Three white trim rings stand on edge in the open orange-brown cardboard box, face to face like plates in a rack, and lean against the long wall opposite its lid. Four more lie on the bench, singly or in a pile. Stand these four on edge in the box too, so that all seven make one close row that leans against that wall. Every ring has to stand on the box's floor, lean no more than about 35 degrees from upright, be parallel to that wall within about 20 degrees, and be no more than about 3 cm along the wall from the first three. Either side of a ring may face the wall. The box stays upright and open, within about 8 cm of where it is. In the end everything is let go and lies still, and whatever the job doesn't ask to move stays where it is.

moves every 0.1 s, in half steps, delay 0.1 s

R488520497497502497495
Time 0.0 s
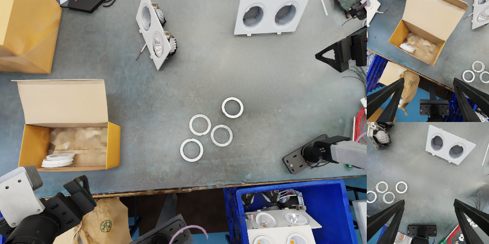C580 R596602313474587541588504548090 L438606226476588542588501547090

R477540492492504492495
R464562486487504490492
R460568487485506489492
R460570491485510489492
R458572492485512489492
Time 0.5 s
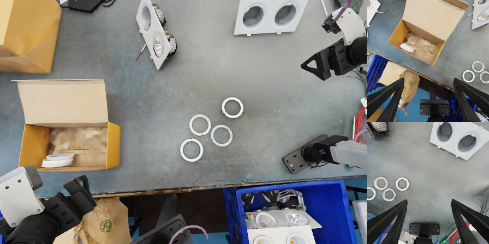C580 R589612310477592533587503549078 L438606226476588542588501547090

R456572491487512490492
R457572490487512490492
R457570488487512490492
R455572487487512490492
R454572484487512490492
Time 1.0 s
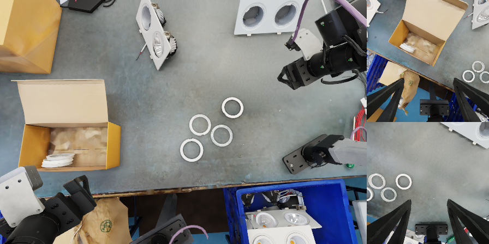C580 R579627307485596523588503547063 L438606226476588542588501547090

R454574484487512490492
R454574484487512490492
R457572483487510490492
R456572481484510491492
R455574478482510492492
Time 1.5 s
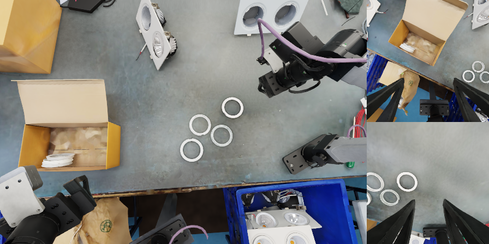C580 R569642304491599513589502545049 L438606226476588542588501547090

R454576475482508492492
R468556477485506495492
R475560478483506495492
R480560480483508495493
R484568478482506492500
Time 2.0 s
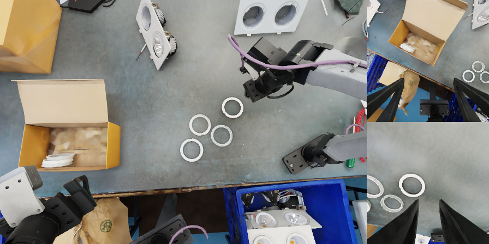C580 R561655302495600505591502542034 L438606226476588542588501547090

R486562476484504493500
R495550482485504494500
R499540487487504494500
R503538488488504493500
R507534488490504493500
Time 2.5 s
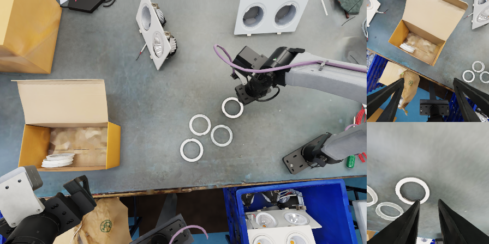C580 R558665301498600499592503540032 L438606226476588542588501547090

R509530489490504493500
R509526489490504493500
R510512493493502495500
R508500497498500495500
R508496497
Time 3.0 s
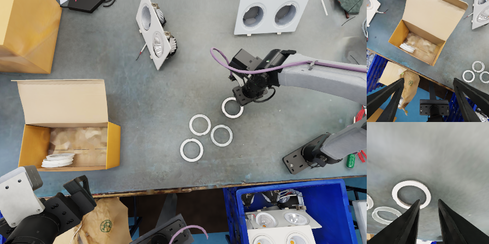C580 R558669301499600496592502539032 L438606226476588542588501547090

R509496495
R507496494
R507496494
R509496495
R509496495
R509496495
R507496494
R507496494
R507496494
R509496495
R507496494
R507496494
R509510489
R511520485
R513528481
R512528483
R507524488
R505522489
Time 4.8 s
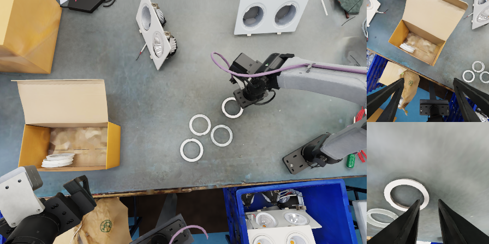C580 R559672300500600495592502539032 L438606226476588542588501547090

R505522489
R503520488
R502514490
R501510492
R502508496500500500500
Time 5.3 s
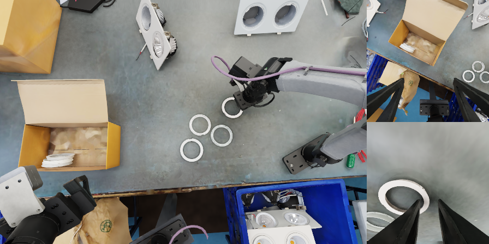C580 R560675299499600496592502539032 L438606226476588542588501547090

R501508498
R502508496
R504508495
R505506493
R505506493
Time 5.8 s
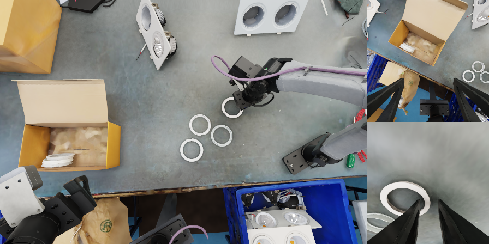C580 R559675299498600497592503539032 L438606226476588542588501547090

R505506493
R505508493
R505506493
R505506493
R505506493
R505508493
R505506493
R505506493
R505506493
R507510490
R507514488
R507514490
R503510493
R498504499500500500500
R497500503502500501500
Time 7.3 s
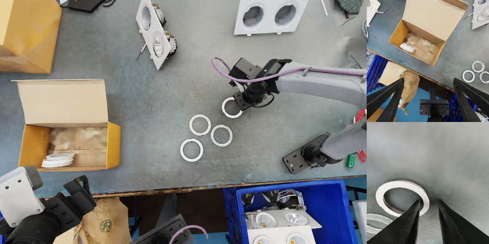C580 R560676299499600497592503539032 L438606226476588542588501547090

hold
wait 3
R498500499500500500495
R498500499500500500495
R498500499500500500492
R498500499500500500492
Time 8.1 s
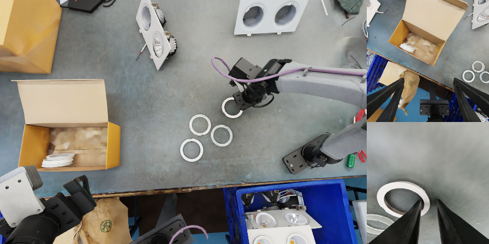C580 R560676299498600497592503539026 L438606226476588542588501547090

R500500500500500500492
R500500500500500500492
R500500500500500500492
R500500500500500500493
R500500500500500500494
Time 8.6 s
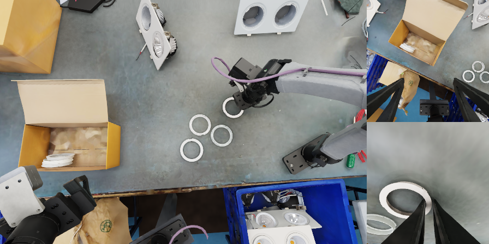C580 R559676299498600497592503539012 L438606226476588542588501547090

R500500500500500500495
R500500500500500500495
R500500500500500500495
R497470503502500501506
R496440505503500503500
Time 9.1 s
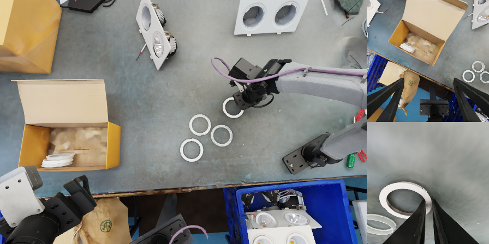C580 R559676299498600497592503539011 L438606226476588542588501547090

R496438505
R488416501499498513500
R489406495491496520500
R491408491486494522500
R466428478481492524500
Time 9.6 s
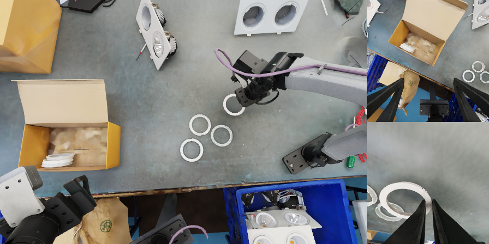C580 R558665299493600497592507540011 L438606226476588542588501547090

R443450466477490523500
R431468459475490522500
R418476457474490524500 L509504504501500498495
R415480460476492524500 L517508510504500495495
R409478464480494526500 L525510513505498493492
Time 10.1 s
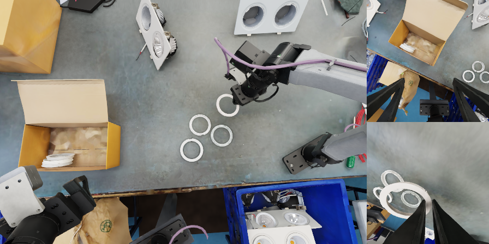C580 R547657295480597486587524543011 L438606227476588542588501547087

R424478473485496524500 L524510510505498493492
R420476473484496526500 L532510516506496492492
R413476475483496528500 L538514523507494488492
R401474472483494529500 L546520529507494484492
R421478476487496525500 L532516521506494487492
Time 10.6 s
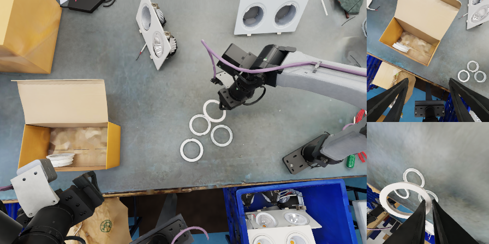C580 R534655290470592477582537543011 L444609230481588544588496547072

R421476476485496524500 L534516522506492485492
R415474475484496526500 L543518528508492482492
R400470473483494529500 L557524534510494478492
R418474477486496527500 L543518526508494482492
R419472475486496527500 L543518526508492482492
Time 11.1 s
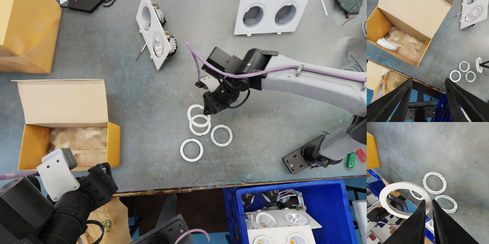C580 R520653285460586469576550542011 L452614235488588545587488548058

R415470475483496528500 L544516530510492483495
R398468473484494532500 L555524535509494480500
R417474479486494527500 L541516527508494482500
R418472477485494528500 L540516529508492482500
R414468477484494530500 L543520532508492482500
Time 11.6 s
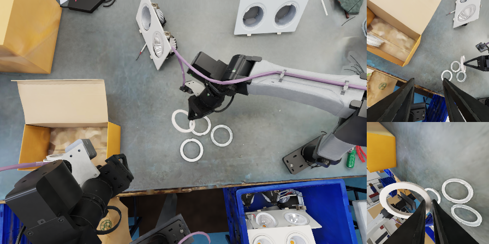C580 R508652280452579462569560540011 L460618240495588547585479549052

R398464473483492534500 L554530537507494479500
R416468476485492528500 L541522527505494483500
R417468474485492528500 L533526530504492482500
R415466475484492530500 L531532533502492481500
R405464473484492532500 L536544538500494480500
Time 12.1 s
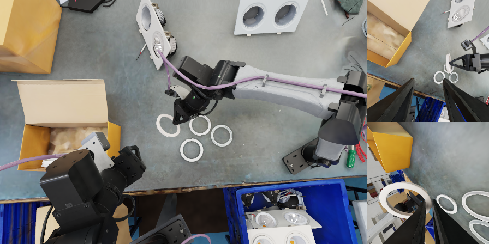C580 R494649276444569454560572536011 L467622246501586551581469551052

R405464471484492532500 L535548540502492475500
R412464472484492530500 L532546541506492472500
R438466481489494526500 L523530532506492476500
R462468496494496519500 L518528534509494475500
R482472505498498514500 L513528534509494475500
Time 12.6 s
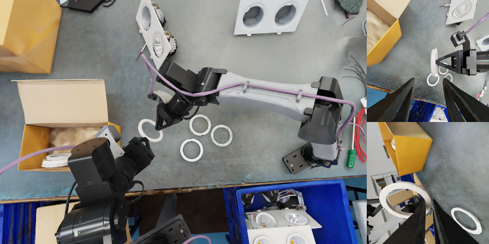C580 R480648271438559448550580532011 L472631252509585551574459554052

R487474510501498513500 L511532529508494477500
R487474510501498513500 L510530526504494480500
R488474508501498513500 L507522523505494483500
R489476506501498513500 L504518521505496483500
R489476506500498511500 L503520517505496485500
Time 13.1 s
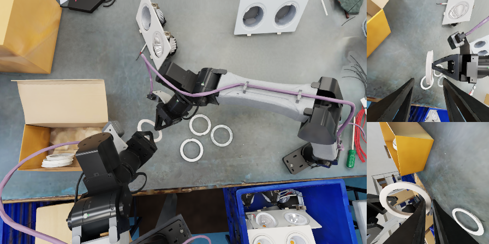C580 R480647271438559448550581532011 L475635256517582555568450553052

R489476506500498511500 L505520513504496486500
R489476506500498511500 L505510509503498493500
R489476506500498511500 L502498505
R489476506500498511500 L500494504503498499500
R490476507500498511500 L501496503
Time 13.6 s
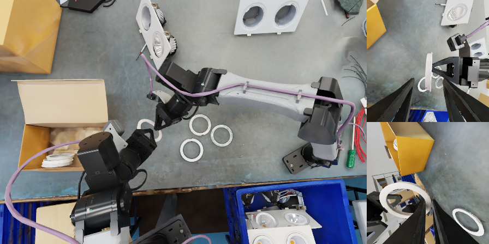C580 R480647271437558448550581532011 L475637258519580557565446553052

R489476506500498511500 L501496503
R489476504500498511500 L499496502
R489478504500496511500 L499496502
R489478504500496511500
R489478504500498511500 L500496500
R489480504500498511500
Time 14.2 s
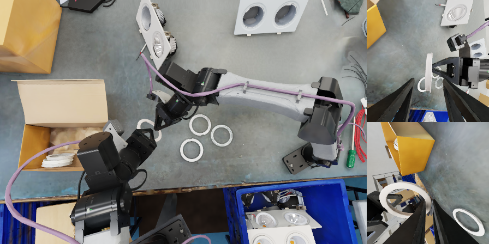C580 R480647271437558448549581532011 L475637258519580558565446554052

R490480502500498509500
R492480503500498509500 L502496501
R492482503500498509500 L502496501
R491482505500498509500
R492482503500498509500
R492482503500498509500 L499496502
R492482503500498509500
R492482503500498509500
R492482503500498509500
R492482503500498509500
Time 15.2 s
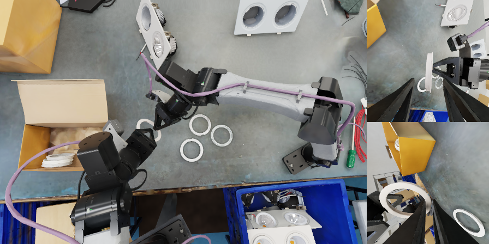C580 R479647271437558448548582532011 L475637258519579558564446554052

R495484502501498507500
R497488503
R498488504
R498488504
R498488504
R498488504
R498490504
R498490504
R498490504
R498490504
R498490504
R498490504
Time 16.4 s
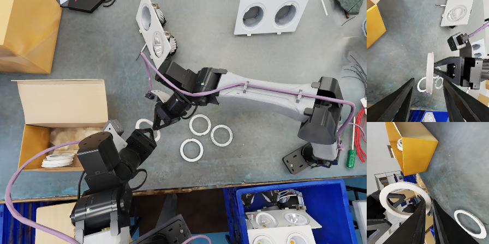C580 R479646271436556448546583532011 L475637258519579558564446554052

R499492502
R500494500
R498494499
R500494500
R500494500
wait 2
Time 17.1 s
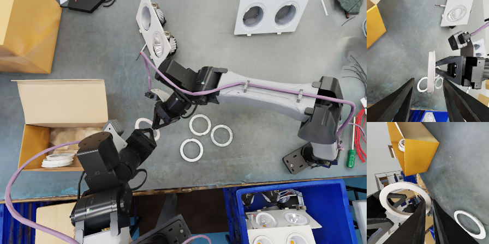C580 R479645272435556448545583532011 L475637258519579558564445554052

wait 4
R500498500 L500492500500500500495
R500500500 L499484502500500500495
L498486499500500500492
L500498496498500499492
L502510490495500498492
L502512490495500498492
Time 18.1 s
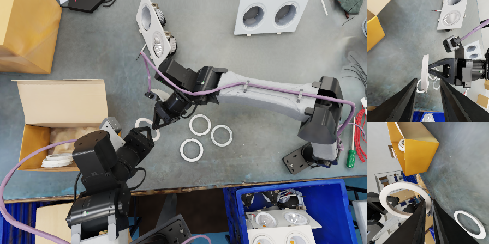C580 R479645272435556448545583533011 L474633260518578560565444552041

L502512490495500498492
L502512490495500498492
L502512490495500498492
L502512490495500498492
L502512490495500498492
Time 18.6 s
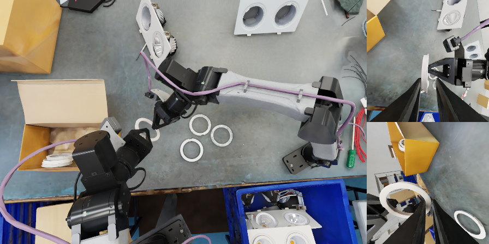C580 R479645272435556448545583533011 L474633260518578560565444552025

L501510492495500498492
L502510495496500498492
L503508497496502498492
L505506498498502499494
L507504499499502497495
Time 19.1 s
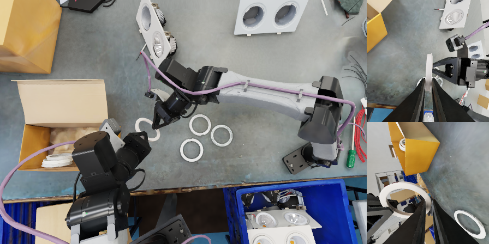C580 R479645272435555447545583532011 L474634259518579559564446554011

L506504501499502497495
L506504501499502497495
L506504501499502497495
R499502502501502498521 L506504501499502497506
R499502502501502498521 L506504501
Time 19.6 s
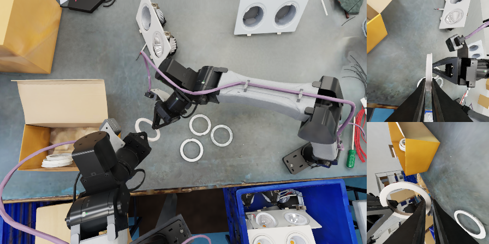C580 R479645272435555447545583532011 L474634259518579559565446553009

R499500502500502500513 L504504500
L504504500
L504506500
L504504500
R517490510 L502504501
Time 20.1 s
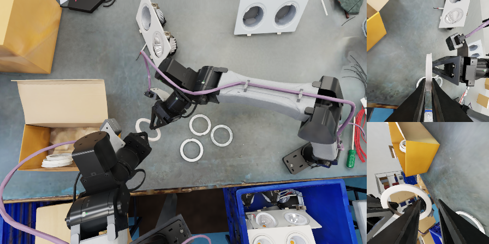C580 R478645272435555448545583533031 L474634259519579559564445553009

R530476522 L502504501
R543462532505502493500 L478494499495496502500
R552456540509504489500 L454484500489490504500
R562476527512504479500 L429468502484484506500
R570494515511502474500 L419464501483482508500
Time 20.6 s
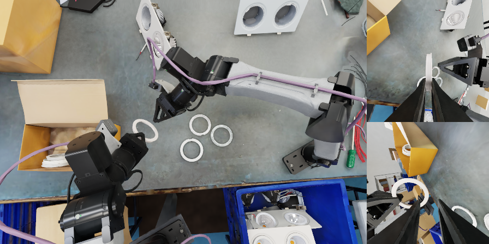C580 R483638278434557452546582534031 L471631258517580558562446557009

R575512504511502470500 L422474494479484508500
R580528496510502467500 L421488485475484507500
R586542492511502465500 L417496485473484506500
R590550489509502465500 L413500484473484506500
R588550489510502467500 L411506485475484507500
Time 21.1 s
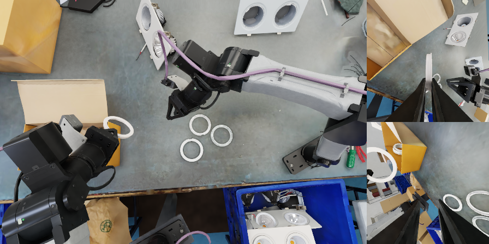C580 R494636278440569459557572539031 L455622259507584554556452568009

R587546486512502468500 L409512484476486505500
R583542484512502468500 L411516485476486505500
R583540486512504468500 L408518486476486505500
R584542487512504468500 L408518486476486505500
R585546485510504467500 L410518486476486505500
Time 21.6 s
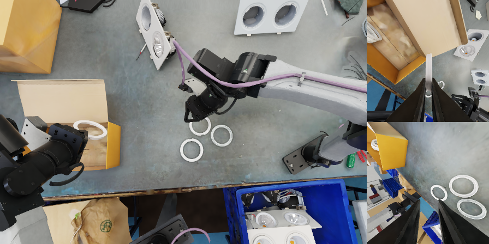C580 R507641277450580467568560541031 L437621258499589545548461579009

R588544484510504467500 L408522486474484504500
R588544484511506465500 L409528484474484504500
R588542484509506465500 L411530483474484504500
R592544486509506465500 L415546480472480503500
R598546486510508463500 L417558479471478502500
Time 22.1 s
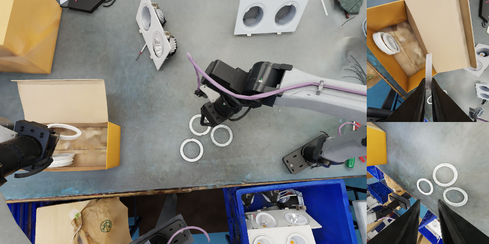C580 R520645276460589476577547544031 L419621257492593536539469587009

R592544486509506465500 L432562481473478501500
R590540485509506465500 L440576482473478501500
R590540485511506465500 L446586483474476504500
R590542485509506465500 L450586484476478505500
R586548488512508464500 L447598486476476505500
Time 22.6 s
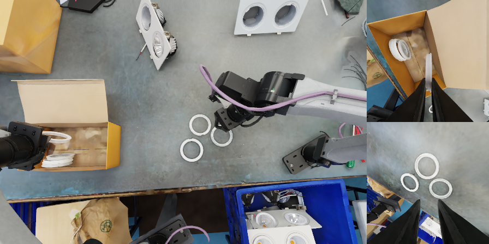C580 R532649274470594483583534543031 L409629255487596525529480593009

R578554491512508462500 L446608485473474506500
R569552491511508465500 L450598484478476506500
R560562492511508465500 L452596485478476506500
R553568495509506465500 L454588484480478506500
R547570497509506465500 L456582485480480506500
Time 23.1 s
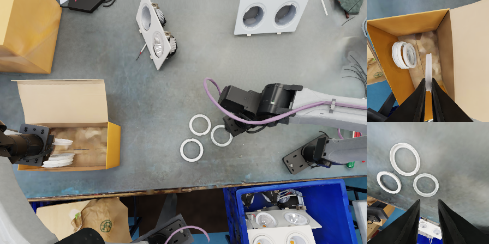C580 R542656273484598491589518542031 L402643254483598513518490598009

R540568498506506467500 L466576483481482505500
R538564497505506469500 L468568484481484503500
R536556494504504471500 L472560483483486503500
R534550493504504476500 L472554483485488504500
R534548493502502475500 L473546486487488505500
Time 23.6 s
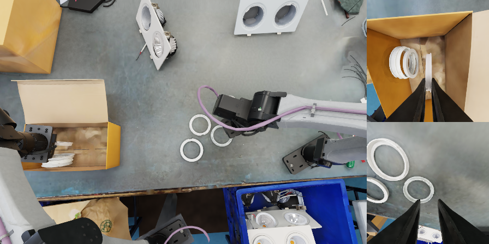C580 R544664273493600497591507540031 L397653253480598505509497600009

R536546494502502477500 L475542487488490503500
R533540495502502477500 L480540487487492501500
R529528493499502482500 L490532489489494500500
R526516492496502485500 L499518493492498499500
R526516492496500485500 L499512493494498499500
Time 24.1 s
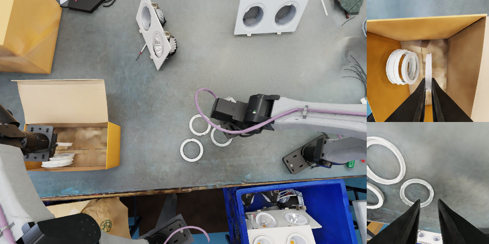C580 R544666273496600499592504539031 L395656253478598503506499600009

R526516490496500485500 L499514493493500501500
R526516492496500485500 L498512495493500501500
R526516490496500485500 L499514493493498501500
R526516490496500485500 L499514493494498499500
R526516490496500485500 L499514493494498499500
R526516492496500485500 L499514493494500499500
R526516492496500485500 L499512493493500501500
R526516492496500485500 L499514493493500501500
R526516490496500485500 L499514493494500499500
R526516492496500485500 L499514493494500499500
R523514493497500488500 L499514493494500499500
R520512494497500488500 L499514493494500499500
R520512494497500488500 L499514493494500499500
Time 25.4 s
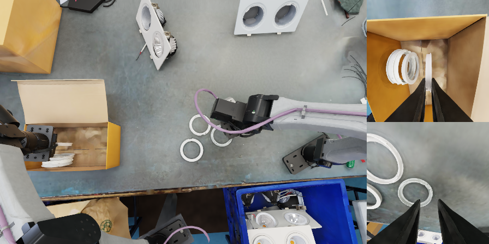C580 R545667273497600499592503539031 L395656253478598503506499600009

R520512494497500488500 L499514493494500499500
R518512493498500490500 L499512493494498499500
R516510494498500490500 L499512493494498499500
R516510494498500490500 L498512495
R516510494498500490500 L498512495
R516510494498500490500 L498512495
R516510494498500490500 L498512495
R515510496497500492500 L500512496
R511506496 L500510496
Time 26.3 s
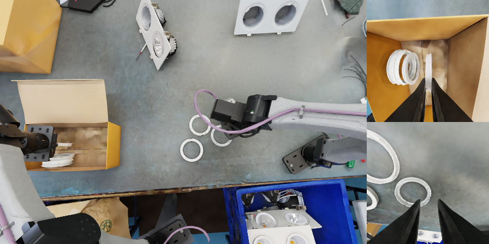C580 R546668272500600498592501539031 L395656253478598502506499600009

R507504499 L499506497
R505502498
R505502498
R505502498
R505502498
R505502498
R504502500
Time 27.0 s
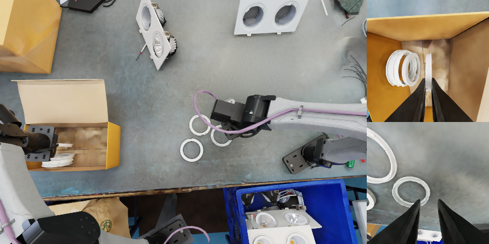C580 R546668272501600497592500539031 L395657253478598500505501600009

R504502500
R503502499
hold
R503502499
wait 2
R504516495500500500500 L501508487497500497500
R505526493501500503500 L502516477494500493500
R503532493 L503520469492498492500
R493522497502500505500 L502520470492498492500
R485518500504502511500 L506522472492500492500
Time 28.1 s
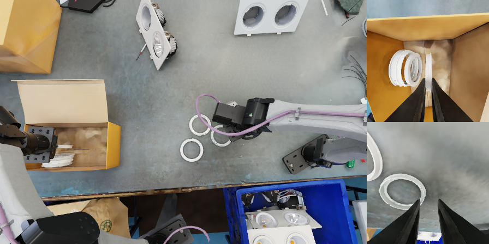C580 R549672271504600496592498539031 L394658252479598499504502600009

R484518502504502511500 L507522475492502492500
R487520499504500511500 L507524475493502490500
R484518502504500511500 L505522474493502490500
R484514502504500511500 L507522475495502491500
R483508503504500511500 L509520480494502493500
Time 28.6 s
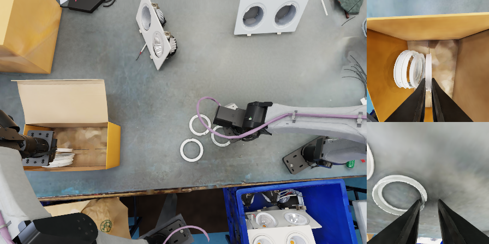C580 R550676270502600497592499539031 L394659248481598497503504600009

R485504504503500508500 L511518485496502494500
R482500505502500510500 L505506493
R479498508502500510500 L502502496501502498500
R479496508502500510500 L502502496
R479496508502500510500 L503502497
R479498508502500510500 L502502496
R479498508502500510500 L502502496
R479498508502500510500 L503502497
R479496508502500510500 L502502496
R479498508502500510500 L502502496
R480498506502500510500 L502502496
R480496506502500510500 L503502497
R480496506503500508500 L503502497
R482498505503500508500 L502502496
R482496507503500508500 L502502496
R480498506502500510500 L503502497
R482496507502500510500 L503502497
R482496507502500510500 L503502497
R482498507503500508500 L502502496
R482496505503500508500 L503502497
R482496507503500508500 L503502497
R474496508504500511500 L502502496
R468496512503500512500 L503502497
R463494514504500515500 L503502497
R461494514504500515500 L502502496
R467494511505500513500 L502502496
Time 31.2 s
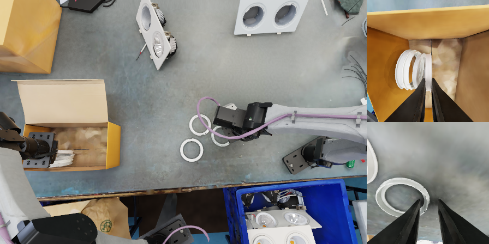C580 R548676270499600498592502539031 L394660247482598496503505600009

R474494508502500510500 L503502497
R484494506502500505500 L502502496
R492496503 L503502497
R492496503 L503502497
R492496503 L503502497
R492496503 L503502497
R492496503 L503502497
R492496503 L502502496
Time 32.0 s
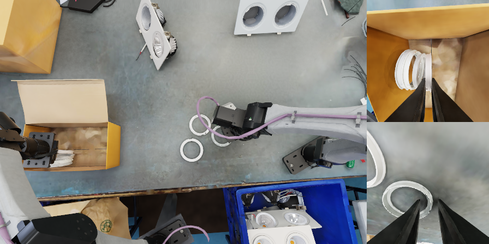C580 R547676271497600499592503539031 L394661247482598496504505600009

R492496503
R494496504 L499496497
R495496502 L500496500
R497496503 L500496500
R497496501 L498496499
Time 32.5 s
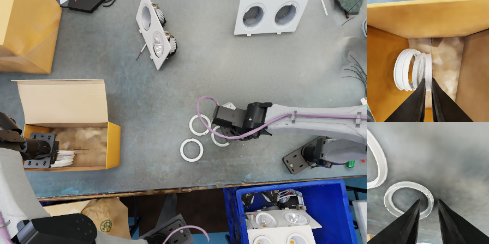C580 R546676271496600499592504539031 L394661247483599496504505600009

R497496501 L500496500
R497496501 L500496500
R497496501 L500494500
R497496501 L500496500
R497496501 L500496500
R497496501 L500496500
R499496502 L500494500
R499496502 L500496500
R497496501500500500495 L500496500500500500514
R499496502500500500495 L500496500500500500508
R497496501500500500492 L500496500
R497496501500500500492 L500494500
R499496502500500500492 L500494500
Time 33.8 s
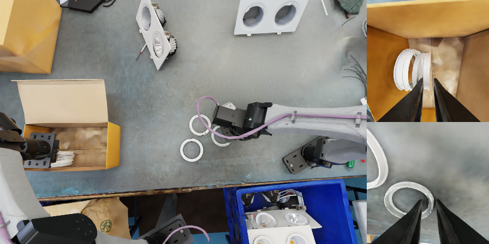C580 R546676271496600499592504539023 L394661247483599496504505600017

R499496502500500500492 L500496500
R497496501500500500492 L500496500
R497496501500500500493 L500496500
R497496501500500500495 L500496500
R499496502500500500495 L500496500
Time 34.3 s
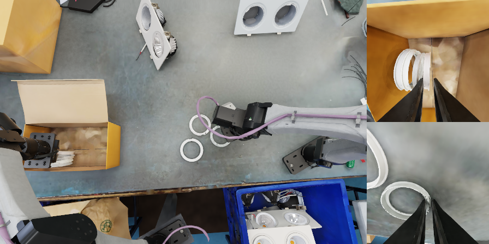C580 R546676271496600499592504539011 L394661247483599496504505600017

R499496502500500500495 L500496500
R497496501500500500495 L498496499
R495466502501500503506 L497466501506500507500
R492434503 L497436503510500511500
R494414504517502512500 L496410505517500516500
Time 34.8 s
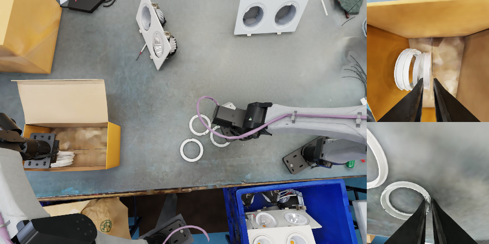C580 R546676271496600499592504539010 L395661247484599495504505600017

R498406505531502520500 L496390505520500520500
R499424502538504519500 L509384509521498516500
R499448502539506515500 L525392513519498511500
R499474508532508507500 L530416516517496505500
R491486509533510510500 L553442523510492491500
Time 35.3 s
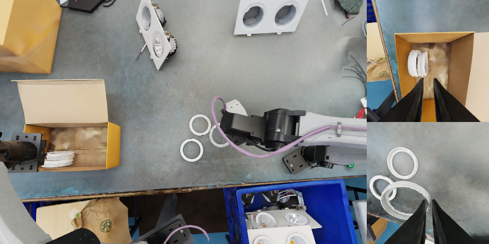C580 R543658269482597515590511542010 L395645247476597505503496600017

R479482513535510515500 L577462529506490481500
R471478511535508520500 L588474532502488475500
R458480512535508520500 L598484526500486471533
R450482513535510520500 L599486513498484471533
R442486512537510521500 L599484509500482470518
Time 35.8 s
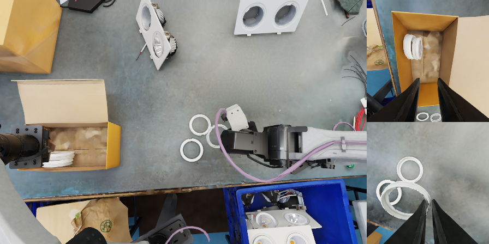C580 R540655267476592531590509542010 L406636251482598508499492600032

R453492512528508517500 L576486505500486476500
R446486513529508519500 L578486502501486478500
R440476513531508524500 L586486499502486477500
R431472507534508526500 L601488494501484474500
R444476508528506521500 L584486493501488478500
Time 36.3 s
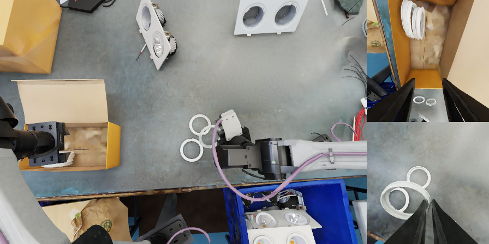C580 R533654266469583547590510542010 L421636252499600505489495599050

R443472510529508524500 L586482494501486478500
R441470511533508525500 L590484494502484477500
R434470506534508526500 L603488491501484474500
R431470502538506528500 L612486493501484472500
R432468505540506529500 L612482495502484470500
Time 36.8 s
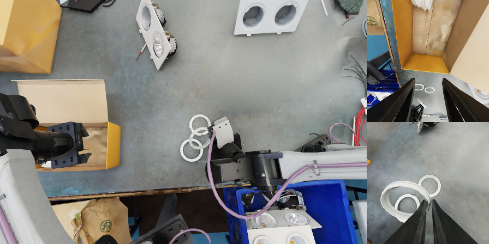C580 R525651263462571559589512544010 L437635251511599504481498598050

R434466506540506529500 L606482497502482470500
R430462504540508529500 L606486497502482470500
R429460503540508529500 L610486498502480470500
R433460503540508529500 L605486500502482470500
R437462503540506529500 L603484504504482471500
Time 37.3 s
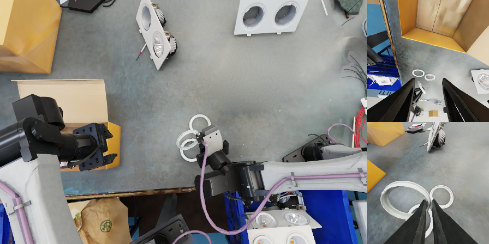C580 R514649261454553572588514546010 L455634250527596506473502596050

R438462501540506529500 L603486504505480469500
R439462499538506528500 L602488501502482470500
R432458496539508530500 L603496504502480466500
R431456493541508531500 L599504509503478464500
R447460496534508528500 L573506508502482470500
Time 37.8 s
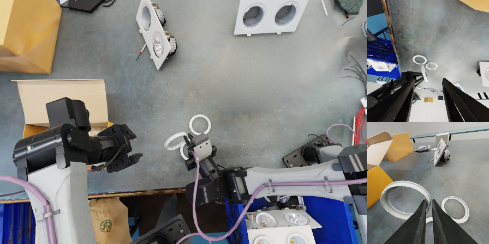C580 R505647259449531580586515549010 L473633250541591509465507593050

R469464502522508520500 L561512516505482469500
R487466505511506516500 L550516520507482470500
R493472506505506513500 L550520516505484469500
R496480505502504510500 L547514517506486472500
R498484505503504508500 L542506519507488475500
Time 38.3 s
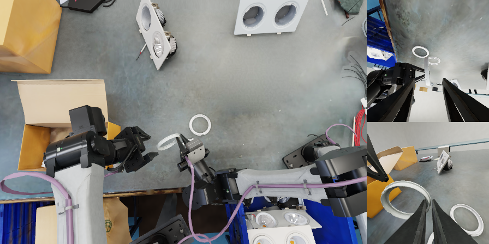C580 R500644258448519583585516550010 L482639251554583513457514589050

R499486506501504507500 L539504515505490478500
R499486506501504507500 L534500513506492481500
R499488506502504505500 L533500510505494483500
R500488504502504505500 L530498507505494485500
R500488504502504505500 L522498505502496490500
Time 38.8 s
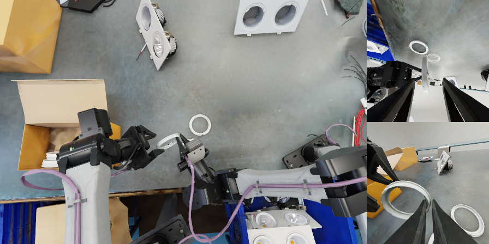C580 R500644258447518583585517550010 L486643253561578517454517587050

R500488504502504505500 L514498504501498494500
R499488506502504505500 L512494503
R499488506502504505500 L513494501
R500488504502504505500 L513494499
R500488504502504505500 L513494499
R500488504502504505500 L513494499
R500490504502504505500 L513494499
R498490504502504505500 L513494499
R498490504502504505500 L513496499
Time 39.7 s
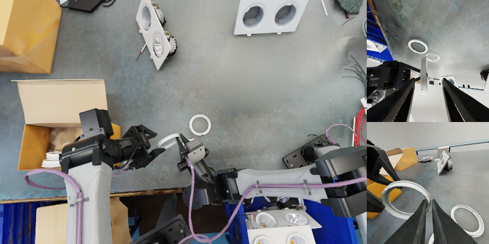C580 R500644258448518583585517550010 L486643254561577518453517586050

R500490504502504505500 L511496500
R498490504502504505500 L507496499
R498490504502504505500 L503498497
R498492504500504504500 L503498497
R498492504
R498492504
R498492504
R498492504
R498492504
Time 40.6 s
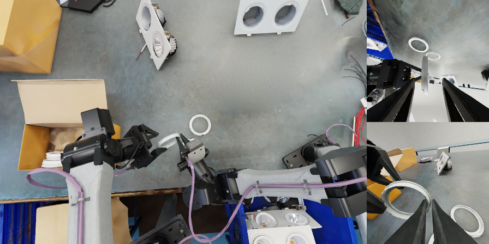C580 R500643258448518584585517549010 L487643254563576518453518586050

R499494502
hold
hold
hold
hold
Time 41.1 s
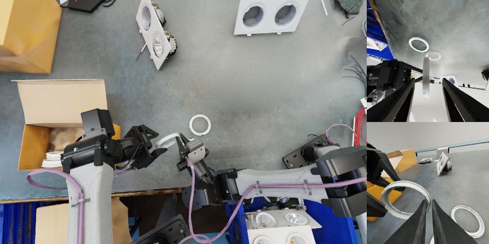C580 R500642258449517584585518549010 L487643254563576519453518586050

hold
L503486499
L504472500498500499500
L504472500
L504476502
L500486500
L500494500
L499494502
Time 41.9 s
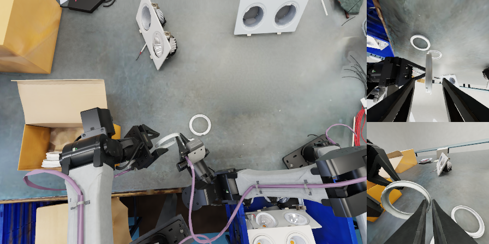C580 R500642258449517584586518548010 L488641254563575518453519586050

L499494502
L499494502
L499494502
L499494502
L499494502
L499494502
L498496504
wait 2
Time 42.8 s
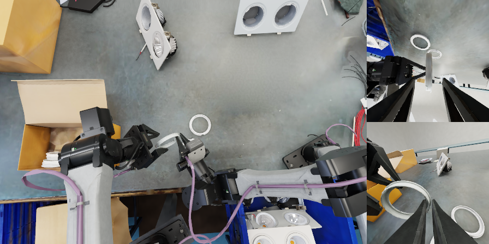C580 R500642258449517584586518548010 L488640254563575518453519586050

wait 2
L500500500500500500495
L500500500500500500495
L500500500500500500492
L500502500500500500492
L500502500500500500492
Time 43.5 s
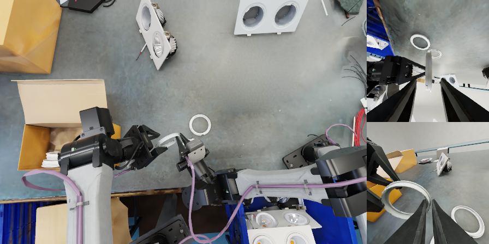C580 R500642258449517584586518548010 L488640254563575518453519586041

L500500500500500500492
L500502500500500500492
L500500500500500500492
L498500499500500500492
L500500500500500500492
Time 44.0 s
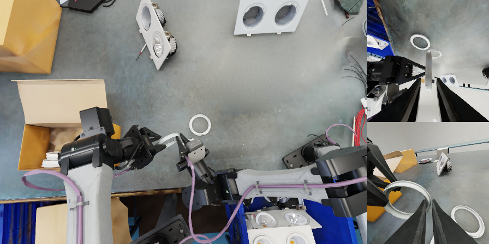C580 R500642258449517584586518548010 L488640254563575518453519586027

L500502500500500500492
L499500502500500500492
L499502502500500500492
L500500500500500500493
L500502500500500500495
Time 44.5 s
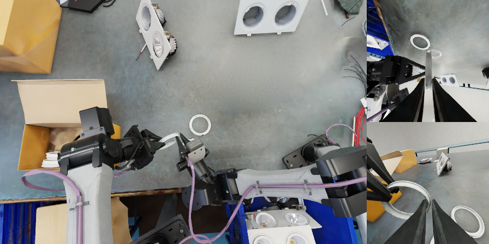C580 R500642258449517584586518548010 L488640254563575518453519586012

L498502499498500499495
L498502499500500500495
L500502500500500500495
R500500500500500500522 L500502500498500499506
R500500500500500500522
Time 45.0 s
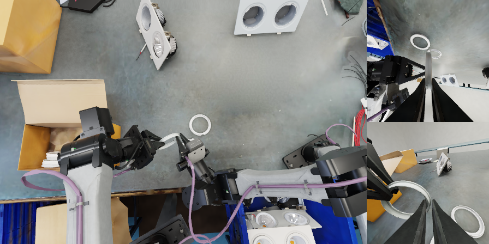C580 R500642258449517584586518548013 L488639254563575518453519586009

R500500500500500500514
hold
L500504500
hold
R511496481
R521494463
R527486449487498494500 L478486501505502509500
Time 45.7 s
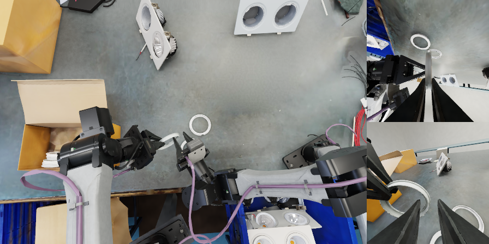C580 R500642258449517584586518548031 L488639254563575518453519586010

R527474440475494491500 L455468502508504517500
R531470464467498490500 L436452502511508525500
R539482486465500485500 L422450498511510529500
R543506502468500479500 L425462491508512527500
R548528510471498472500 L423474486503514528500
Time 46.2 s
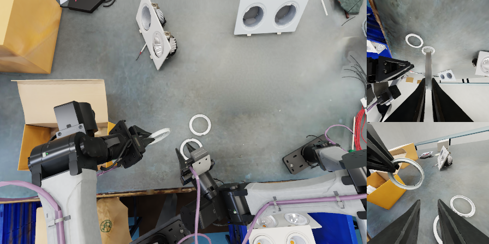C580 R503637250448529580585522547031 L481629256556579524454506589010

R548534521469498471500 L419482486502514529500
R547528527470500474500 L413480488503514532500
R545524531469498476500 L407490487502514536500
R544524528469496476500 L400500489499514537500
R545528526470494474500 L396512489496512538500
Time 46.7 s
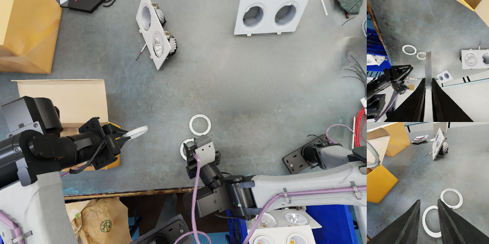C580 R508641255454548575589518543031 L466621257544585527459492591010

R546530525470492474500 L391516489495512537500
R545532522470492474500 L390518491496512540500
R545530522470492474500 L390516493496512540500
R535524511477492479500 L421516491495510531500
R535522509477492479500 L417516494497510531500
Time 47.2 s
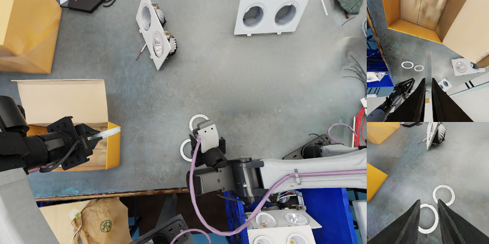C580 R512644262459563566590516540031 L449621257529592527465484592010

R535520509476490481500 L411516498499510532500
R537518516474490480500 L391512504501510538500
R533512515479492484500 L406514505499508532500
R532512512477492483500 L404514504500508535500
R531512509473490482500 L400516504499510537500
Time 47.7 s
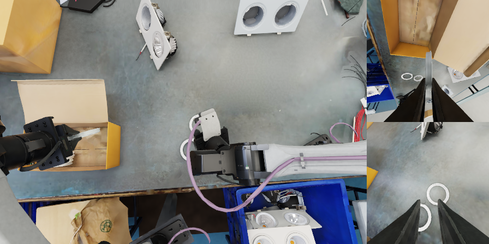C580 R516647269465575556591514538031 L435621257515595527472478593010

R531510514471490483500 L385514504501510542500
R532512521469492482500 L379530501497510542500
R529516517468492479500 L384548499493512541500
R527520512468490479500 L395554500491512535500
R527528508466490478500 L405570497486514531500
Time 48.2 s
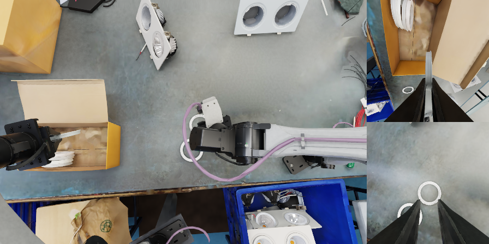C580 R520650275473586544592510537031 L420624256501596526481474595010

R531540505463488475500 L408582495481514529500
R530544500466490474500 L420580493481512524500
R528544497465490476500 L424584493481512524500
R527542494463490475500 L425588491480512526500
R523538493466490478500 L432582490482512525500
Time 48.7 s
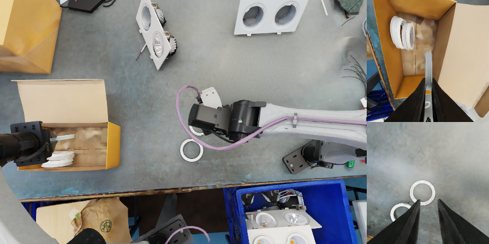C580 R523655281482594528593507536031 L410636256493598518490481598010

R522542490466490478500 L430584491481512524500
R524542486466490478500 L430582491483512523500
R522540486465492480500 L431578489483510523500
R520532485472492483500 L442562488485508520500
R520530480472494483500 L448552490487506519500
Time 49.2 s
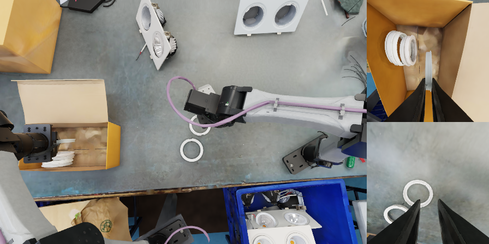C580 R523662284491599513593504537031 L403650255487599511499489599010

R516530479474494484500 L452546490487506519500
R515532480474494484500 L455546487488504517500
R519530482476494485500 L458548486487504514500
R521526483478496486500 L460544487488502512500
R517518481481496489500 L464536486488502512500
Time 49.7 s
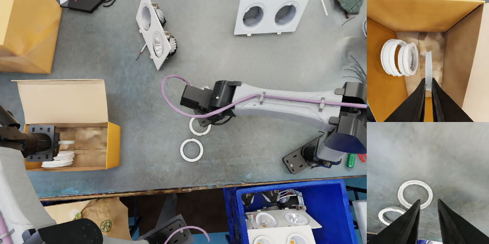C580 R524667284497600503593502538031 L399655255483598508502492600010

R516510483486496492500 L470524489493502512500
R515506485490496493500 L475512491495500511500
R515502487492496494500 L479506493498500510500
R515502487493496495500 L480502496499500508500
R515502487493496495500 L481502494499500508500
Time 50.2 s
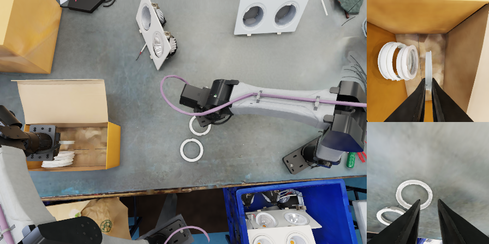C580 R524668283498600501592501538031 L398656255482598507503493600010

R515502487493498495500 L481502494499500508500
R516502488493498495500 L480502496499500508500
R515502487493498495500 L480502496499500508500
R515502487493498495500 L480502496499500508500
R515502487493498495500 L479502497499500508500
R516502488493498495500 L479502497499500508500
R516502488493498495500 L480502496499500508500
R514502489493498495500 L480502496499500508500
R515502487493498495500 L481502494499500508500
R514502489493498495500 L483502495499500508500
R514502489493498495500 L483502495497500507500
R514502489493498495500 L484502493497500507500
R514502489493498495500 L484502493497500507500
R519520482493498495500 L474512484490500509500
R523538477492498492500 L466522474481500509500
R529550474492498492500 L462530468476500509500
R523552477495498498500 L461534465473498508500
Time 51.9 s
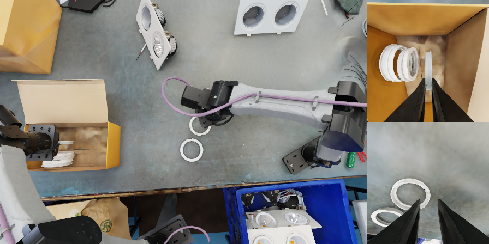C580 R526671283501600499592499538031 L397657254480598505504495600010

R514540482 L471528467478498506500
R504524486 L475518467483500508500
R496512489 L480510465488500508500
R492506494500500504500 L481508470490500509500
R493504497 L483504475492500508500
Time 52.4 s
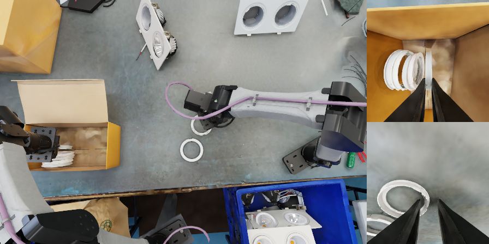C580 R528676282502600499592499538031 L394661251480598497503504600010

R491500500503500503500 L481496483496500509500
R492500499 L486494492499500508500
R492500499 L491494496499500506500
R495500498 L496494500500500504500
R495500498 L496494500
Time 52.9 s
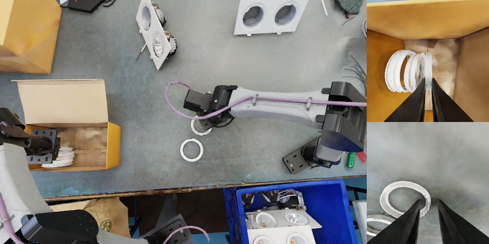C580 R528676282501600499592500538031 L394662250481598496503505600010

R495502498 L494494499
R495500498 L494494499
R496500498 L494494499
R496500498 L494494499
R496500498 L495494498
R496500498 L493494497
R496500498 L495494498
R496500498 L494494499
L494494499
L495494498
L493494497
L493494497
R501500498500502500495 L495494498500500504514
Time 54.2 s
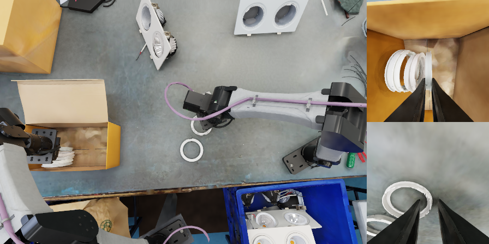C580 R527676282500600500592500538031 L394662250481598496504505600010

R501500498500500500495 L494494499500500504508
R501500498500500500492 L494494499
R501502498500500500492 L495494498
R503500499500500500492 L495494498
R503500499500500500492 L495494498
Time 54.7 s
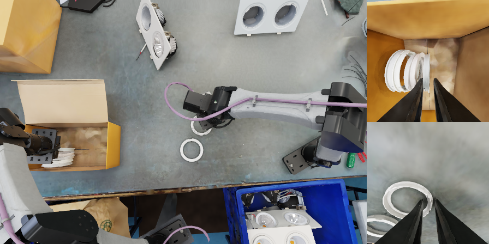C580 R527676282500600500593500538019 L394662250481598496504505600018

R503502499498500499492 L494494499
R503500499498500499493 L494494499
R503500499498500499495 L495494498
R503500499498500499495 L494494499
R503500499498500499495 L495494498
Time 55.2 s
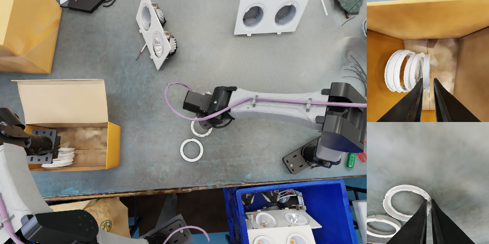C580 R527676282500600500593500538006 L394662250481598496504505600018

R503502499498500499495 L495494498
R503500499498500499495 L495494498
R503500499498500499495 L495494498
R500470500500500500506 L494464499505500509500
R497438501501500503500 L491434500509500515500
R499424502515500511500 L493410501513500519500
R503418503529502517500 L494394499517500521500
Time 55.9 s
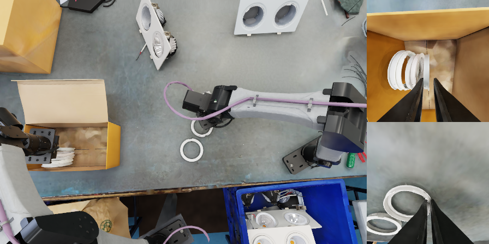C580 R526673282499600501593500538006 L394658250478598499503502600018

R503420499541502525500 L512392503518498514500
R498430499545504526500 L530398507518496508500
R486450502543504526500 L558424508511494494500
R477462507539506526500 L578440511507490484500
R474470510537508525500 L591452512504488476500
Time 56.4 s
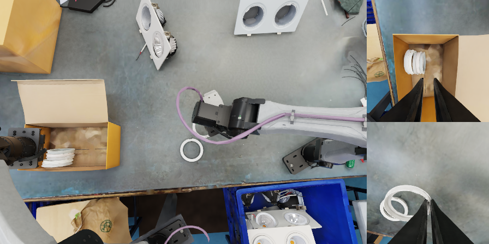C580 R527659278486597522592504540006 L397640251472596508501492600018

R473472508535508524500 L601464505502486470533
R470468504536508527500 L603468495500484470533
R466466503536506527500 L603472491500482470518
R465470500536506527500 L603476489500482470500
R462472501536506527500 L604480487498482469500
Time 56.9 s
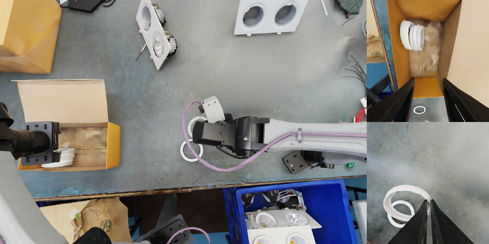C580 R523655275476588540591506541006 L415635253488599507493492599050

R465474500536508527500 L608488484497482468500
R473476506527508523500 L582498484494486473500
R472480505530508522500 L582500484494486473500
R471486502532506521500 L584496487497486472500
R469492495535506520500 L596492486498484471500
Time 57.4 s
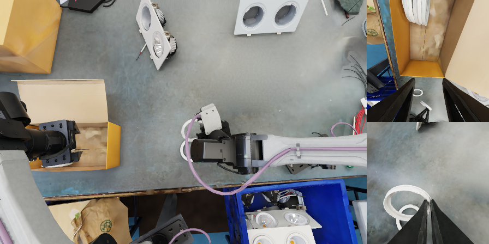C580 R518652272468579553591510541006 L429633253501600507485494599050

R466496492535506520500 L606488488498484469500
R467494496536506522500 L609486487498484469500
R468488499538506523500 L607488486497482468500
R467482496540506524500 L605490490497482468500
R463480495540506524500 L606490492499482467500
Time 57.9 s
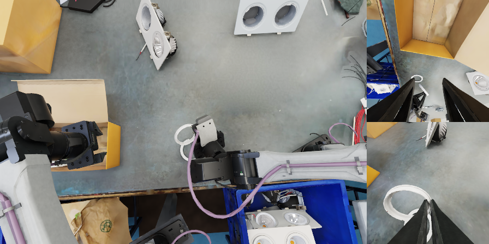C580 R512650267458561567589512544006 L448632252518598507476497597050

R466482494538506523500 L601490494499482467500
R467480494538506523500 L601490494499482467500
R468478493540506524500 L599488498501480468500
R470478493540506524500 L599490498498482469500
R466476487543506526500 L598500502498480464500
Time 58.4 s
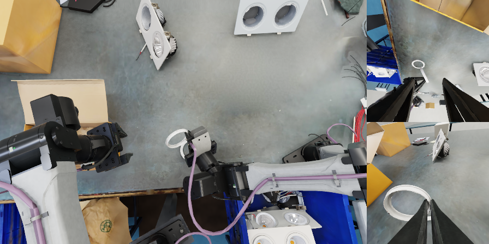C580 R506647262451541577587515547006 L467631251534594509468502595050

R464474486544508528500 L593508506500478461500
R474476491536508522500 L567510506498482469500
R485472500521506518500 L556516512501482468500
R493468506509506515500 L549520517503484469500
R496470509503504512500 L547524512501484468500
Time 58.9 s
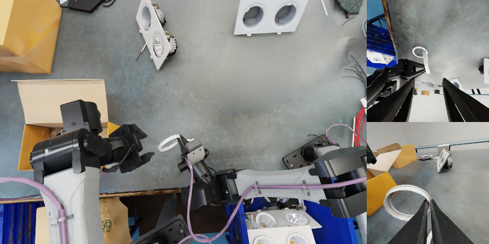C580 R500645257448520583585515550005 L480633251549586513460509591050

R499478508502504510500 L544520515502486470500
R500480509503504508500 L537514516503488473500
R501482507503504508500 L531508514503490477500
R501484507501504507500 L528506510503492479500
R503486508501504507500 L527506508502494481500
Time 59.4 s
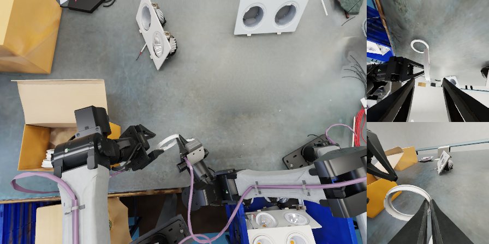C580 R500644257448518583585516550005 L486639253559579517455515588050

R503486508501504507500 L526504505501494483500
R503486508501504507500 L516504503500496489500
R503486508501504507500 L508504501498498495500
R503486508502504505500 L506500501
R504486506502504505500 L507500499496498494500
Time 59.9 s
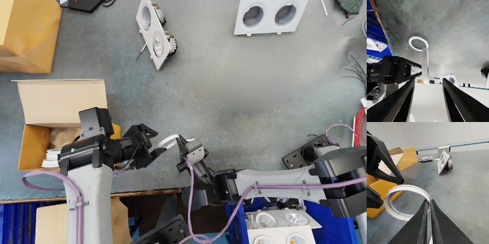C580 R499644257448518583585517550005 L487641254561577519453516587050

R502488505 L507500499496498494500
R503490503 L507500499496498494500
R502490505 L508500497
R502490505 L508500497
R502490505 L507500499
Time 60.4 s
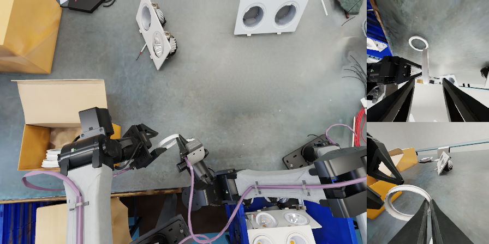C580 R500643257448518584585517550005 L487641254562577519453516587050

R503490503 L505500498
R503490503 L505500498
R502490505 L507500499
R502490505 L508500497
R502490505 L506500496
R502490505 L505500498
R502490505 L507500499
R503490503 L510506493495500496500
R503490503 L509510491495500496500
R503492503 L510514487493500495500
R502490505 L511518485493500495500
R502490505 L512512488493500495500
R502490505 L510508491495500496500
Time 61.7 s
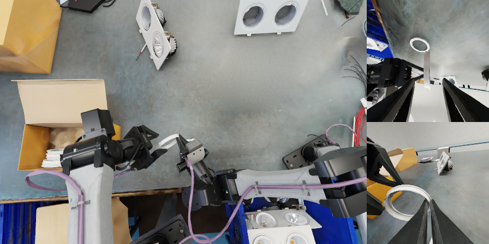C580 R500643257448517584585517550005 L488642253562576518453518586050

R503490503 L509502495
R502490505 L504502495499500497500
R503492503 L501502498500500500500
R503492503
R503494503 L502502496
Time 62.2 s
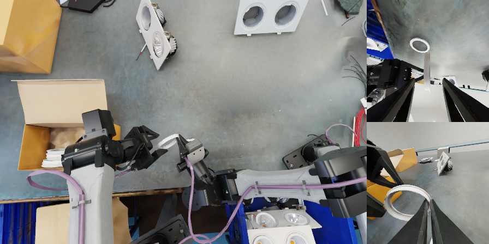C580 R500643257448517584585517549005 L488643253562576518453518586050

R503494503 L502502495
R503494503 L502502495
R503494503 L502502495
R503494503 L502502495
R503494503 L502502495
R503496503 L502502495
R501496503 L502502495
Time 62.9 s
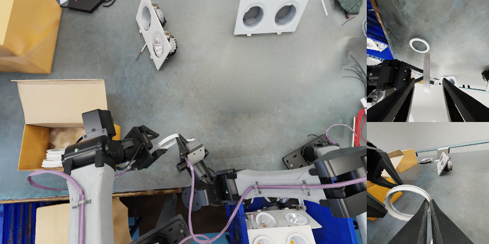C580 R500643258448516584585518549005 L488643253562576518453518586050

R501498503
R502498501
hold
hold
hold
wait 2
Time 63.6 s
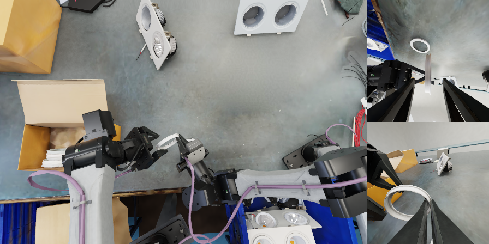C580 R500643258448516584585518549005 L488643253562576518453518586050

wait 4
L500500500498500499495
L500500500498500499495
L500500500498500499492
L500500500498500499492
L502500501498500499492
L500500500498500499492
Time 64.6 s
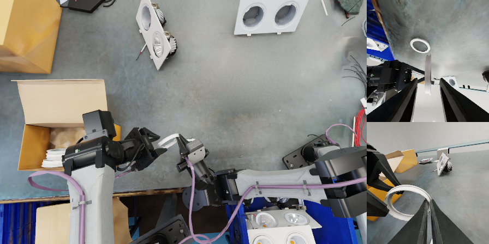C580 R500642258448516584585518549005 L488643253562576518453519586039

L500500500500500500492
L500500500500500500492
L499500502500500500492
L500500500500500500492
L500500500500500500492
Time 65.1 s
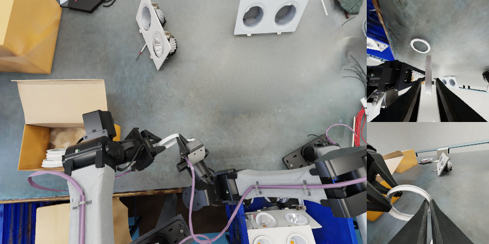C580 R500642258448516584585518549005 L488643252562576517453519586024

L500500500500500500492
L499500502500500500492
L499500502500500500493
L499500502500500500494
L502500501500500500495
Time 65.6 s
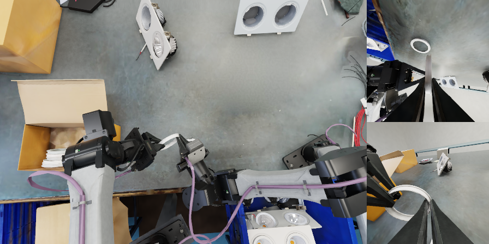C580 R500642258448516584585518549005 L488643252562576517453519586010

L501500503500500500495
L499500502500500500495
L499500502500500500495
R500500500500500500527 L501500503500500500506
R500500500500500500527 L501500503
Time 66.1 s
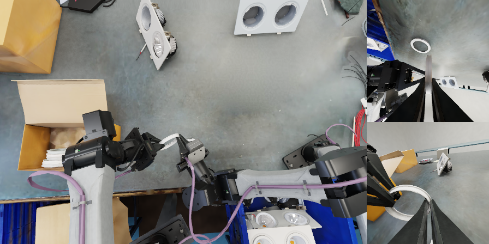C580 R500642258448516584585518549010 L488643252562576517453519586009

R500500500500500500516
hold
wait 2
R510496483
R521492463
R524486451485498494500 L479478504505502509500
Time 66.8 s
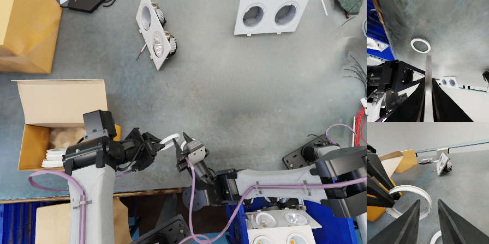C580 R500642258449516584586518548031 L488643252562576517453519586010

R521482442472494490500 L457458503510506517500
R518488453465496485500 L438440506514508524500
R521500468462496481500 L427436503512512527500
R526522476469496476500 L432448496507512525500
R530534482471496472500 L432456492505512524500
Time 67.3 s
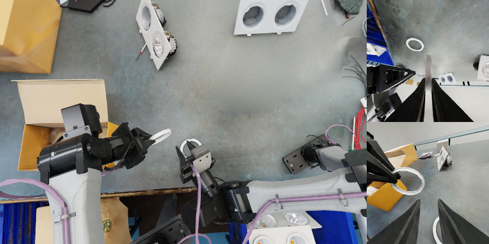C580 R503636251448527581585523547031 L482634255556580522454508588010

R525530487470498474500 L429466488502514525500
R522520490468498477500 L420466489504514526500
R515510491476498485500 L440480491502512521500
R514510493476498485500 L434492491498512523500
R514512493474498484500 L424504493497512527500
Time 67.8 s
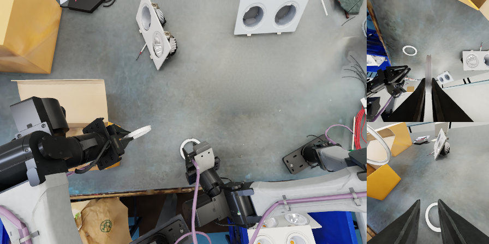C580 R507641251453547575588518544031 L468623256544586526459494591010

R516516494471498483500 L402504500497510531500
R511508494475498487500 L422506498498508525500
R513510495475498487500 L421508496498508525500
R513512495474496484500 L418510497497510527500
R515516496473496482500 L399510501499510532500
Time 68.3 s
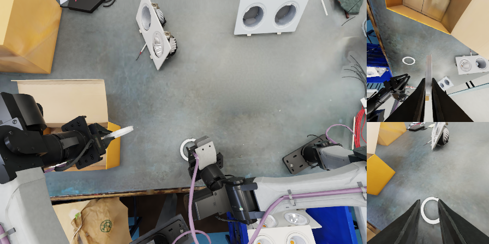C580 R510643252457560568589516542031 L456621257532591525464488592010

R511510496478496486500 L417512500499508526500
R510510493478496486500 L417514500499508528500
R510510491476494485500 L412510505500510529500
R511510494472494483500 L395508510503510534500
R510506493478494486500 L410510506500508529500
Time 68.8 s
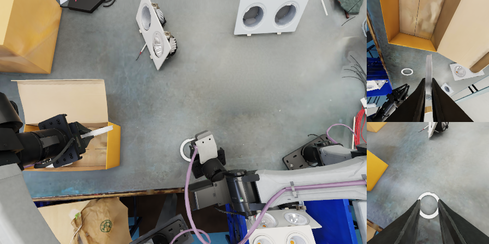C580 R512647254462571560591514540031 L441621258519595526469481593010

R510508493475494487500 L408512505500508530500
R509510489474494484500 L402510509501510533500
R512514492471494483500 L387508513504510537500
R509508491478494486500 L406510511502508529500
R511520490477494483500 L408526505500508530500
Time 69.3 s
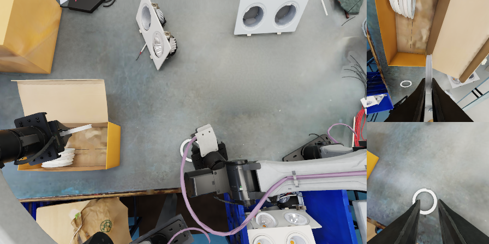C580 R514649256467579551591513539031 L428622259507596527476476594010

R512528488474492480500 L409538503497510531500
R511536490471492476500 L403548503494512533500
R510540491467494475500 L402564500489512530500
R512546488466492472500 L404578499483514528500
R512548483468492473500 L418578499481514522500
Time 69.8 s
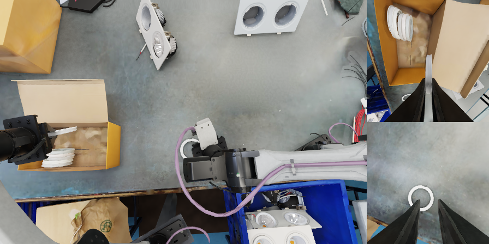C580 R516653258474589538592511537031 L414628259494597524485475596010

R514550482466492472500 L423584497482514521500
R513546480466492472500 L426586494482514521500
R513542481467492475500 L434580491482512521500
R513542481467492475500 L432584492482512521500
R513542480467492475500 L433582492482510521500
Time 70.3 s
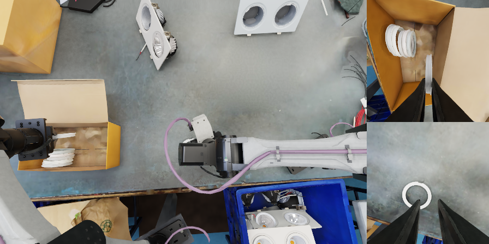C580 R517659259484596523593507537031 L406641258489598515494485599010

R511540481467494475500 L433578492483510519500
R511534481475494478500 L442562492486508516500
R511534481475494478500 L447552492488506517500
R513534480475494478500 L454546491489506515500
R511534481474494480500 L457546490490506513500
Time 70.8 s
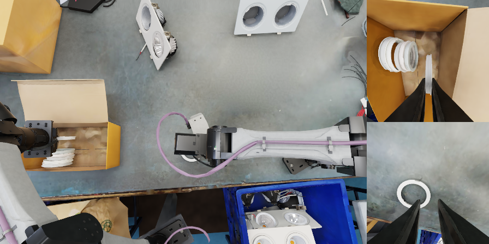C580 R516664259491599510593504538031 L400651257484598509500491600010

R514532484476496481500 L459546489488504512500
R513528481478496481500 L462546488489504510500
R510522483483496484500 L466536487491502509500
R510518483486496487500 L471524492494502508500
R511514485490496489500 L476514494497500507500
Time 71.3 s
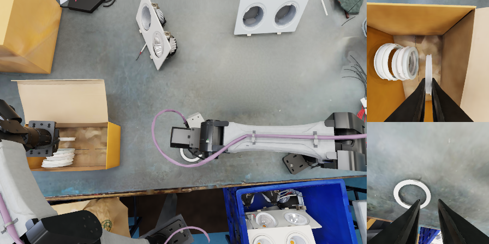C580 R516667259496600502593503538031 L398656257481598506503494600010

R512512488493496490500 L479508497499500506500
R511512490495498491500 L481504498
R511512490495498491500 L481504498
R511512490495498491500 L479504497
R511512490495498491500 L478504499499500506500
R511512490495498491500 L478504499501500507500
R511512490495498491500 L478504499501500507500
R509512491495498491500 L478504499501500507500
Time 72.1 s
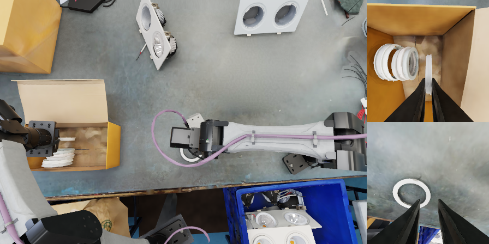C580 R517667259497600501592502538031 L398656257481598506503494600010

R505510493496498494500 L479504497
R502504496 L481504498
R496498498 L481506498
R496498498 L481504498
R496496498 L479504497
R495496498 L481504498
R495498498 L481504498
R495496498 L481504498
R494496499 L481504498
R496498500 L481506498
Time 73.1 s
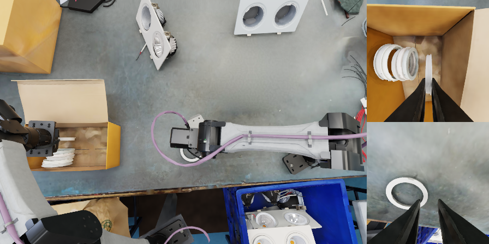C580 R518669258501600500592499539031 L397656258481598507503494600010

R494496499 L482506496
R495498498 L485506494
R495498498 L488506493
R495498498 L491506491
R495498498 L491508491
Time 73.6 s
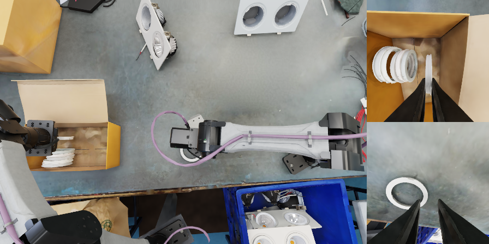C580 R518669258501600500592499539031 L396655258479598508503493600010

R494498499 L491508491
R496498500 L491506491
L491506491
L491506491
L491506491
L491506491
L491506491
L490506493
L493504495
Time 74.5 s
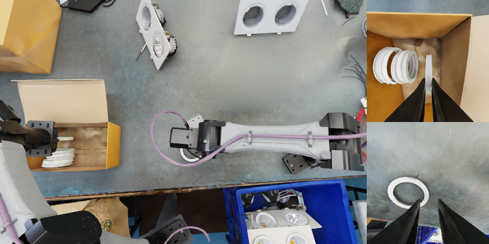C580 R518668258500600499592500539031 L396656258479597507503493600010

L496502498
hold
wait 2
R497512497 L492514492490500498500
R496524494500500504500 L489524486484500497500
R498526495 L487524485484500497500
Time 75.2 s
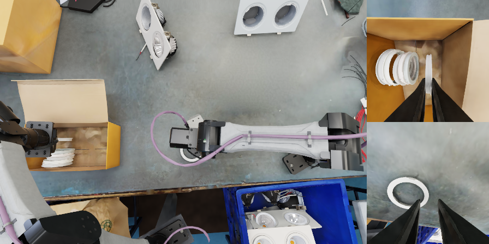C580 R518669258500600499592500539031 L394656257478597506503495600010

R498532495499500506500 L491524481485500495500
R499532493 L495516482485500495500
R498530495501500507500 L493510486488502497500
R498528495502500505500 L496510489488502497500
R501522494 L498508484493500497500
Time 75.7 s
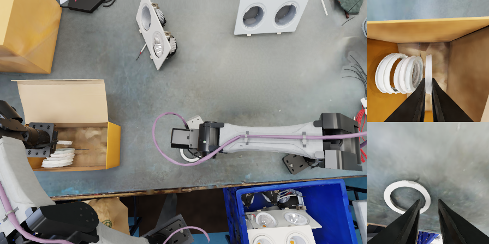C580 R517673258498600499592502539031 L393661255480598498503503600010

R498512495 L497504481
R502512496 L497502483
R503512497 L499502487
R506512496 L501498494
R506512496 L504498495
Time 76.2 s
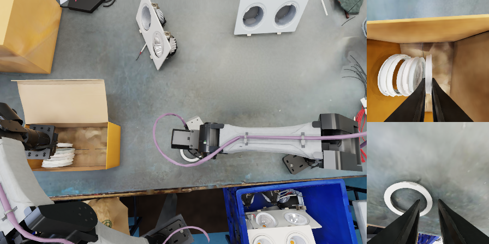C580 R516674258496600499592504539031 L392662253481598496504505600010

R506512496 L507500499
R508512497 L507500499
R508512497 L507500499
R508512497 L507500499
R508512497 L507500499
R508510497 L507500499
R505508498 L505500498
R503506497 L504500495
R503506497 L502500495
R503506497 L502500495
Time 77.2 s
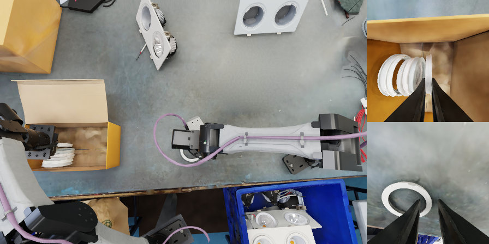C580 R517674258497600499592504539031 L392662253480598496504504600010

R503506497 L503500497
R504506500 L503500497
R504506500 L503500497
R504506500 L502500495
R505506498 L504500495
R504506500 L504500495
R503504499 L503500497
L502500495
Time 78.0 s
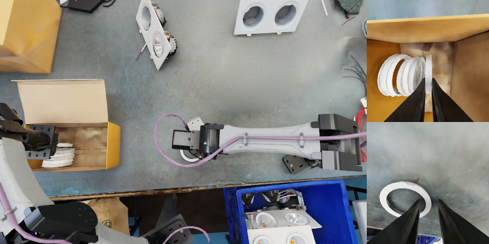C580 R517675257497600499592503540031 L392662253480598496503504600010

L502500495
R500502500502502501495 L502500495499500497514
R501502498502502501495 L504500495499500497508
R503502499502502501492 L503498497
R502502501500500500492 L504496502
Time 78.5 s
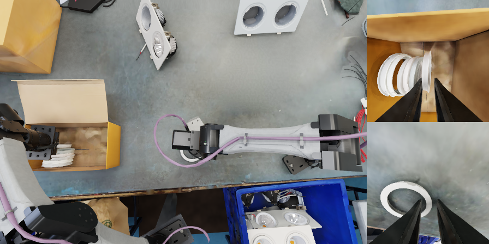C580 R517675257496600499592504539026 L392662253481598495503505600019

R502500501500502500492 L503494503
R499500502502502501492 L501494503
R499498502502500501492 L501494503
R501500503502502501493 L501494503
R501500503502502501495 L501494503
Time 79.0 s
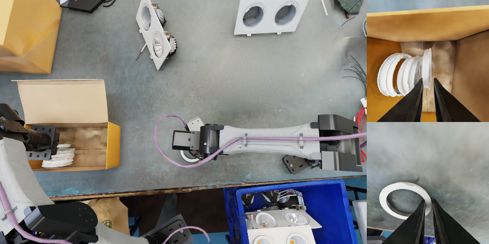C580 R517675257497600499592503539012 L393663253481598495503506600018

R499498502502502501495 L501494503
R501500503502502501495 L500494504
R501500503502500501506 L500494504
R497470501501500503500 L499462506508500506500
R495442502500500504500 L496430509515500511500
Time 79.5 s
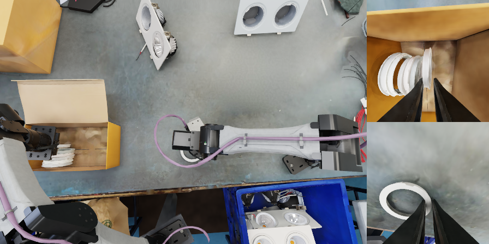C580 R517675257497600499592503539012 L393663252481598495504506600018

R497422501494498513500 L496404509520500515500
R496406498486496522500 L494380508522500520500
R487394501481492533500 L519376511526506516500
R482398505478490536500 L545386513527512512500
R474424508478490534500 L569412511524518504500
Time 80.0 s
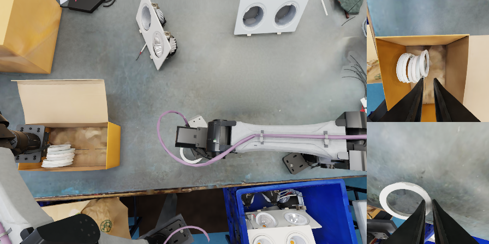C580 R517666256490599495591511541012 L392650253474597502503499600018

R468444508481488533500 L582430517524524500500
R465458504482488531500 L586442523525526498500
R470462500487490525500 L560460522521520498500
R458460506488490527500 L558460521522520499533
R448460510486490531500 L565462520522522499533
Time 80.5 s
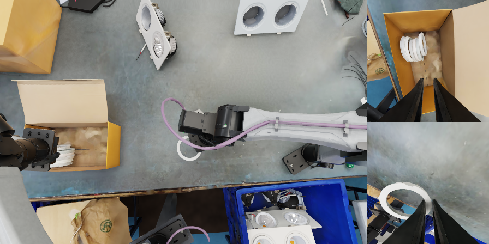C580 R514659259477596483586528542012 L408639251476596513513490599025

R434460517485490535500 L583460515523526497518
R438462516489492530500 L564456519522522499500
R436464516488492532500 L563454521524522500500
R438466512486490531500 L568462519525522498500
R434464517483490534500 L586468514523524497500
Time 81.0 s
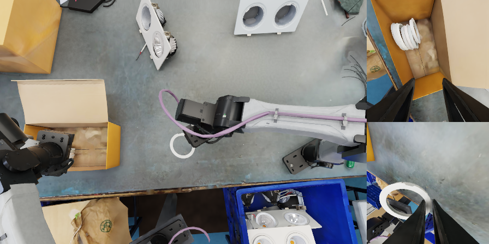C580 R507656261467591475581541542012 L421635250480596522523483596050

R441466515487492529500 L566466518521520498500
R439462515488492532500 L565460520523520497500
R438460512488490532500 L569464517523520497500
R430456515485488535500 L586468509522522494500
R443460516488490532500 L568468515521518496500
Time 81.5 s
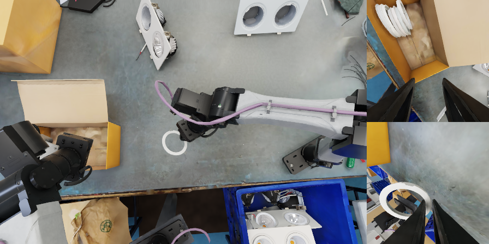C580 R500655264458584467574553540012 L435633249486595529533477592050

R444460517488490532500 L567464516524518495500
R443458514487490534500 L572466516522518494500
R432456516486488537500 L587468512523522493500
R443460516488490532500 L568466515522518494500
R443456516488490532500 L569466513523516493500
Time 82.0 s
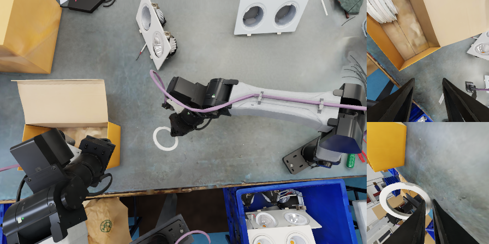C580 R492653267449576459566565538012 L450630248492592537543470585050

R441452515487490534500 L573466513523518493500
R435450517485490539500 L591466512523522493500
R448456514489490535500 L571468514520516494500
R447456516487490534500 L568474519524518491500
R442450518486490536500 L574484526525522489500
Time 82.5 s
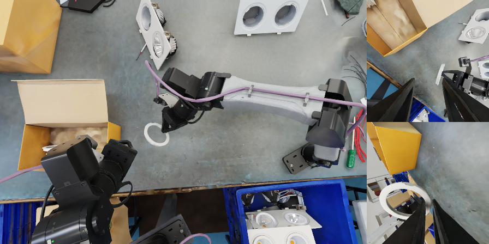C580 R486651270443567453558574534012 L463627247498590544551463578050

R447450516490492533500 L564488524522520490500
R465456511495494526500 L553498539524526491500
R481460503498496519500 L530508550526524490500
R484460502500496515500 L523518552526526492500
R486462502500496515500 L520516553526526492500
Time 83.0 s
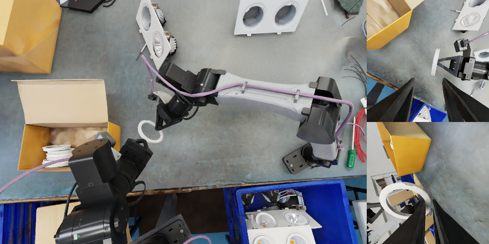C580 R480649271438560449551580532012 L473631249509587549557456569050

R486462502500496515500 L514508552525524493500
R486462502500496515500 L510504551522520494500
R486462502500496515500 L508500545519518495500
R486462502500496515500 L508498541519516495500
R486464502501498513500 L506498536518514495500
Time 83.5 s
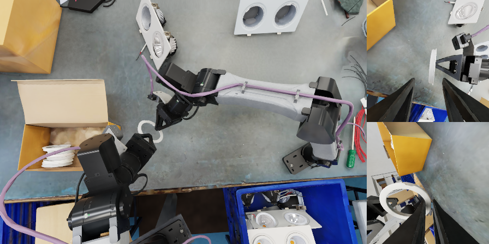C580 R480649271438559448550581532012 L475637254516584552562451561050

R488470503501498512500 L505494528515512496500
R494480504501500507500 L504482526516508498500
R497484503502500505500 L503474523515506500500
R497486503 L502472521515506500500
R498486504 L503474519513506499500
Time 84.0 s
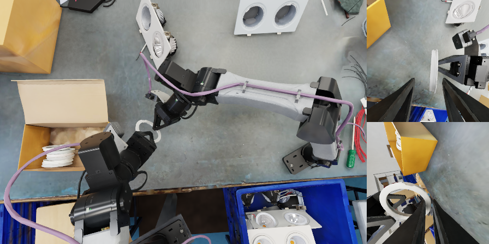C580 R479646271437557447547582532012 L475638256518583553563449558050

R498486504 L503474519513506499500
R498486504 L503474519513506499500
R498486504 L503474519513506499500
R498486504 L503474519513506499500
R498486504 L503474517513504499500
R498488504 L500478515511502500500
R499488502 L500480511509502500500
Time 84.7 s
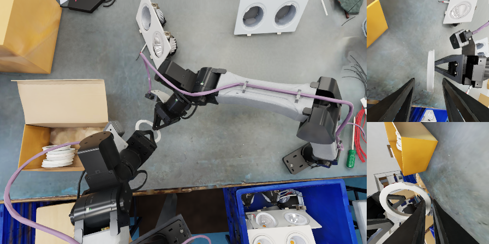C580 R479646271436556447547582532012 L475637257519581555564447556050

R499488502 L499482508506502501500
R499490502 L499484506506500501500
R499490502 L499484506506500501500
R499490502 L499484506
R499490502 L499484506
R499490502 L499484506
R499490502 L499484506
R499490502 L499484506
R500490500 L499484506
R500492500 L499484506
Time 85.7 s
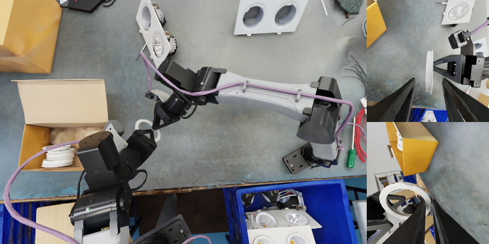C580 R479646272436556448546583532012 L475637258519581556565447555050

R500492500 L499486506
R500494500 L500488504
R500496500 L499492502
R501496498 L500496500
R500496500
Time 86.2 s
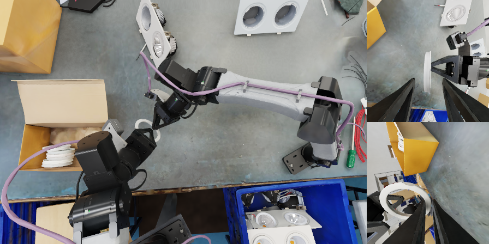C580 R478645272436556448546583532012 L475636258519580558565446554050

R500496500
R500496500
R502496501
R500496500
R501496498
R501496498
R501496498
R500498500 L496492500501500498495
R500500500 L495486498501500498495
L495488498501502498492
L501498494498502499492
L504510491496502500492
L504516491493502501492
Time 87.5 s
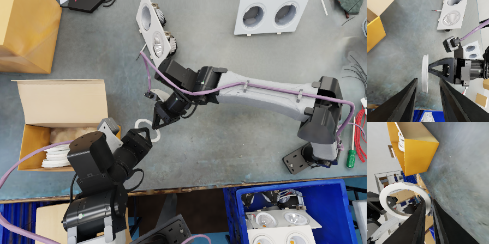C580 R478645272436556448546583532012 L474632259519577560564444552039

L504516491493502501492
L504516491493502501492
L504516491493502501492
L504516491493502501492
L504514491493502501492
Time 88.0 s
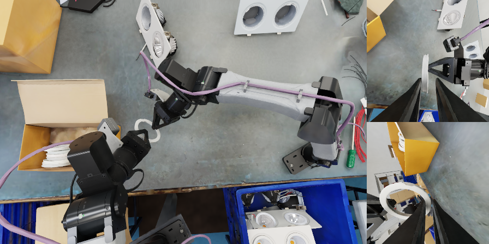C580 R478645272435556448545583532012 L474633259519578560564444552025

L503514493496500500492
L502512496496500500492
L502510496498500499493
L502508496498500499494
R499504497 L503508497498502499495
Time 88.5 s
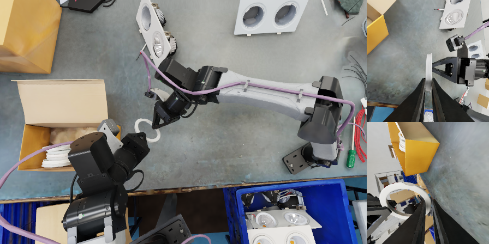C580 R478645272435556448545583532012 L473633258518579559564446554011

R499504497 L505508498498502499495
R498504499 L505508498498502499495
L505508498499502497495
R500504500501500498521 L503508497499502497506
R500504500501500498521 L505508498
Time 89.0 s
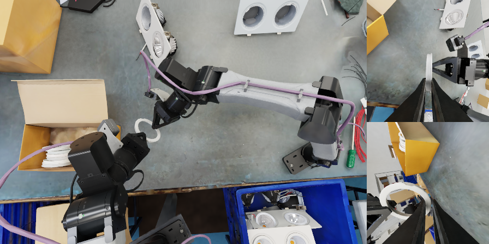C580 R478645272435556448545583532015 L473633258518579559564446554009

R500504500501500498513 L505508498
L507508499
L505508498
L507508499
R515492511 L505508498
R530482522 L507508499
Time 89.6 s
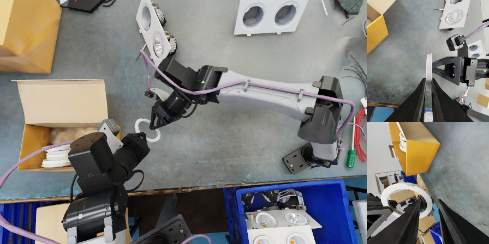C580 R478644272435555448545583533031 L473633258518579559565446553009

R541470531 L478496499493496501500
R549458537 L451486502488488503500
R549456533498500499540 L428472505485484504500
R547460523496498498540 L415468504483480503500
R546466516495496498539 L417474496481480505500
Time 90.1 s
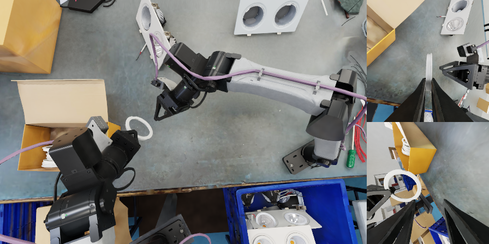C580 R485638279434556450545583534060 L466628260514581558562448558010

R534480506495496498519 L444490488481486503500
R532480507495496498510 L442500488480486500500
R531478509495496498500 L433506488478484499500
R533472510495496498500 L413502494478480501500
R529476508 L433506494482486501500
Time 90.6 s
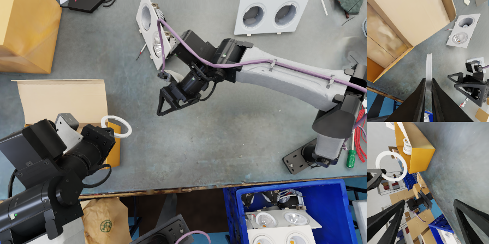C580 R490634283435557449546582534089 L452623260506585552556454569010

R522484501 L435510493482486501500
R514490493 L430514491482486501500
R509494491 L413514494481482503500
R508494492 L429516493484486502500
R506496492 L432518492482486501500
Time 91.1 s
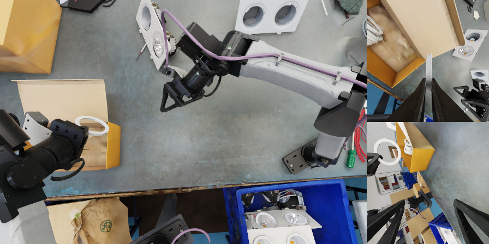C580 R492632285435557449546582534089 L437621260499588547549460577010

R505494493 L429516493482484501500
R505496493 L412514496482480501500
R505494493 L431518493483484499500
R505496493 L432532490481482498500
R505496493 L432542490479480497500
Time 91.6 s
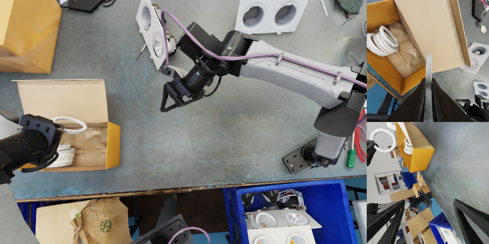C580 R492632284435557449546582534089 L423621261493591542542465584010

R505496493 L419546490477474498500
R505496493 L416562491478470501500
R505496493 L423576490478468501500
R505496493 L437576490479470502500
R504498495 L443582495479472502500
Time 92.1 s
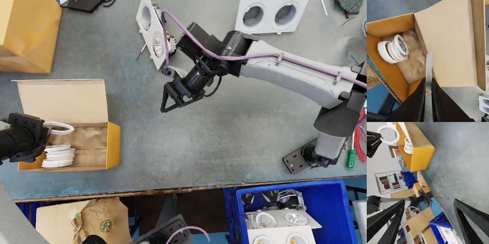C580 R492632284436556448546583533089 L409629261488595530531475592010

R503498497 L446588494481472503500
L449594491481472503500
L448598488481470505500
L451600487479470504500
L455596489481472503500
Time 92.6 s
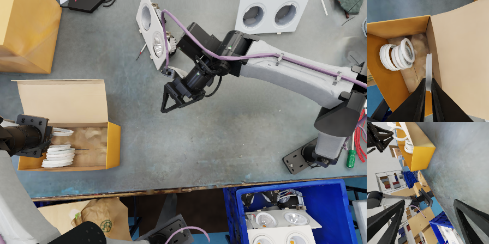C580 R492632284436556447545583533089 L402642261482597519519484597010

L464582488484476502500
R502504501 L466566487486478502500
R502506501 L468556488488480503500
R502506501 L470552489489482504500
R502506501 L471544492492484503500
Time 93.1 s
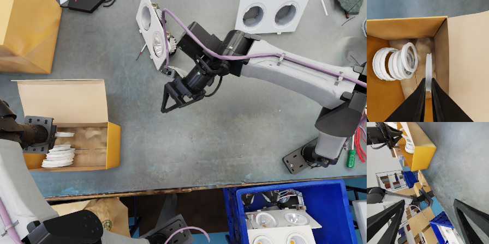C580 R493631284436556447545583533089 L397652261479597511509491599010

R502506501 L473538492492486503500
R502506501 L477534492492488503500
R502506501 L486526492493490501500
R500506500 L497520492495494498500
R500506500 L501516494495496498500
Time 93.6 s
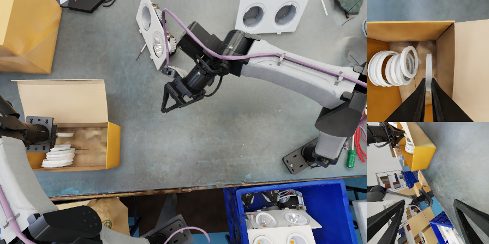C580 R493631284436556448545583533089 L395655261477597509506492600010

R500506500 L501516494495496498500
R500504500 L501516494495496498500
R500506500 L501516494495496498500
R500506500 L501516494495496498500
R500504500 L501516494496496498500
R500504500 L498516495496496498500
R500504500 L500516496
R500504500 L501516494495496498500
R500504500 L501516494
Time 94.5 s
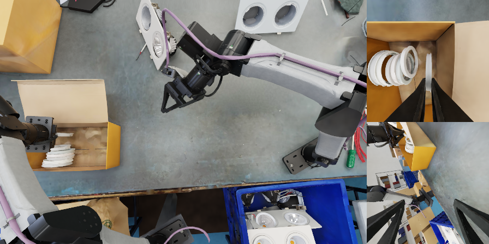C580 R493631284436556447545583533089 L395655261477597509505492600010

R500504500 L501516494
R500504500 L501514494
R500504500 L501514494
R500504500 L501514494
R500504500 L501514494
R500504500 L501514494
R500504500 L490524483490498498500
R500504500 L483534473485498495500
L483532473485498495500
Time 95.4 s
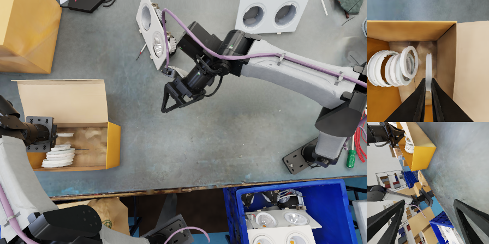C580 R493631284436556447545583533089 L394656261478597508504493600010

R500504500 L481530468483498495500
L484524467485500495500
L486518472486500496500
L491516470488502497500
L494514469490502498500
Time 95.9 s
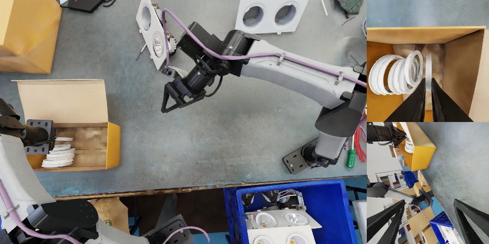C580 R493631284436556447545583532089 L391660258480598502502499600010

L495514467490502498500
L498516471492500499500
L498516471493500497500
L500512476493500497500
L502510481495500496500
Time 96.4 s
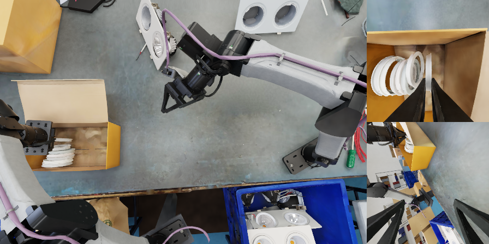C580 R493631284436556447546583532089 L391660257479598502503499600010

L504508482
L504508482
L504508482
L502508481
L502508481
L504508482
L504508482
L504508482
L504508482
L504508482
L504508482
L503508484495500496500
L505508485495500496500
L505508485495500498500
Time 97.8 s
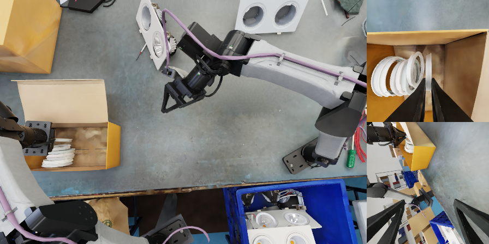C580 R493631284436556447546583532089 L391660257480598503504498600010

L505508485493500497500
L504508486493500497500
L504508486493500497500
L504508486493500497500
L504508486493500497500
L505508485493500497500
L504508486493500497500
L504508486493500497500
L506508481491498496500
L507508475490498493500
L509508469490498493500
L510508467488498493500
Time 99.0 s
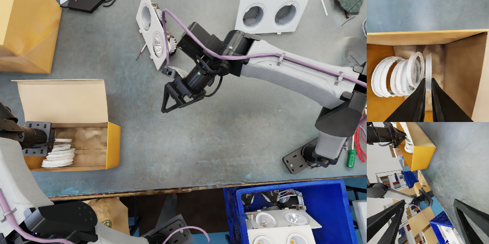C580 R493631284436556447545583532089 L391660257480598503504498600009

L510508467488498493500
L510508472488500493500
L513508480490500493500
L515510487492500494500
L515510487492500494500
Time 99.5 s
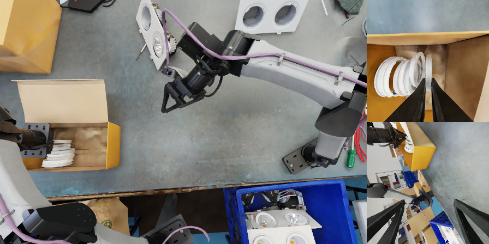C580 R493631284436556447545583532089 L391660256481598503504498600009

L515510487492500494500
L515510487492500494500
L515510487492500494500
L515508487492500494500
L515508487492500494500
L515508487492500494500
L515508487492500494500
L515508487493500495500
L515508487493500495500
L514508489493500495500
L512508488493500495500
L511508490493500495500
L513508490493500495500
L513508490493500495500
L511508490493500495500
L513508490493500495500
L511508490493500495500
L511508490493500495500
L511508490493500495500
L513508490493500495500
L507512494497500497500
L503514499498500499500
L503514499498500499514
L503514499498500499508
L499508506
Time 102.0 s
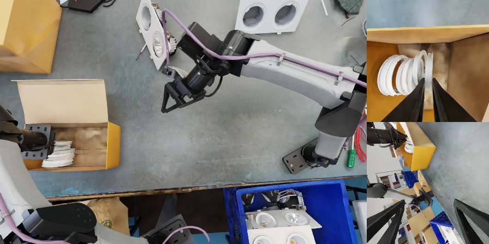C580 R493631284436556447545583532089 L392661253484599498504502600017

L482494525512500507500
L478492530513500510500
L478492530513500510500
L478492530513500510500
L477492532515500511500
L478492530513500510500
L477460532520500515500
L477428532524500519500
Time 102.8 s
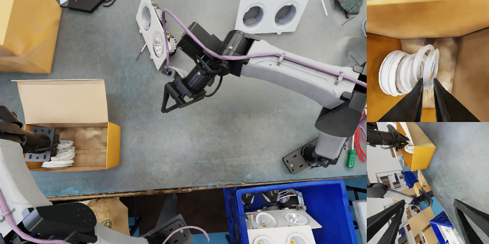C580 R493631284436556447545583532089 L394662251486599496504505600018

L477402532529500524500
L477374532534500528500
L478348530538500532500
L482338527539500535500
L485348524536500531500
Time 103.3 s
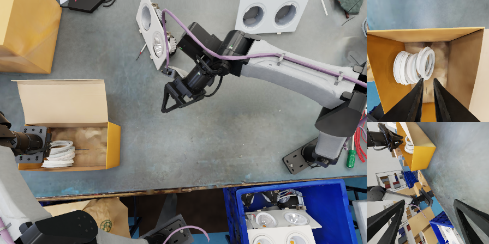C580 R493631284436556447545583532089 L393651252479598503504498600018

L487360520535500531500
L486404522527502523540
L485436524521502516540
L485454524518500514540
L483458523519500513534
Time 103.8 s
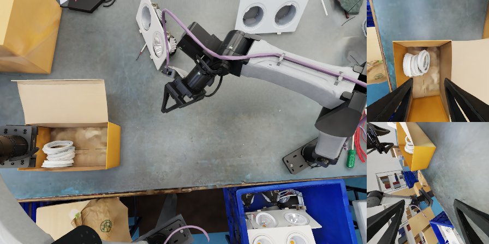C580 R493631284436556447545583532089 L393638252472595510504491599061

L482458525519500513525
L482458525519502513508
L482458525518502514500
L482458525518500514500
L482458525519500513500
L482458525519500513500
L482458525518502514500
L482458525518502514500
L482458525519500513500
L482458525519500513500
L482458525518502514500
L482458525519502513500
L500500500500500500500
hold
L497498503
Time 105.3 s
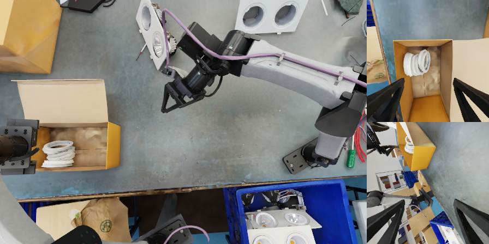C580 R493631284436556447545583532089 L394638251473596509504492600089

L491494511507500505500
L486492516508500506500
L490490513507500505500
L495484507503500503500
L497482503502500501500
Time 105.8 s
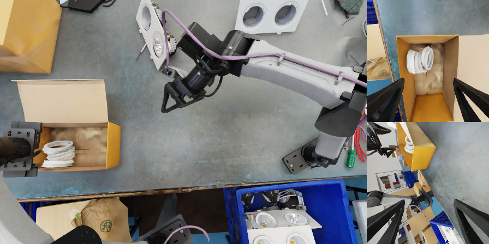C580 R493631284436556447545583532089 L395639249475597506504495600089

L496482505
L491480511507500505500
L487480514508500508500
L486478516509500509500
L486478518509500509500
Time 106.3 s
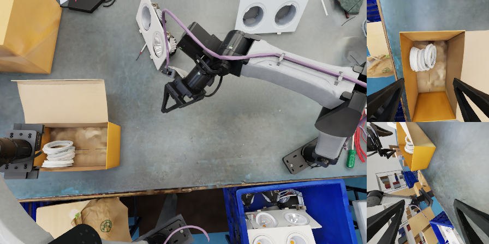C580 R493631284436556447545583532089 L397640248478597503503498600089

L485478520509500509500
L485478520511500509500
L485480520511500509500
L485480520511500509500
L485480520511500509500
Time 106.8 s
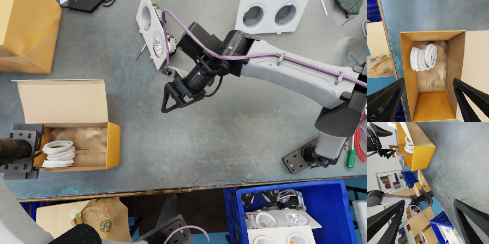C580 R493631284436556447545583532089 L397640247478597502503499600089

L485480520511500509500
L485480520511500509500
L485480520511500509500
L486482518509500509500
L489482515508500506500
L493484512507500505500
L494486508505500504500
L497490507
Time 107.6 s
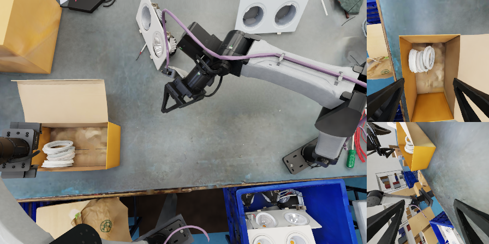C580 R493631284436556447545583532089 L396638249475597504503496600089

L497490507
L497490507
L497490507
L497492507
L497492507
L498494505
L498496505
L498496505
L498496505
L498496505
L498496505
L498496505
L498496504
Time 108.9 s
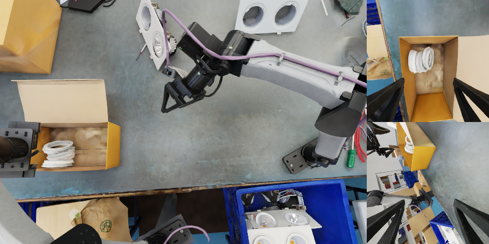C580 R493631284436556447545583532089 L395638249475597505503495600089

hold
hold
hold
hold
hold
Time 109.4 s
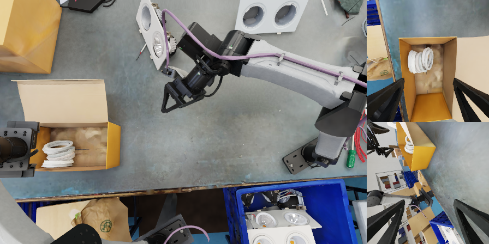C580 R493631284436556447545583532089 L395637249474596506503495600089

hold
hold
hold
hold
hold
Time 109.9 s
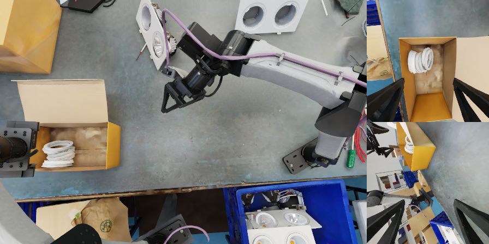C580 R493631284436556447545583532089 L395637249474596506503495600089

hold
hold
hold
hold
hold
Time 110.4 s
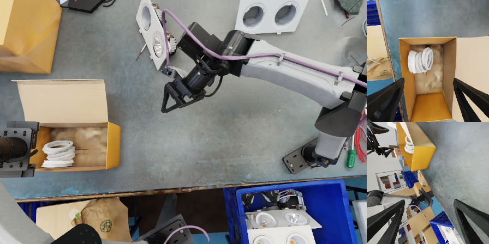C580 R493631284436556447545583532089 L395637249474596506503495600089

done
